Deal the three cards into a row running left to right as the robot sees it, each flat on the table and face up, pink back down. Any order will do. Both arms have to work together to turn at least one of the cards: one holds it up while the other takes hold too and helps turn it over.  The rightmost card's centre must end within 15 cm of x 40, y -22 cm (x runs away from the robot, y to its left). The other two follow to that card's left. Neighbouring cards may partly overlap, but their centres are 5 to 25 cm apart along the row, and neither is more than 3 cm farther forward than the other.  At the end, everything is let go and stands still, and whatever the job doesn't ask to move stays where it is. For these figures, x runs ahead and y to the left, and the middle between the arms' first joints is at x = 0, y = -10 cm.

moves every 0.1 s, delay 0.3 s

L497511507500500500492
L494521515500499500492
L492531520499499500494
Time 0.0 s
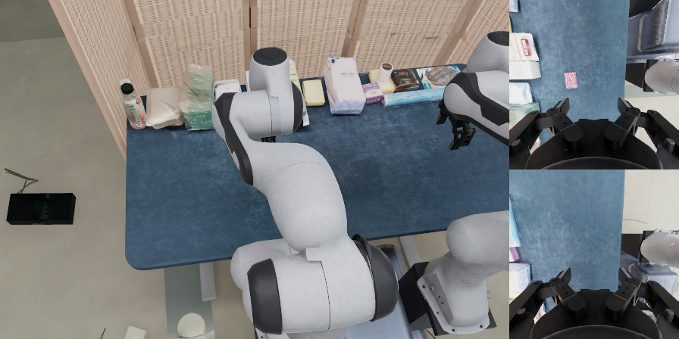C558 R636737426500600497514497401085e651651310 L510733412500600501512501401085e527650295

L492531520
L492529519
L494519513
L494521513500499500500
L494524515
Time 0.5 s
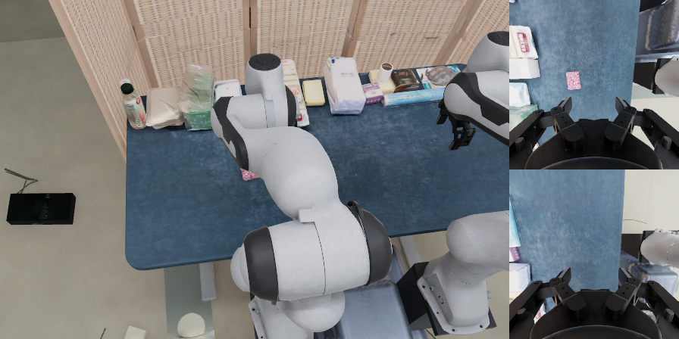C558 R636737426500600497514497401085e651651310 L507748421501600501513500401077e525645309

L492532518
L495522513
L495518512
L494522512500499500500
L493535516
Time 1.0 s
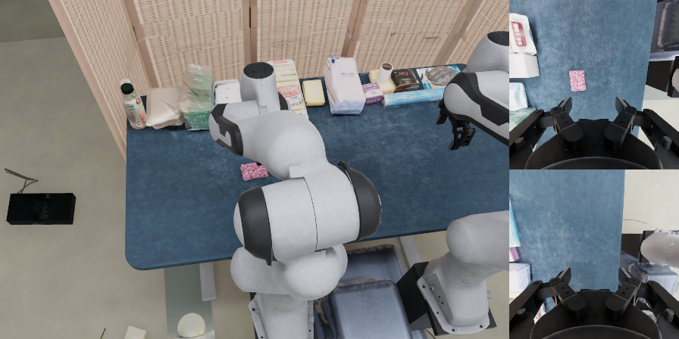C558 R636737426500600497514497401085e651651310 L504760427500600501514501401077e522643325

L493536517
L495530517500499500500
L495529514
L495533514
L495534513500499500500
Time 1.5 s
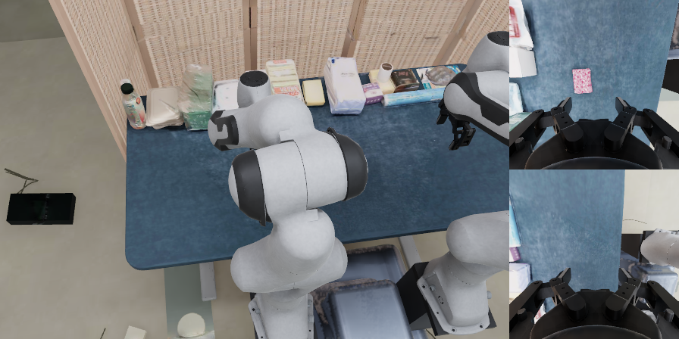C558 R636737426500600497514497401085e651651310 L502774434500600500516500401077e520643340

L495533513
L496533511
L497530510500499500500
L497526507
L498520506
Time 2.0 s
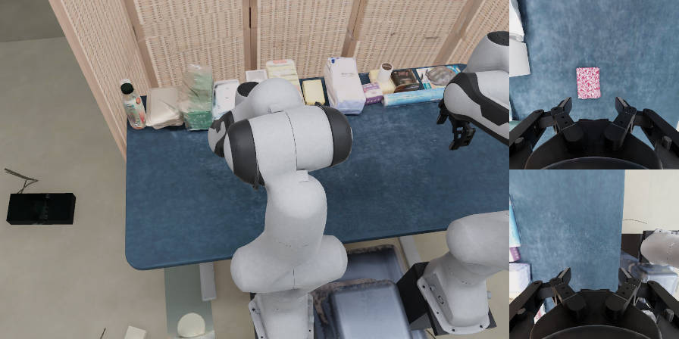C558 R636737426500600497514497401085e651651310 L499793440500600500517500401077e517648359

L498513504
L499511503
L500510502
L500511502
L500510502
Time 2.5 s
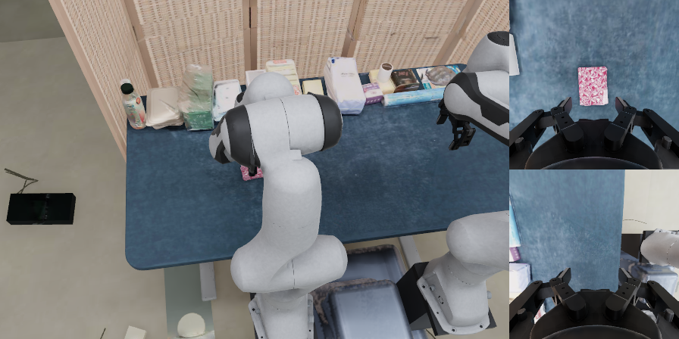C558 R636737426500600497514497401085e651651310 L498801442500600500518500402077e515652368

L499508502
L500507501
L500508501
L500507501500499500500
L500504501
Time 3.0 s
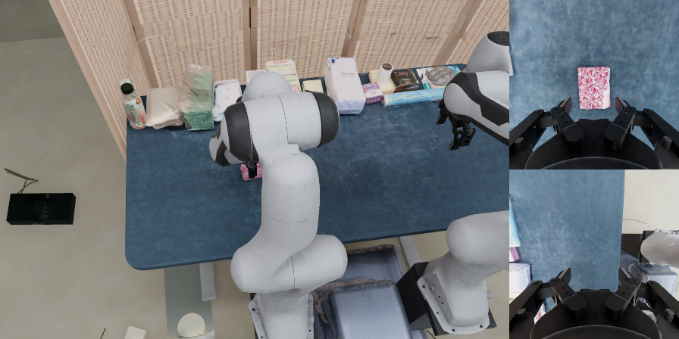C558 R636737426500600497514497401085e651651310 L498805442500600500518500402077e515655372

hold
hold
hold
hold
L500504500
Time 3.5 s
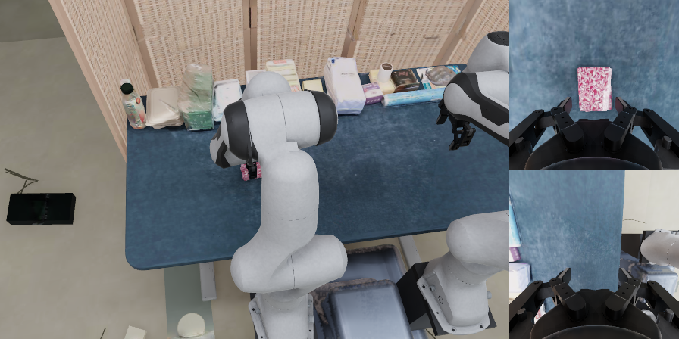C558 R636737426500600497514497401085e651651310 L498807442500600500519500402077e514656373

L500507500
L500506501
L500504502
L500503501
L500503500
L500503501
L500500501
hold
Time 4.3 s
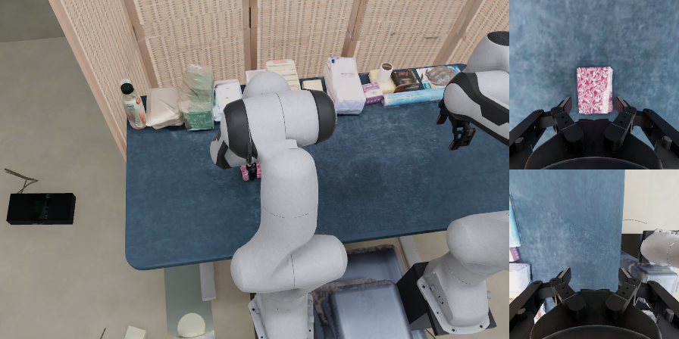C558 R636737426500600497514497401085e651651310 L498809443500600500519500402077e514657375

hold
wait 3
L500500500500501500462
L500500500500501500462
L500500500500500500465
L500500500500500500473
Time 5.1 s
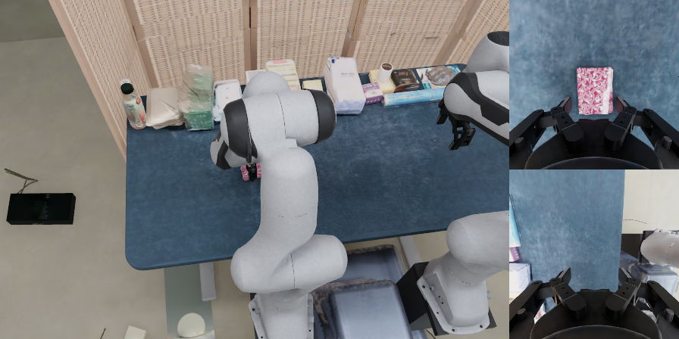C558 R636737426500600497514497401085e651651310 L498809443500600500518500402074e514657375

L500500500500500500482
L500501500500500500486
L500501500500500500486
L500501500500500500486
hold
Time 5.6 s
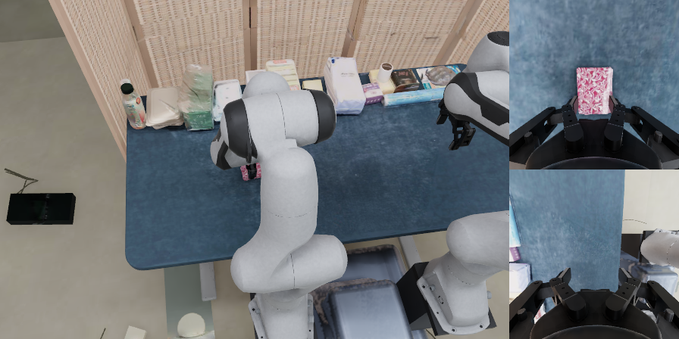C558 R636737426500600497514497401085e652650311 L498809443500600500518500402053e514656374

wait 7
R493503502500500504492 L501494500499499497490
R486505503499500507492 L503486500499499495490
R479509505498500513494 L507477499498499490490
R476510506497500517500 L511473498498498486490
R475510507496499519500 L516475497498498484490
R476510507495499518500 L517477497499498484490
R475510508495499517500 L523477496500498484490
R476510508496499518500 L524475497502498483490
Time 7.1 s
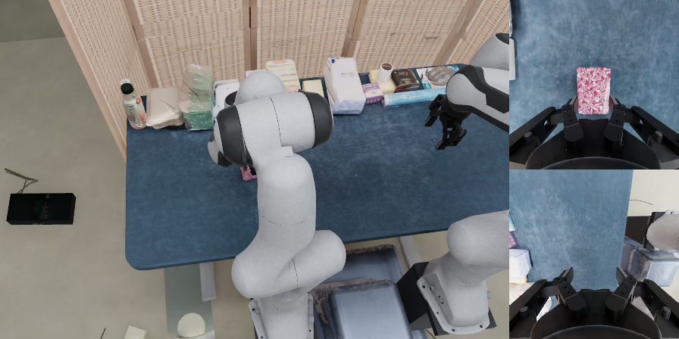C558 R626740427476597493515496401077e655648317 L502800442518598497521493403053e511653368

R475509507496500518500 L525476496503498482490
R476509508495500518500 L527477495503499482490
R476509508495500517500 L529479495504499482490
R476509508495500518500 L531478496505499482490
R476508507495500518500 L532479495506499481490
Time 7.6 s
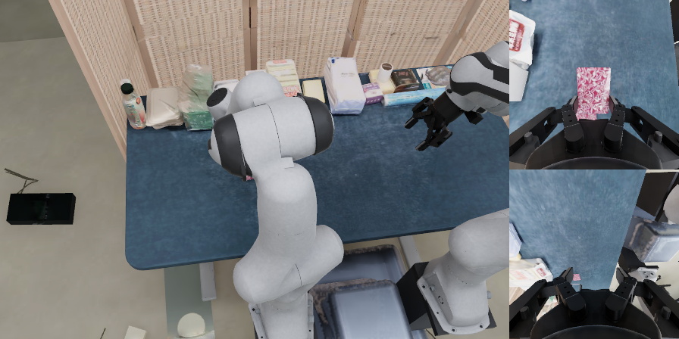C558 R611746431444581483517492402077e657644333 L516788440550586501522489403053e511650361

R477508507495500517500 L531479495506500481490
R478508508496500516500 L532480496507500481490
R477508507497501517500 L532481496507500482490
R477507506497502517500 L533482496507500482490
R478508506497502517500 L532483496506501482490
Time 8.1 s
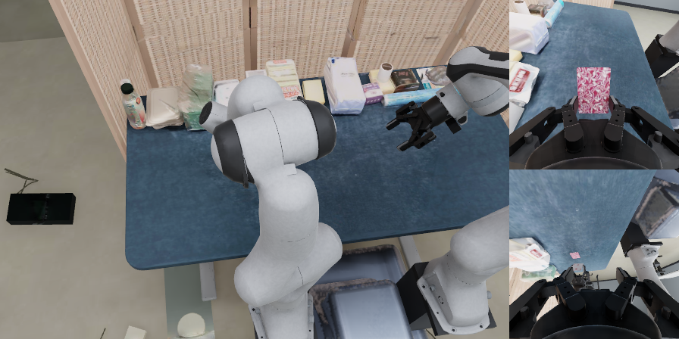C558 R600750433424561478520489403077e654643349 L531779438574566509520491402053e511648358

R476507507498502517500 L532484497506501481490
R476507507499502518500 L532486497507501481490
R476507506500503518500 L533486497507500482490
R477506505500503517500 L532487498505500483490
R486504503500502510500 L520491499503501489490
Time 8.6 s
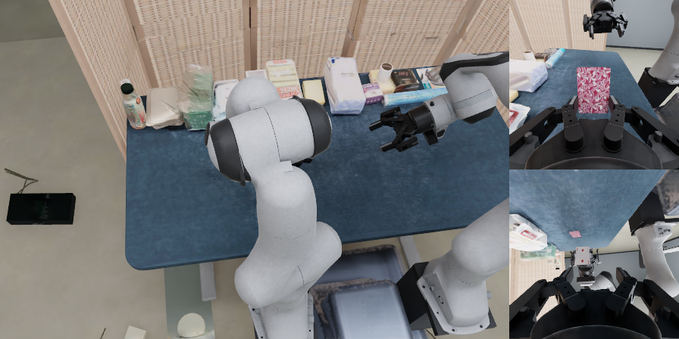C558 R588753436408533479519490402077e647645366 L549771436592536514516496401053e509650361

R488503502501501508500 L515494500503501491490
R488499503502502509500 L515492501503500491490
R487502501501502510500 L519493500503500490490
R490505501501502507500 L515496500503500493490
R495501502501501504500 L508496501502500495490
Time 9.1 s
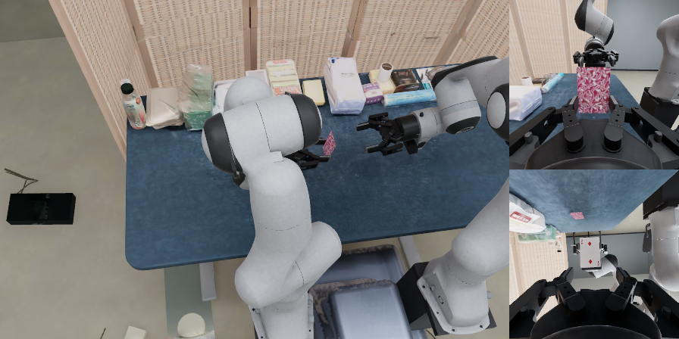C558 R580754437402512483517495402077e640649378 L560766436598514515515498401053e506653367

R496500502501501503500 L506496502501500497490
R495500501501501503500 L507497501501500497490
R494502500501500503500 L508497501501500497490
R494501499501500503500 L508498501501500497490
R494500501 L507498501501500497490
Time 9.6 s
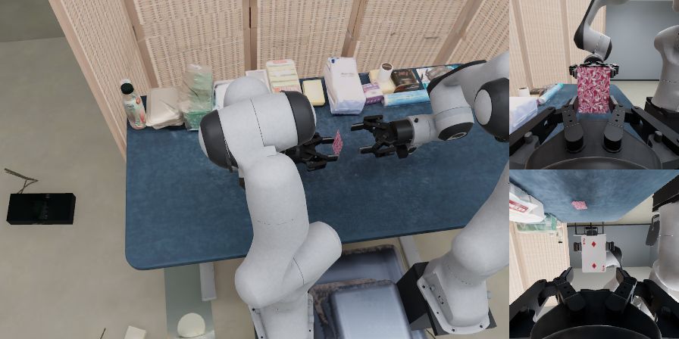C558 R576755437401503485515499401077e637652383 L566765436599504515515499401053e504656371

R494501501500501503500 L508498501501501497490
R497501500 L505498501
L502498502
L500498501
hold
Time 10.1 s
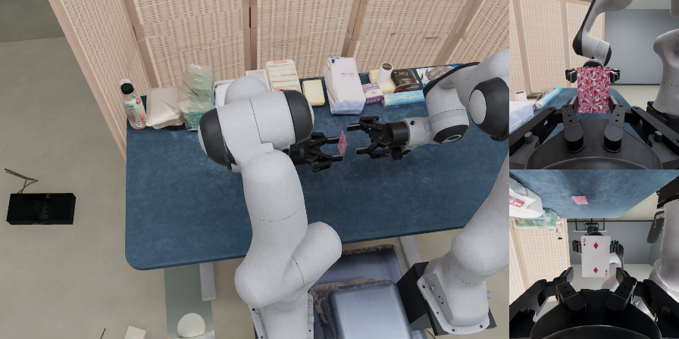C558 R573755437401500485515500401077e636653385 L569765436599500514514499401053e503658373

hold
hold
hold
hold
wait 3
R496501500
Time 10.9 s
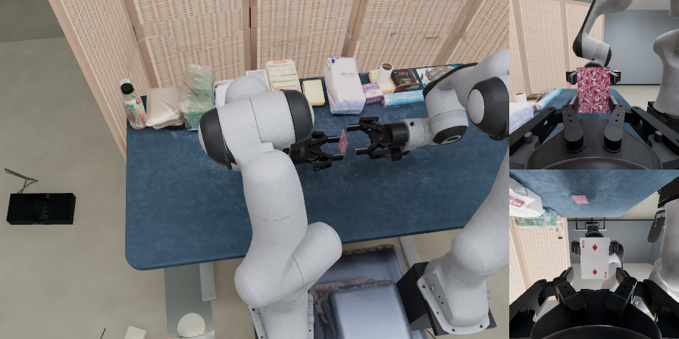C558 R574756437401499485515500401077e635653385 L569765436599500514514500401053e504658373

R493501499
R491502499
R493502500
R493502500
R493502499
R494503499
R496502500500501499462
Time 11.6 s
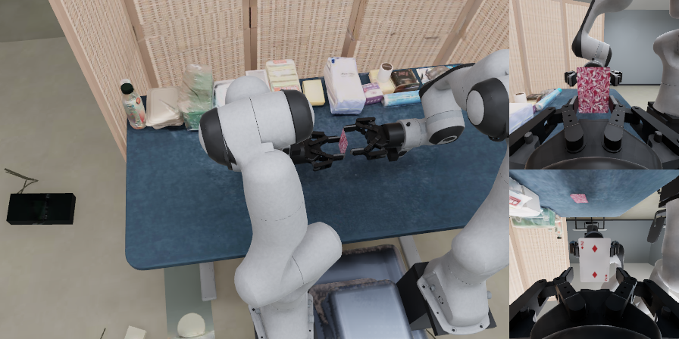C558 R570756436401499485515500401077e635653385 L569765436599500514514500401053e504658373

R498502501500501499462
R499501500500500500464
R499500499500500500473
R500501500500500500482
R499501500500500500486
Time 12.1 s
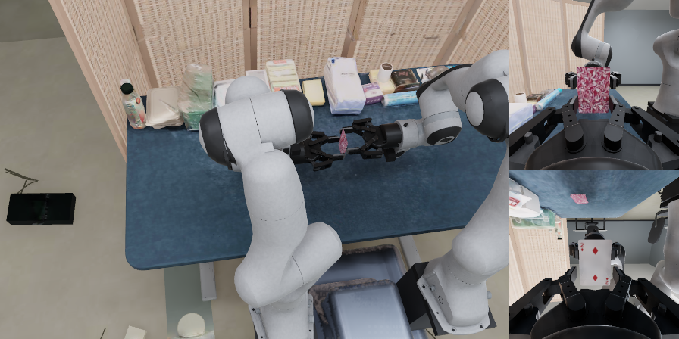C558 R569756436401500485515500401057e634653385 L569765436599500514514500401053e504658373

R499501500500500500486
R499501500500500500486 L500500500500500500524
L500500500500500500524
L499500500500500500523
L499500500500500500515
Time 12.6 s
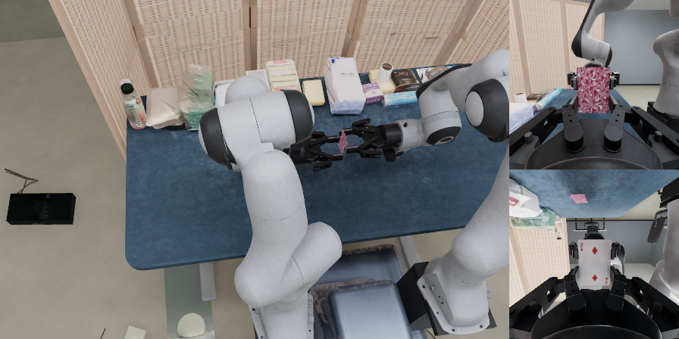C558 R569756436401500485515500401053e634653385 L569765436599500514514500401057e504658373

R508501502501500496490 L490501499500499504507
R515503502501500493490 L481501498499499507500
R522506503501500487490 L470503497497500514500
R523509502501499483490 L466506497495500518500
R513507501501499489490 L479505499497500512500
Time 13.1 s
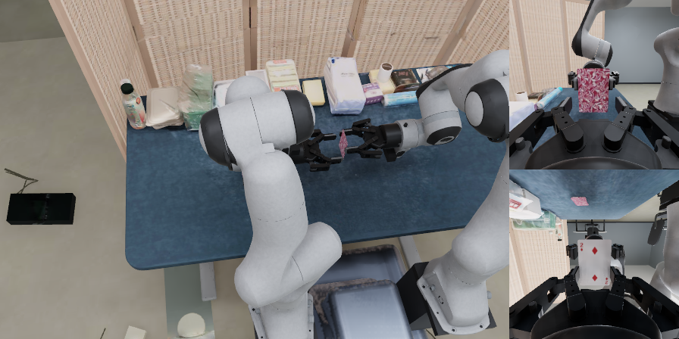C558 R571758437401505485515500401053e635652384 L565766436599506515515500401076e505656371

R511507501500499490490 L481506497497500510500
R516517501500499485490 L474513498495500514500
R513511502500499488490 L477508501496499512500
R511505502500499489490 L480503501496500511500
R516516501500498485490 L475514500494500515500
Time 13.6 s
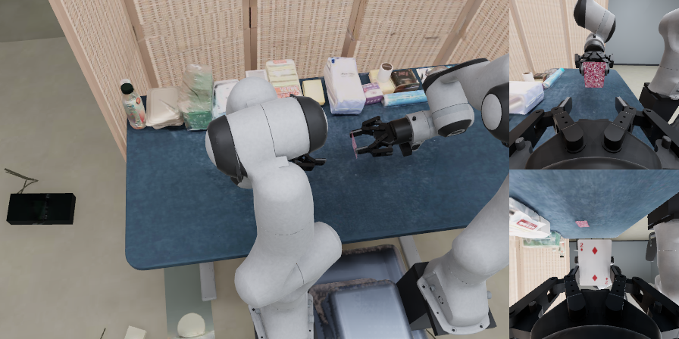C558 R581764439406532485515498401053e639648377 L550769436593534515517497401076e509650361

R520520504500498481490 L464517502494499520500
R517516504500497482490 L466513502494499519500
R517520504500497481490 L470518501493500519500
R516520504500497482490 L469519503493501518500
R516519504501497482490 L468519504493501518500
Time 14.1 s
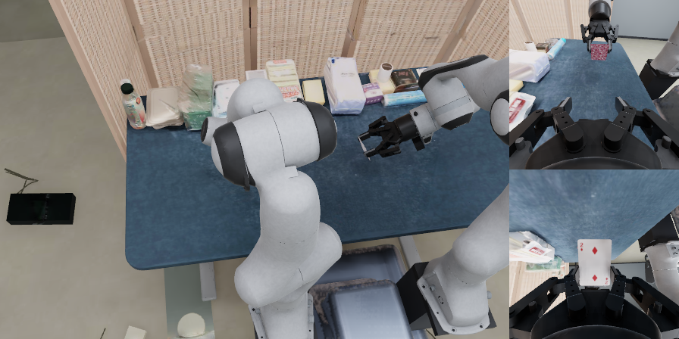C558 R590773441420557482517494402053e640647373 L535776436578561512520493402076e512648357

R517520504501498481490 L468520504494500519500
R510513502501499489490 L482513502496500511500
R509513502501498489490 L483513503497501511500
R515518503502498485490 L474519503496502515500
R510514503501499488490 L480515504497501512500
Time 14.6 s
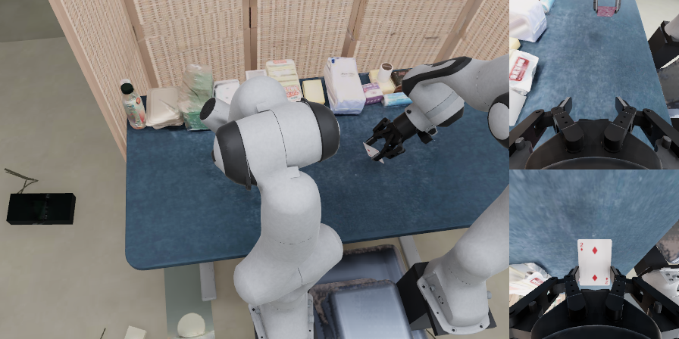C558 R596781443439577481519491402053e638647373 L522784438559581505522490403076e513648357

R505513501502499489490 L485514503497501511500
R514518503503499486490 L477517504498501515500
R516524504504499481490 L473523504498502518500
R511525502504499482490 L478525504498502516500
R511523504506500482490 L479522504499502516500
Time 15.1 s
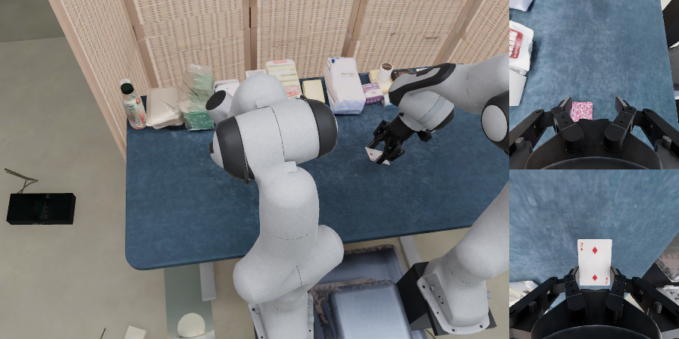C558 R603791445462591484519490402053e633648375 L510792439535594499522491403076e512650362

R511521503506500484490 L482519504500502515500
R507514502504500489490 L489513502500501509500
R505511501504501492490 L492512501500501507500
R506509502504501493490 L492511501501501507500
R504511500504501492490 L493513502501501508500
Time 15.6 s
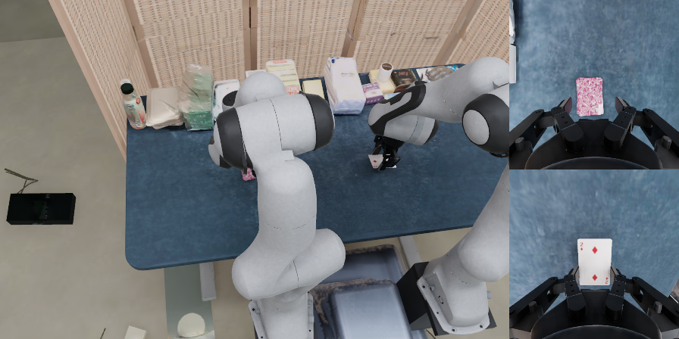C558 R607801446487599492517494402053e626651378 L502802441513599498520495402076e512653368

R502509500503501493490 L495511501501501506500
R502504502502500496490 L496505501500500503500
R503503501 L497504501500500502500
R503504501501501498490 L498506500500501503500
R501506501502501497490 L498509501501501504500
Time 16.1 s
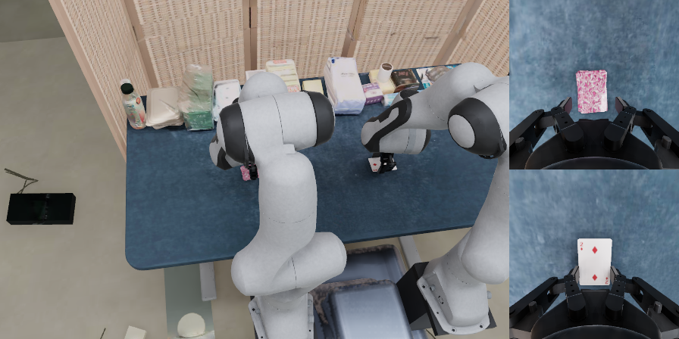C558 R609805447496600497515498401053e621653379 L499806441504600499519498402076e513655372

R499507500502500497490 L498510500501500503500
R500505499 L497507500
R502502500 L498503500
hold
hold
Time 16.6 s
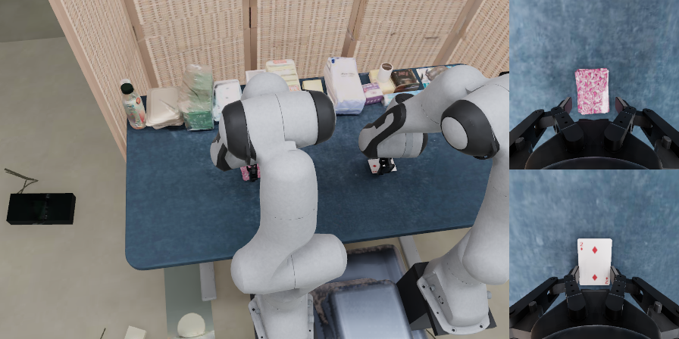C558 R609808447500600499515499401053e619654380 L498809441501600500519499402076e514656374

hold
hold
hold
hold
hold
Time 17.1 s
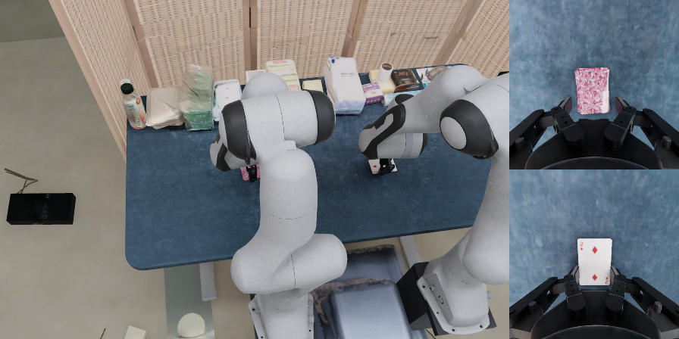C558 R609808447500600499515499401053e619655380 L498809441501600500519500402076e514656374

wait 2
R501503500 L500502500500497501500
R500505500 L500503500500493501500
R501506501 L501503500500494500500
R500506501 L500501500500496500500
R499504502 L500500500
R500503501
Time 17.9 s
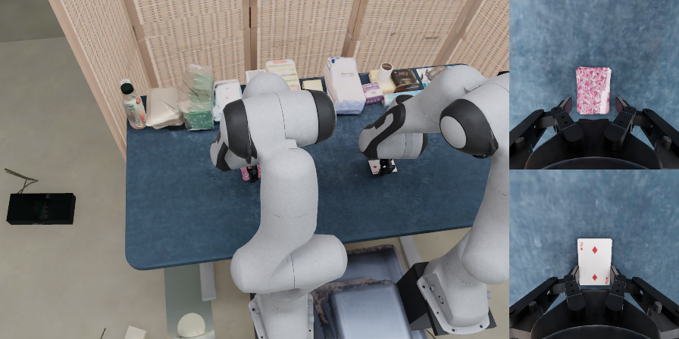C558 R610809447500600499515499401053e619655381 L498810441500600500526500403076e514657375

R500502501500500499523 L501500499500500500462
R500501501500500499523 L500500499500500500462
R500501501500500499523 L500500499500500500465
R500501501500500500516 L500500500500501500474
R500501501500500500507 L500500500500500500483
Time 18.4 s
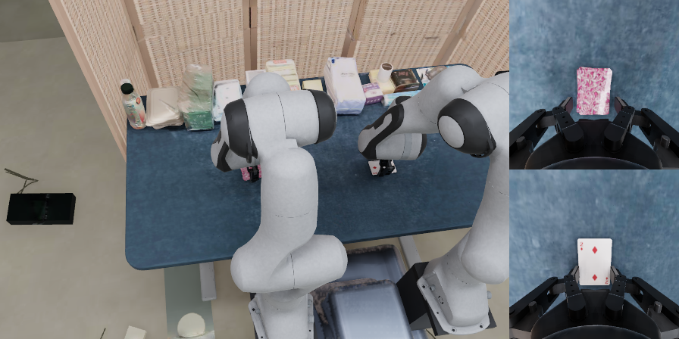C558 R609810447500600499515499401065e619656382 L498810441499600500527500404060e514657375

L500501499500500500486
L500501499500500500486
L500500499500500500486
L500500499
R500494499499500502500 L502493499499500497490
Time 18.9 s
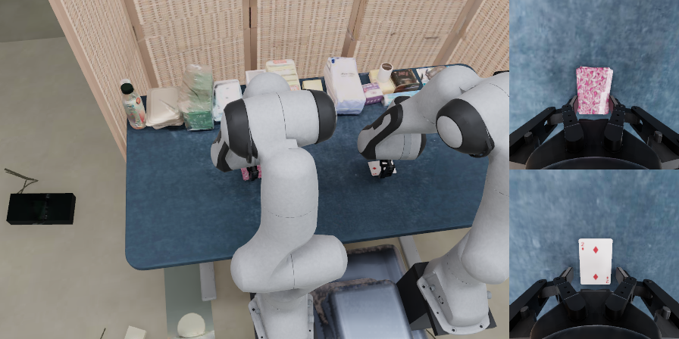C558 R609810447500600499515499401077e619655382 L498810441499600500527500404053e514656374

R499488499498499504500 L503486499499499494490
R498480499495499510500 L507477500499499489490
R497477498493498514500 L509474501499499487490
R496476498492498517500 L515476499499498485490
R493475498493499517500 L518477500500498485490
R490475496494500518500 L522477499502499484490
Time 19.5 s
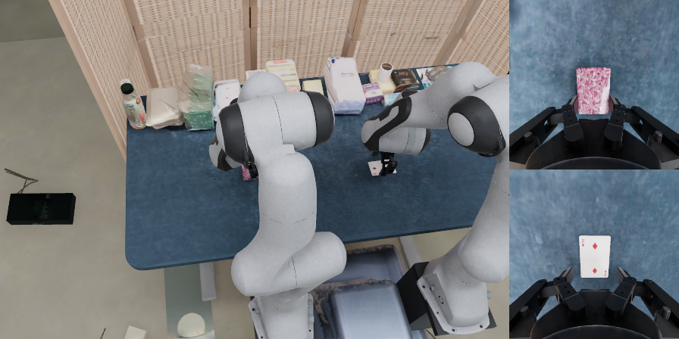C558 R608804446488599493517495402077e625653379 L501803440512599498528494404053e512654369

R490475496495500518500 L522476499502499483490
R490475496495501518500 L524476498503498482490
R489474497496501518500 L526477499504499482490
R488475496497501518500 L529477499506499482490
R488475495498502518500 L531478498506499482490
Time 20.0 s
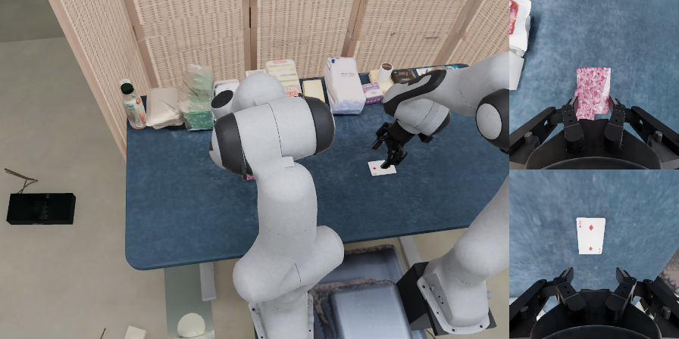C558 R604791445458589482519490402077e635648376 L512792439541591500528487405053e511650362

R488476495498503518500 L530478497506500481490
R486476495498503519500 L531479498507500481490
R493487497499501511500 L517487500505500489490
R493487497500501511500 L518488499505500490490
R487482496500502514500 L526484499506501485490
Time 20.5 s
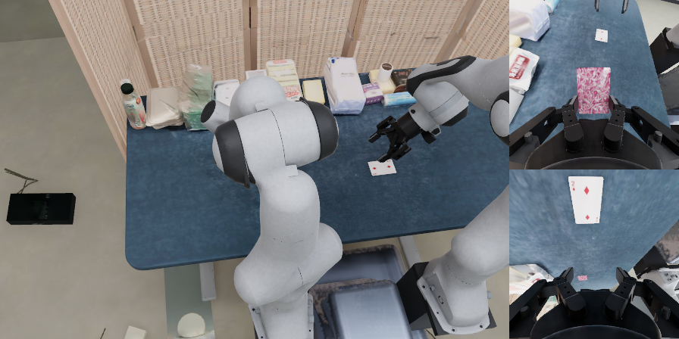C558 R597777443429568481518491402077e641647373 L528781438570571509525488404053e512648357

R484477494500503519500 L534480498508501480490
R487479494500502518500 L531484498508501482490
R483479494499501519500 L532484499507501482490
R482481495499502519500 L533484500507501482490
R482483496500502519500 L533486500507501482490
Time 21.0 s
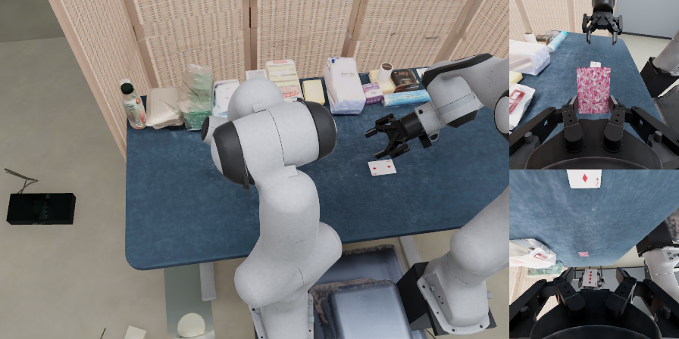C558 R591768441414547483517495401077e642647374 L542774436586550514520492402053e511649358

R482485495500501517500 L530488500507501483490
R488490497499500510500 L518492501504501489490
R490493498499500508500 L514493502503501491490
R489492498500501509500 L515491503504501491490
R488494497499501510500 L519493502503501490490
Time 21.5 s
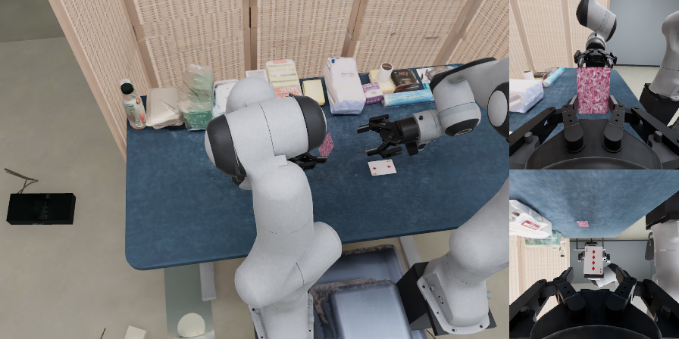C558 R581760438403519485515499401077e641650380 L558768435597520515516497401053e507652365

R491497497499500507500 L514497502502500492490
R495496499500500505500 L507495503502500495490
R496497500500500503500 L506496502502500497490
R495498499499500503500 L507497503501500497490
R494499498499500503500 L508497503501500497490
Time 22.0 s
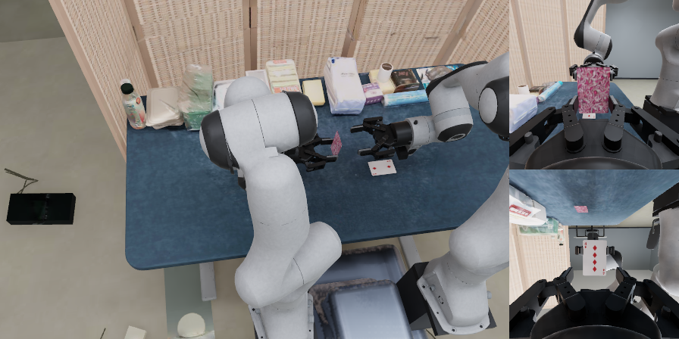C558 R577757437401506486515500401077e639651383 L564766435599507515515499401053e505655370

R495499499500500503500 L507499503502500497490
R495498499500500503500 L507497503502500497490
R494498499500499503500 L508497502501500497490
R497499500 L505498502
L501497502
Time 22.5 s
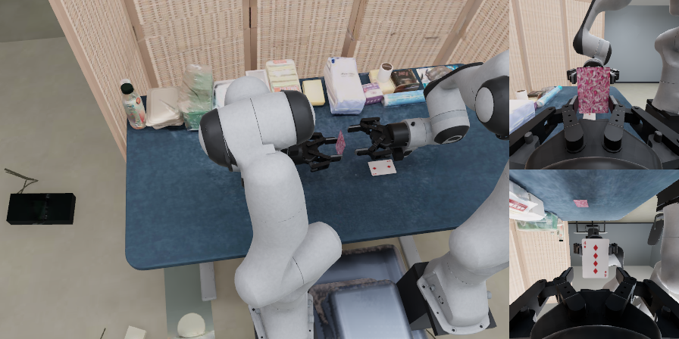C558 R574757437401501486514500401077e638652385 L568765436599502514514500401053e504657372

L499498503
L499498502
L499498502
L499498502
L500498501
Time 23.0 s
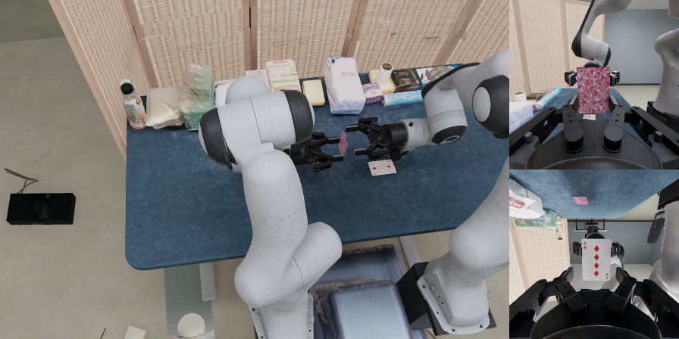C558 R573756437401500485515500401077e638653386 L569765436599501514514500401053e504658373

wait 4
R496500499
R493500498
R491500498
R492501500
R493500501
R492500500
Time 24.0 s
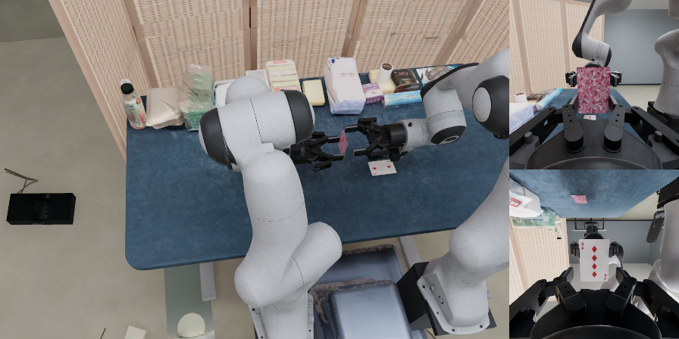C558 R571756436401500484516500401077e638653386 L569765436599500514514500401053e504657373

R493501500
R496501500500501500462
R499501501500501500462
R499501501500501500465
R499500501500501500474
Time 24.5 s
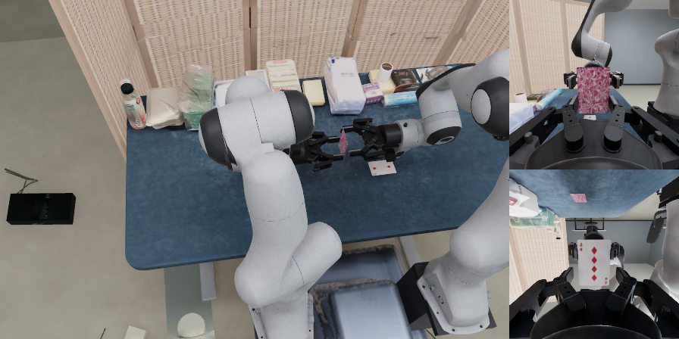C558 R569756436401500485515500401069e637653385 L569765436599500514514500401053e504657373

R499500501500500500482
R498500500500500500486
R498500500500500500486
R499500500500500500486 L500500500500500500524
L500500500500500500524
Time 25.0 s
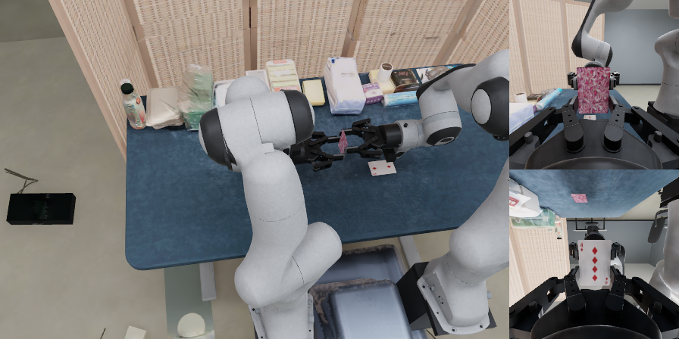C558 R569756436401500485515500401053e637653385 L569765436599500515515500401053e504657373

L500500500500500500524
L499500500500500500515
R508502502500500496490 L490501499499500503507
R514504503501500493490 L482502499498500507500
R517508503501499487490 L472503497497499513500
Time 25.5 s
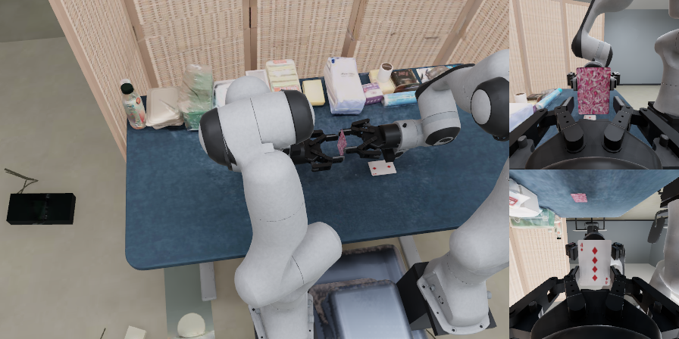C558 R569757436401501485515500401053e637652384 L569765436599501515515500401077e505656370

R516513502501499483490 L469505497496499516500
R512518502501499481490 L468508497495499517500
R510518502501498482490 L468510498494499517500
R509521502500498482490 L468513499494499517500
R508521503500498481490 L469512499494499517500
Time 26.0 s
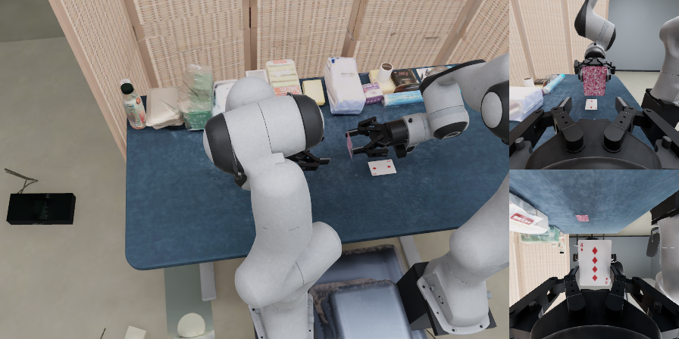C558 R576762438404524485515498401053e639649379 L555767436596524516517498401077e508651363

R506520502500497481490 L470513501493499517500
R505520502500497481490 L471514501493499517500
R505521503501497482490 L471515502493499517500
R505522503501497482490 L471516502493499517500
R504522503500497482490 L471517502493500517500
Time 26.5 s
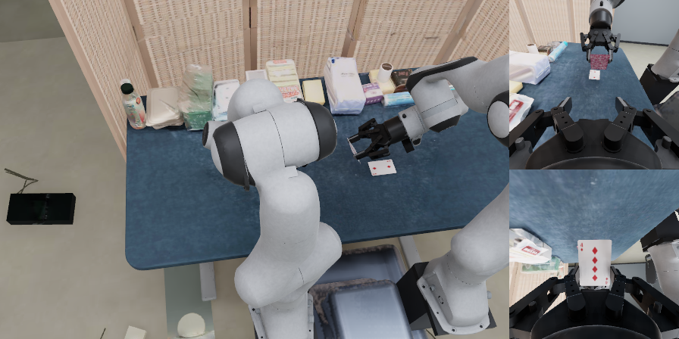C558 R580774440420557482517494402053e637648374 L537775436581557514523491403077e512648356

R504523504501497481490 L471518502493500517500
R504523503502497481490 L471519503494500517500
R503522502502498481490 L471521504494501518500
R503522503502498482490 L473521504494501517500
R503523504503498482490 L473521504495501517500
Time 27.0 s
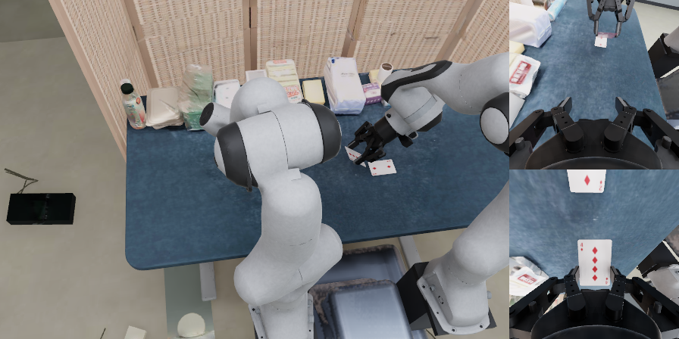C558 R582785441442579481519491402053e633648375 L523783437561579508527488404077e513648356

R503522504504499483490 L475521503496501516500
R503520502505499483490 L476521503497502516500
R503518502505499485490 L479521503498502515500
R503517502504500486490 L479521503498501515500
R503516502504501487490 L482521502499501514500
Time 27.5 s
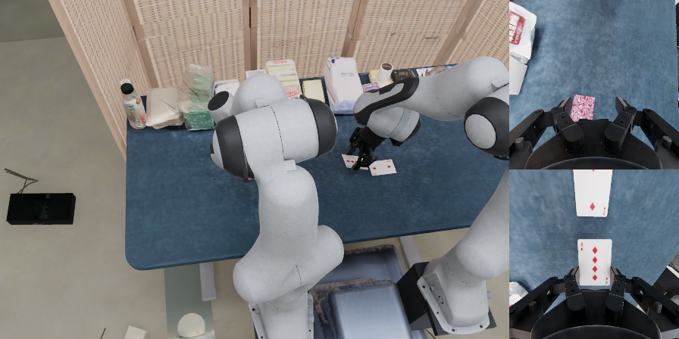C558 R583796442470594486518492402053e626651377 L510793439535594500528490405077e512650362

R503513502504501488490 L485519502499502513500
R501508502503500493490 L491512500499501508500
R503507502503500495490 L492510500500501507500
R504507502503500494490 L493510501501501507500
R502508500503500493490 L494513500501501507500
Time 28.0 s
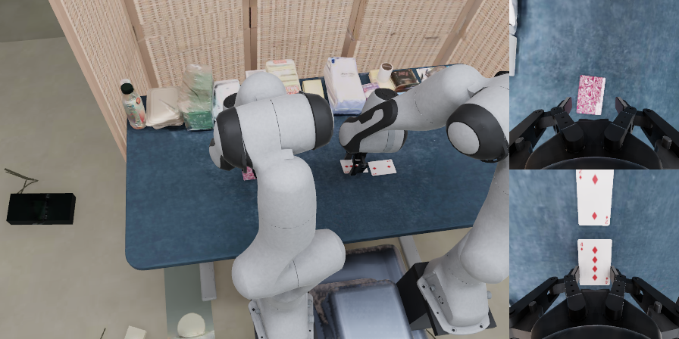C558 R583803443489599494516496401053e618654378 L501803441512599498528495404077e512653369

R499506500502501495490 L496511500500501505500
R502505502502501497490 L495508501500501504500
R504505503501500497490 L496507500500501504500
R501506501501500497490 L498509500500500503500
R500506500501500497490 L498509500500500503500
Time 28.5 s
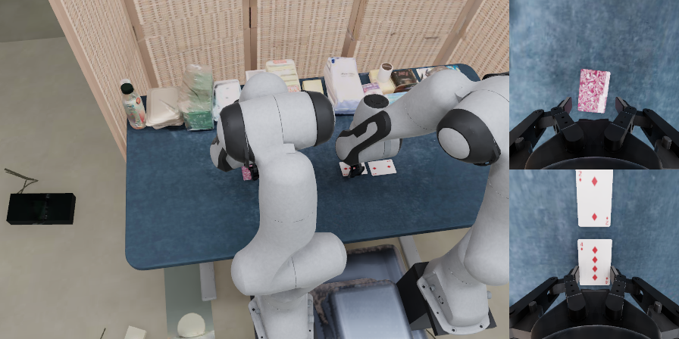C558 R584806443497600498515499401053e615655378 L499807441503600499527499404077e513655372

R501505501 L497507500
R502503502 L499504500
R501501502
hold
hold
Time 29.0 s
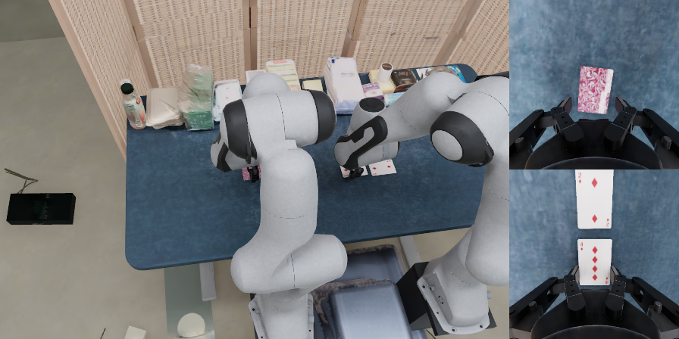C558 R584808443500600499514499401053e613656378 L499810441500600500527500404077e514657374

hold
hold
hold
hold
hold
hold
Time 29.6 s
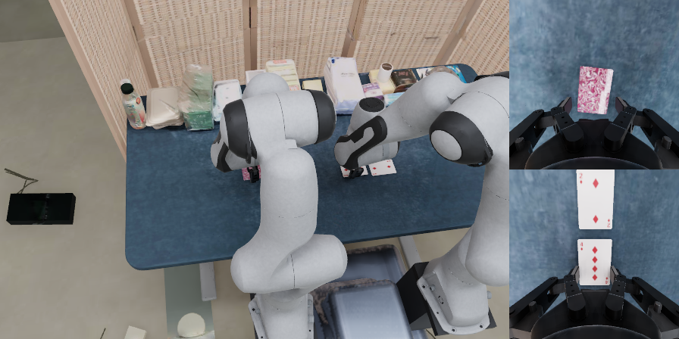C558 R584808443500600499515499401053e612657378 L498810441500600500527500404077e514657375

R500502500 L500501500500505500500
R500504500 L500502500500509500500
R500505500 L500502500500507500500
R499504500 L499502501500505500500
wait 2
R499500500501500501524 L500500499500500499462
R499500500501500501524 L500500499500500499462
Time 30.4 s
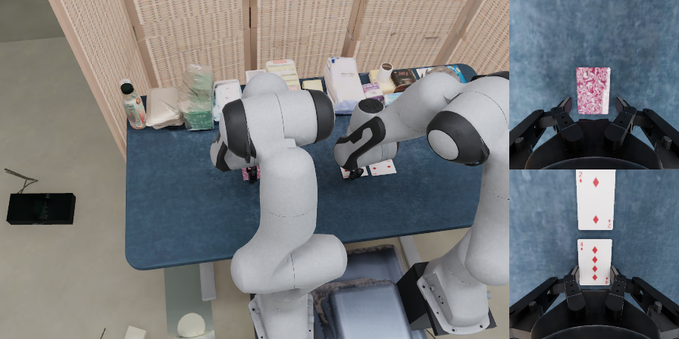C558 R584810443501600499515499401053e612658379 L498811441499600499516499401077e513657375

R500500499500500500523 L500500499500500500465
R500500499500500500516 L501500500500500500474
R500500501500500500507 L502500498500500500483
L501501499500500500486
L501501499500500500486
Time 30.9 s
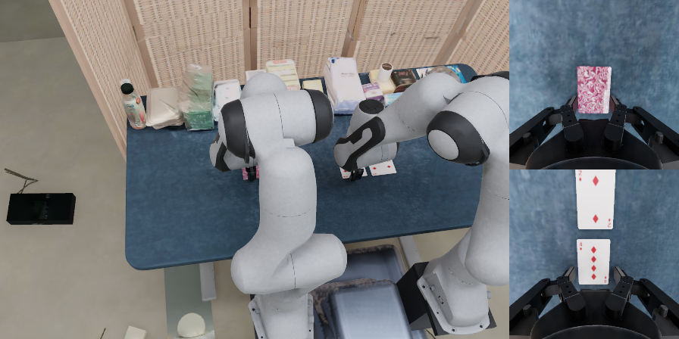C558 R584810443500600499515499401077e612658379 L498810441500600500516500401053e513657375

L501501499500500500486
hold
R500495500499500502500 L502494499499499497490
R500490500498499504500 L503488499499499495490
R500485499496499508500 L505480499498499491490
R500485498495499510500 L506476501499498488490
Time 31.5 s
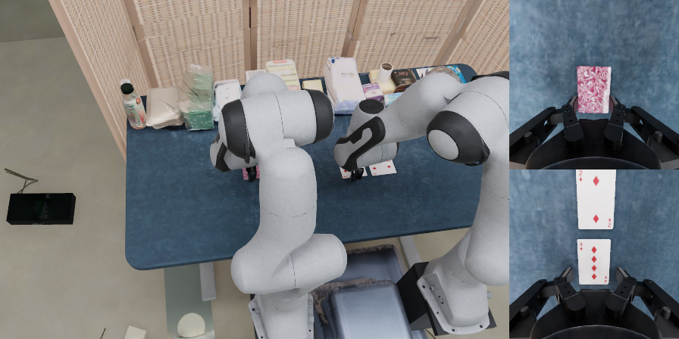C558 R584809444499600499515499401077e614656379 L499810441502600499517498401053e512656373

R500487497494499511500 L512476500499498486490
R499487498495499511500 L514477500500498486490
R498484498495499512500 L518478499500498486490
R499483498495499513500 L518478500501498485490
R499482497495500515500 L520478499502498485490
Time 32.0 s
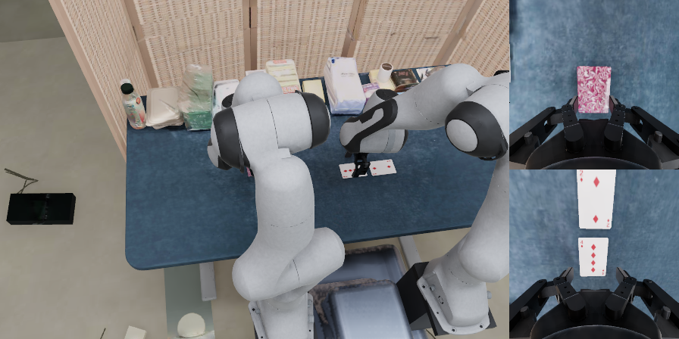C558 R584802443481598490517493402077e622653379 L505799440524597497520492402053e510652366

R499481498496501515500 L521478499502498484490
R499479497496501517500 L524478499503498484490
R500477497496501518500 L525479499504499483490
R501477497497502519500 L526479498505499483490
R501477497498502518500 L527480497505499483490
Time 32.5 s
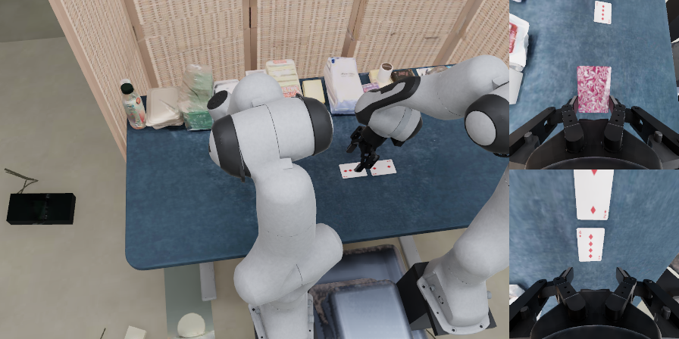C558 R583791442455587482519489402077e631650377 L517789439551586501521489403053e510649361

R499477495499502518500 L527480498506499483490
R499477496499502518500 L528481498506499483490
R500478496499503518500 L528482498506499483490
R500478496499503518500 L528482498506500483490
R499477495499502518500 L528483499507500483490
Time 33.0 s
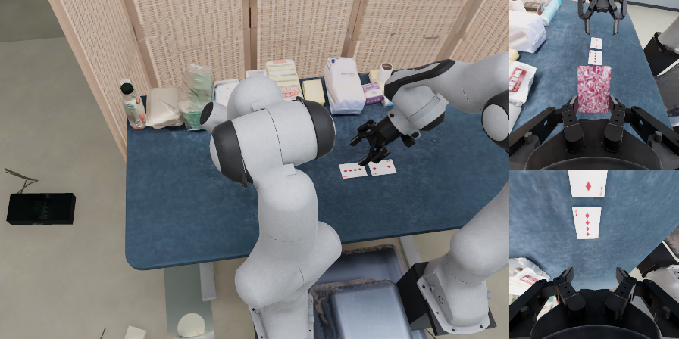C558 R583780441430569481519492402077e637648375 L531780437573568508519491402053e511648358

R498477496499502519500 L528485499507500484490
R497478496500502519500 L529487499506500484490
R496480496500502518500 L529486499506500483490
R493480495499502518500 L529487500506500483490
R492480496499502517500 L526489500505500484490
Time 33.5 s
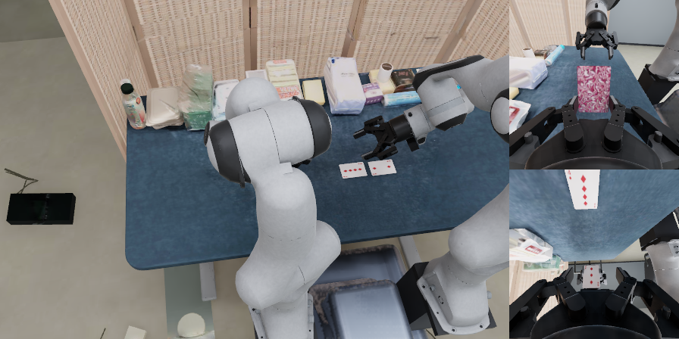C558 R582767439409538484516497401077e641648376 L549771436592537513516496401053e508650361

R495490496500501510500 L517494501503501490490
R494494497500500508500 L513495502502500492490
R491492497499500509500 L513494502502500492490
R491493497498500510500 L516494501503500491490
R495497498499501507500 L512497502502500493490
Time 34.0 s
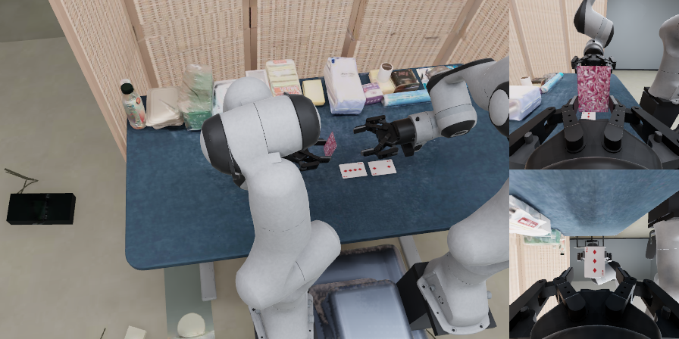C558 R579759438403518485515500401077e642650380 L559767436598517514515498401053e505653366

R496496499500500504500 L506497503502500496490
R496498499500500503500 L505498502501500498490
R494499499 L505498502501500498490
R494500499499500503500 L507498502501500497490
R494499499499500503500 L506499502
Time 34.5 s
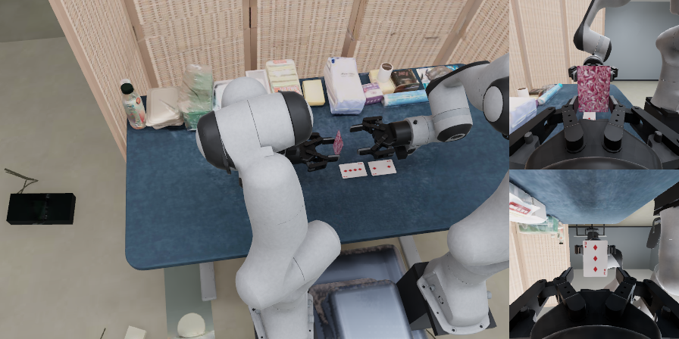C558 R576757437401505485515500401077e641652384 L566765436599505514515499401053e503656371

R494499499499500504500 L506498502501500498490
R495500499 L506498502501500498490
R497501499 L503499502
L499500502
L498499502
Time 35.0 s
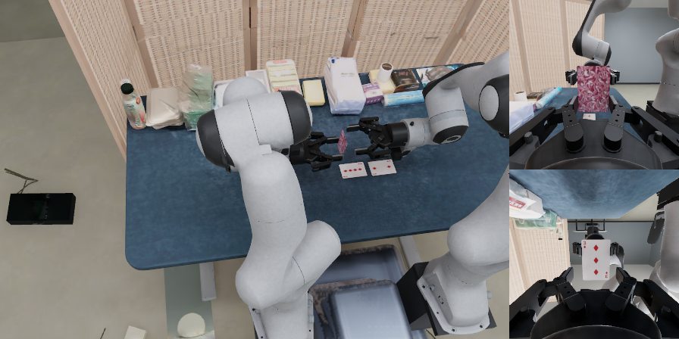C558 R573756437401500485515500401077e641653386 L569765436599501514514499401053e502657372

L498499501
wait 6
R496499499
R494499499
R492499498
R494500499
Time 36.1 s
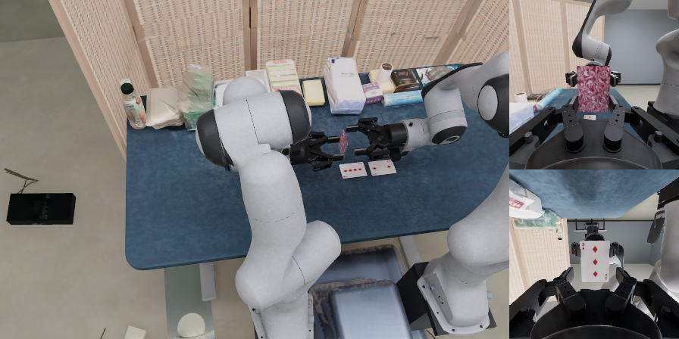C558 R573756436401500485515500401077e640653386 L569765436599500515515500401053e502658372

R494500499
R493500499
R495500499
R497500499500500500462
R500499500500500500462
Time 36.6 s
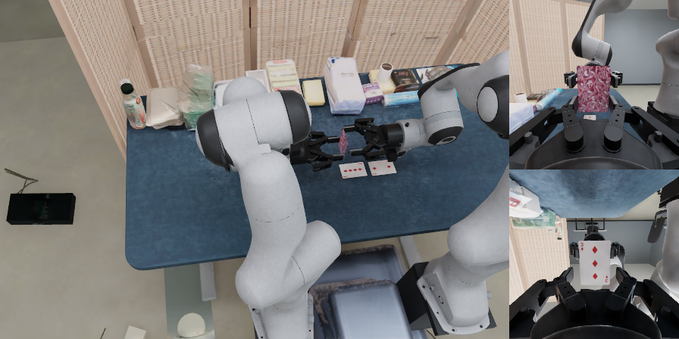C558 R569756436401500485515500401077e640653385 L569765436599500514514500401053e502658372

R500499500500500500465
R500500500500500500474
R500500500500500500482
R500500500500500500485
R500500500500500500485
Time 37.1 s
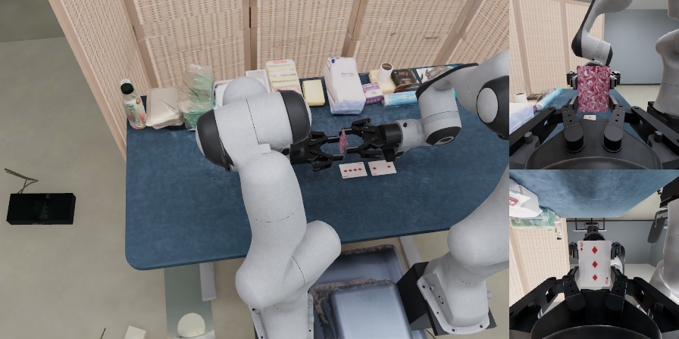C558 R569756436401500485515500401053e639652385 L569765436599500514514500401053e502658372

R500500500500500500485 L501500500500500500524
L500500500500500500524
L500500500500500500523
L499500500500500500515
R505503501501500497490 L493501500500500503507
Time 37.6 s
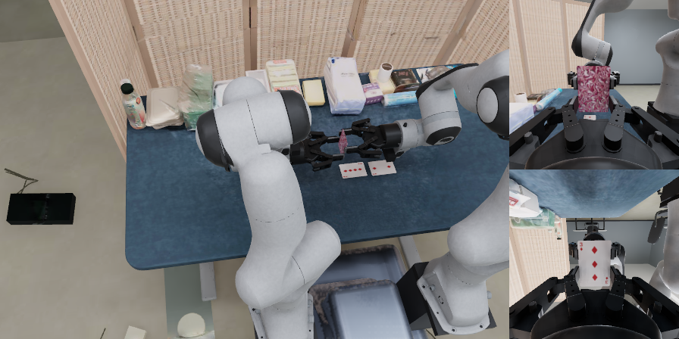C558 R569756436401500485515500401053e639652385 L569765436599500514514500401065e502657372

R511506502501500493490 L487501499500501505500
R510513503501500487490 L480501497500502511500
R505518502501499483490 L478502496500502514500
R497522501501498481490 L477502497499502516500
R494521501501498482490 L478502496499503515500
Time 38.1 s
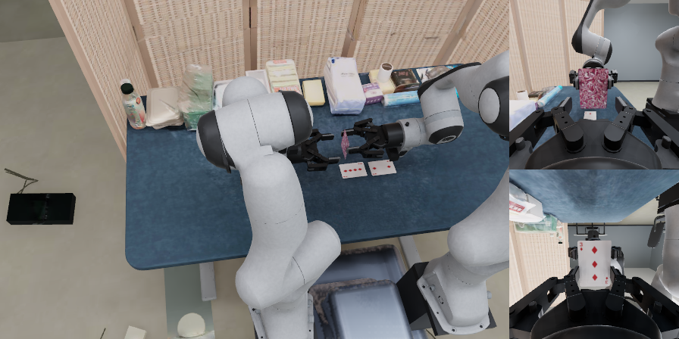C558 R572760437402514486514499401053e639651382 L563766436599511513513502401076e505654368

R494520502501498482490 L477505497498503516500
R494520502500498481490 L477505497498502516500
R493520502500498481490 L477505498498502516500
R492520502500497481490 L477505497498502515500
R492521501500497482490 L476505498498503515500
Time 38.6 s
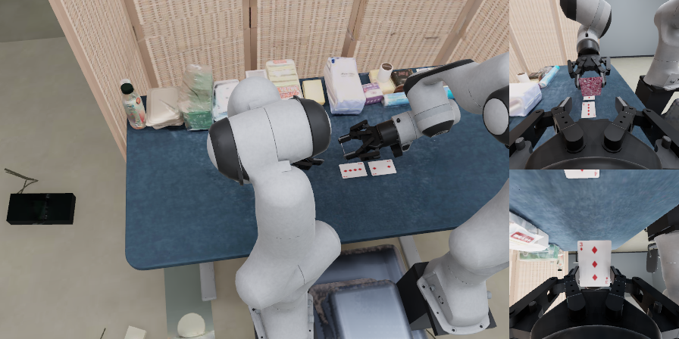C558 R570771438411543484516496401053e637649377 L551767434593537509508502400076e510649359

R492521502501497482490 L477505498498503515500
R492521502501497481490 L477505499497503516500
R492521502501497481490 L477506499497503516500
R492519503502498482490 L477506499498503516500
R494520503502498483490 L476506499498503515500
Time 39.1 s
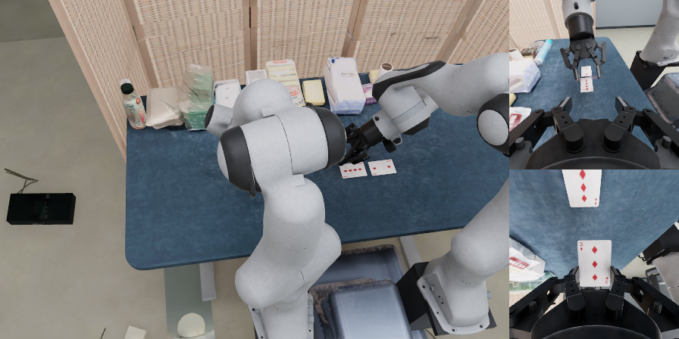C558 R565782438434572481519491402053e631649376 L538770433577564502503500400076e516646351

R495518502503498484490 L477506498499504515500
R494517503503498485490 L476506498499504515500
R495516502503499486490 L477506499499504516500
R495515502503499487490 L477506499499504516500
R496514503503499487490 L478506499500504515500
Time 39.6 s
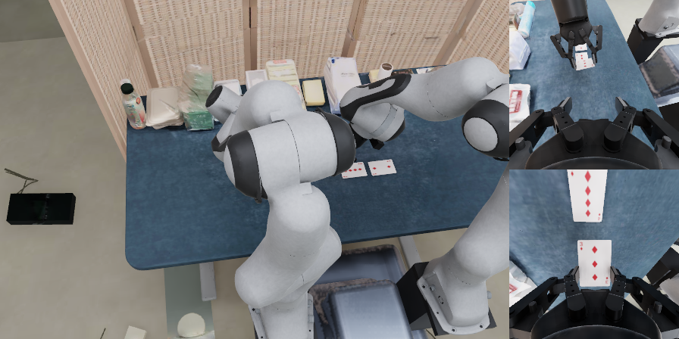C558 R562792438458589483519490402053e623652377 L525773433556583496497497400076e518644348

R497513503503500488490 L477505498501504515500
R497513503504500488490 L477505498501505515500
R498513503505500489490 L478505499502505516500
R497513502505501489490 L479505499502505515500
R497513502504501490490 L478505498503504515500
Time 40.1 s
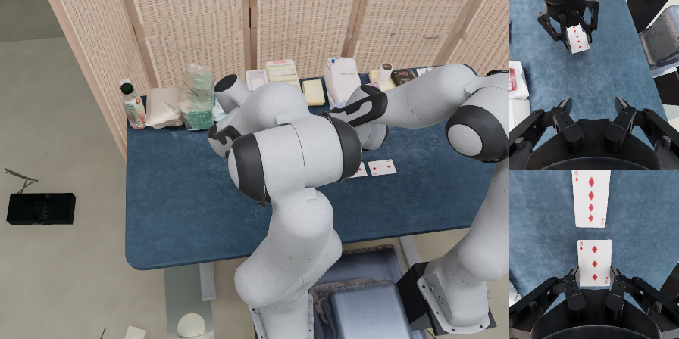C558 R560798439477596488518492402053e617655378 L514775432533594493490496401076e520644345

R499507502503500494490 L487502498502502509500
R500506503503500494490 L489502499503503508500
R501506503503501493490 L488502499503504508500
R499509501503501493490 L486502499503503509500
R497508501503500495490 L489502498502502506500
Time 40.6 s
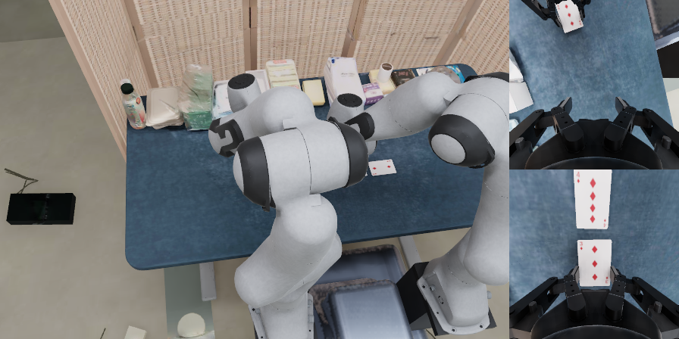C558 R559803439490599495516496401053e610658378 L505777432512599496484498401076e522643343

R501506503502500497490 L491500500502501505500
R501506502502501497490 L492500499501501504500
R499506502 L494500499501501503500
R499506501 L497501500
R500506501
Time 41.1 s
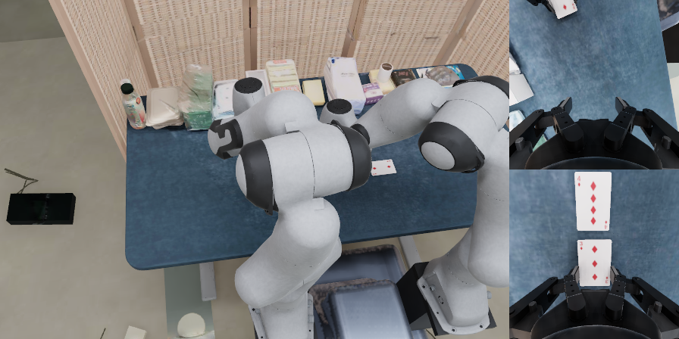C558 R559807439499600499514499401053e605660377 L499777431501600499480500402076e523643341

R500505502
R499504501
R499502501
hold
hold
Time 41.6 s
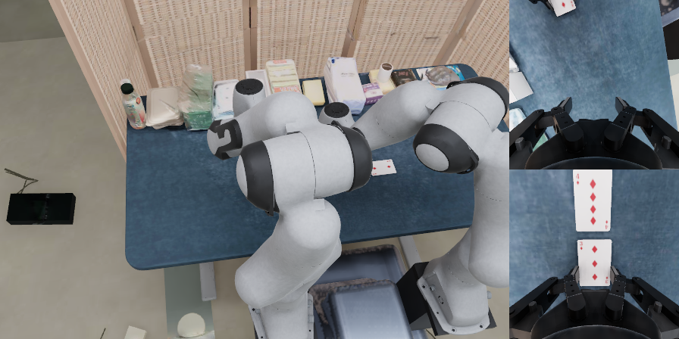C558 R559809439500600500514500401053e604661377 L499777431500600500480500402076e523643341

hold
hold
R500501500500500500523
R500501500500500499523
R500501500500500500523
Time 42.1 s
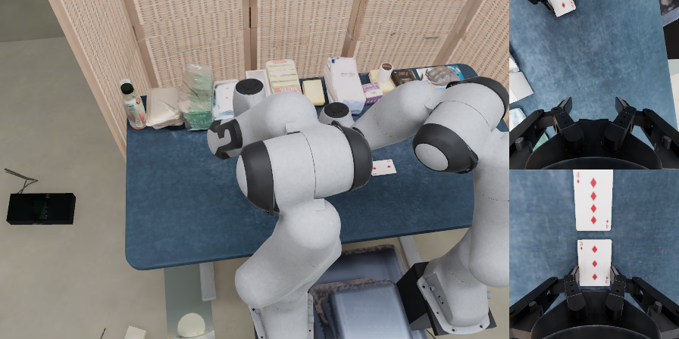C558 R559810440500600500514500401053e604661378 L499777431500600500480500402076e523643341

R500501500500500500522
R501488500500500500513
R502477501500500500505
R511460502
R519455502
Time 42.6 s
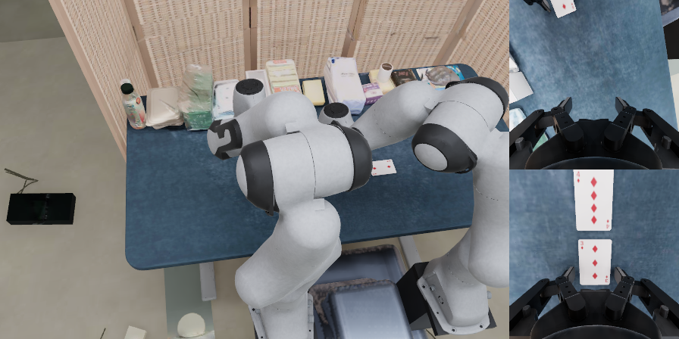C558 R559809440500600500514500401077e606660376 L499777431500600500480500402076e523643341

R528457504
R531461505
R534465506
R535465507
R528470505
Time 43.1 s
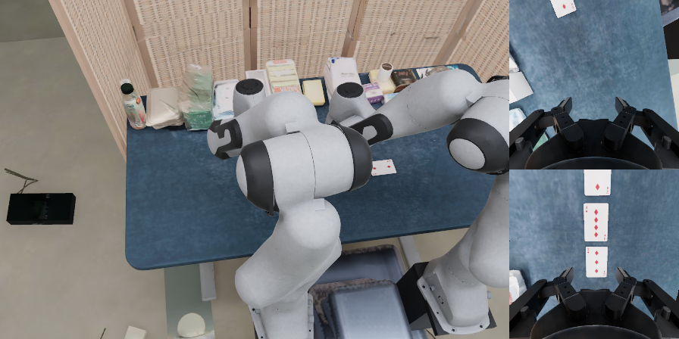C558 R568788443499600500514500401076e620651370 L499777431500600500480500402076e523643341

R521476503
R509490500
R503498499
R501502499
hold
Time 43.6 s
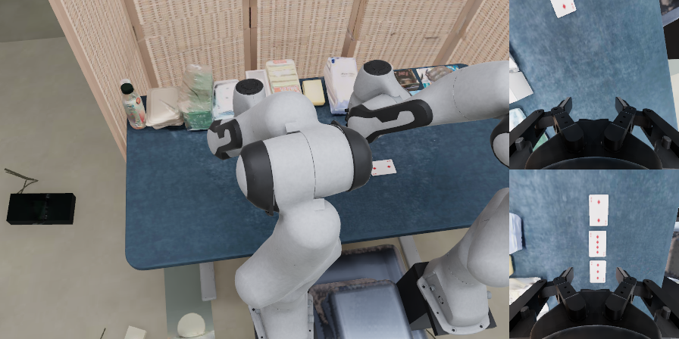C558 R580774446499600499514500401076e633645364 L499777431500600500480500402076e523643341

hold
hold
hold
hold
hold
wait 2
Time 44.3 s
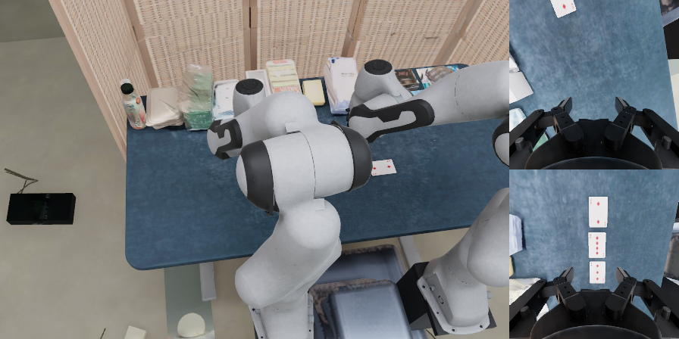C558 R580775445500600500514500401076e634645364 L499777431500600500480500402076e523643341

hold
hold
hold
hold
hold
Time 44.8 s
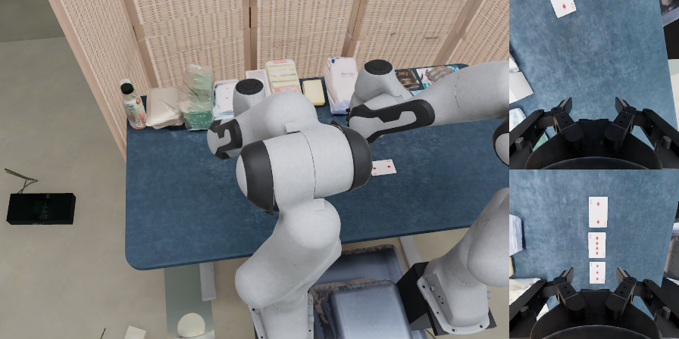C558 R580775445500600500514500401076e634645364 L499777431500600500480500402076e523643341

done
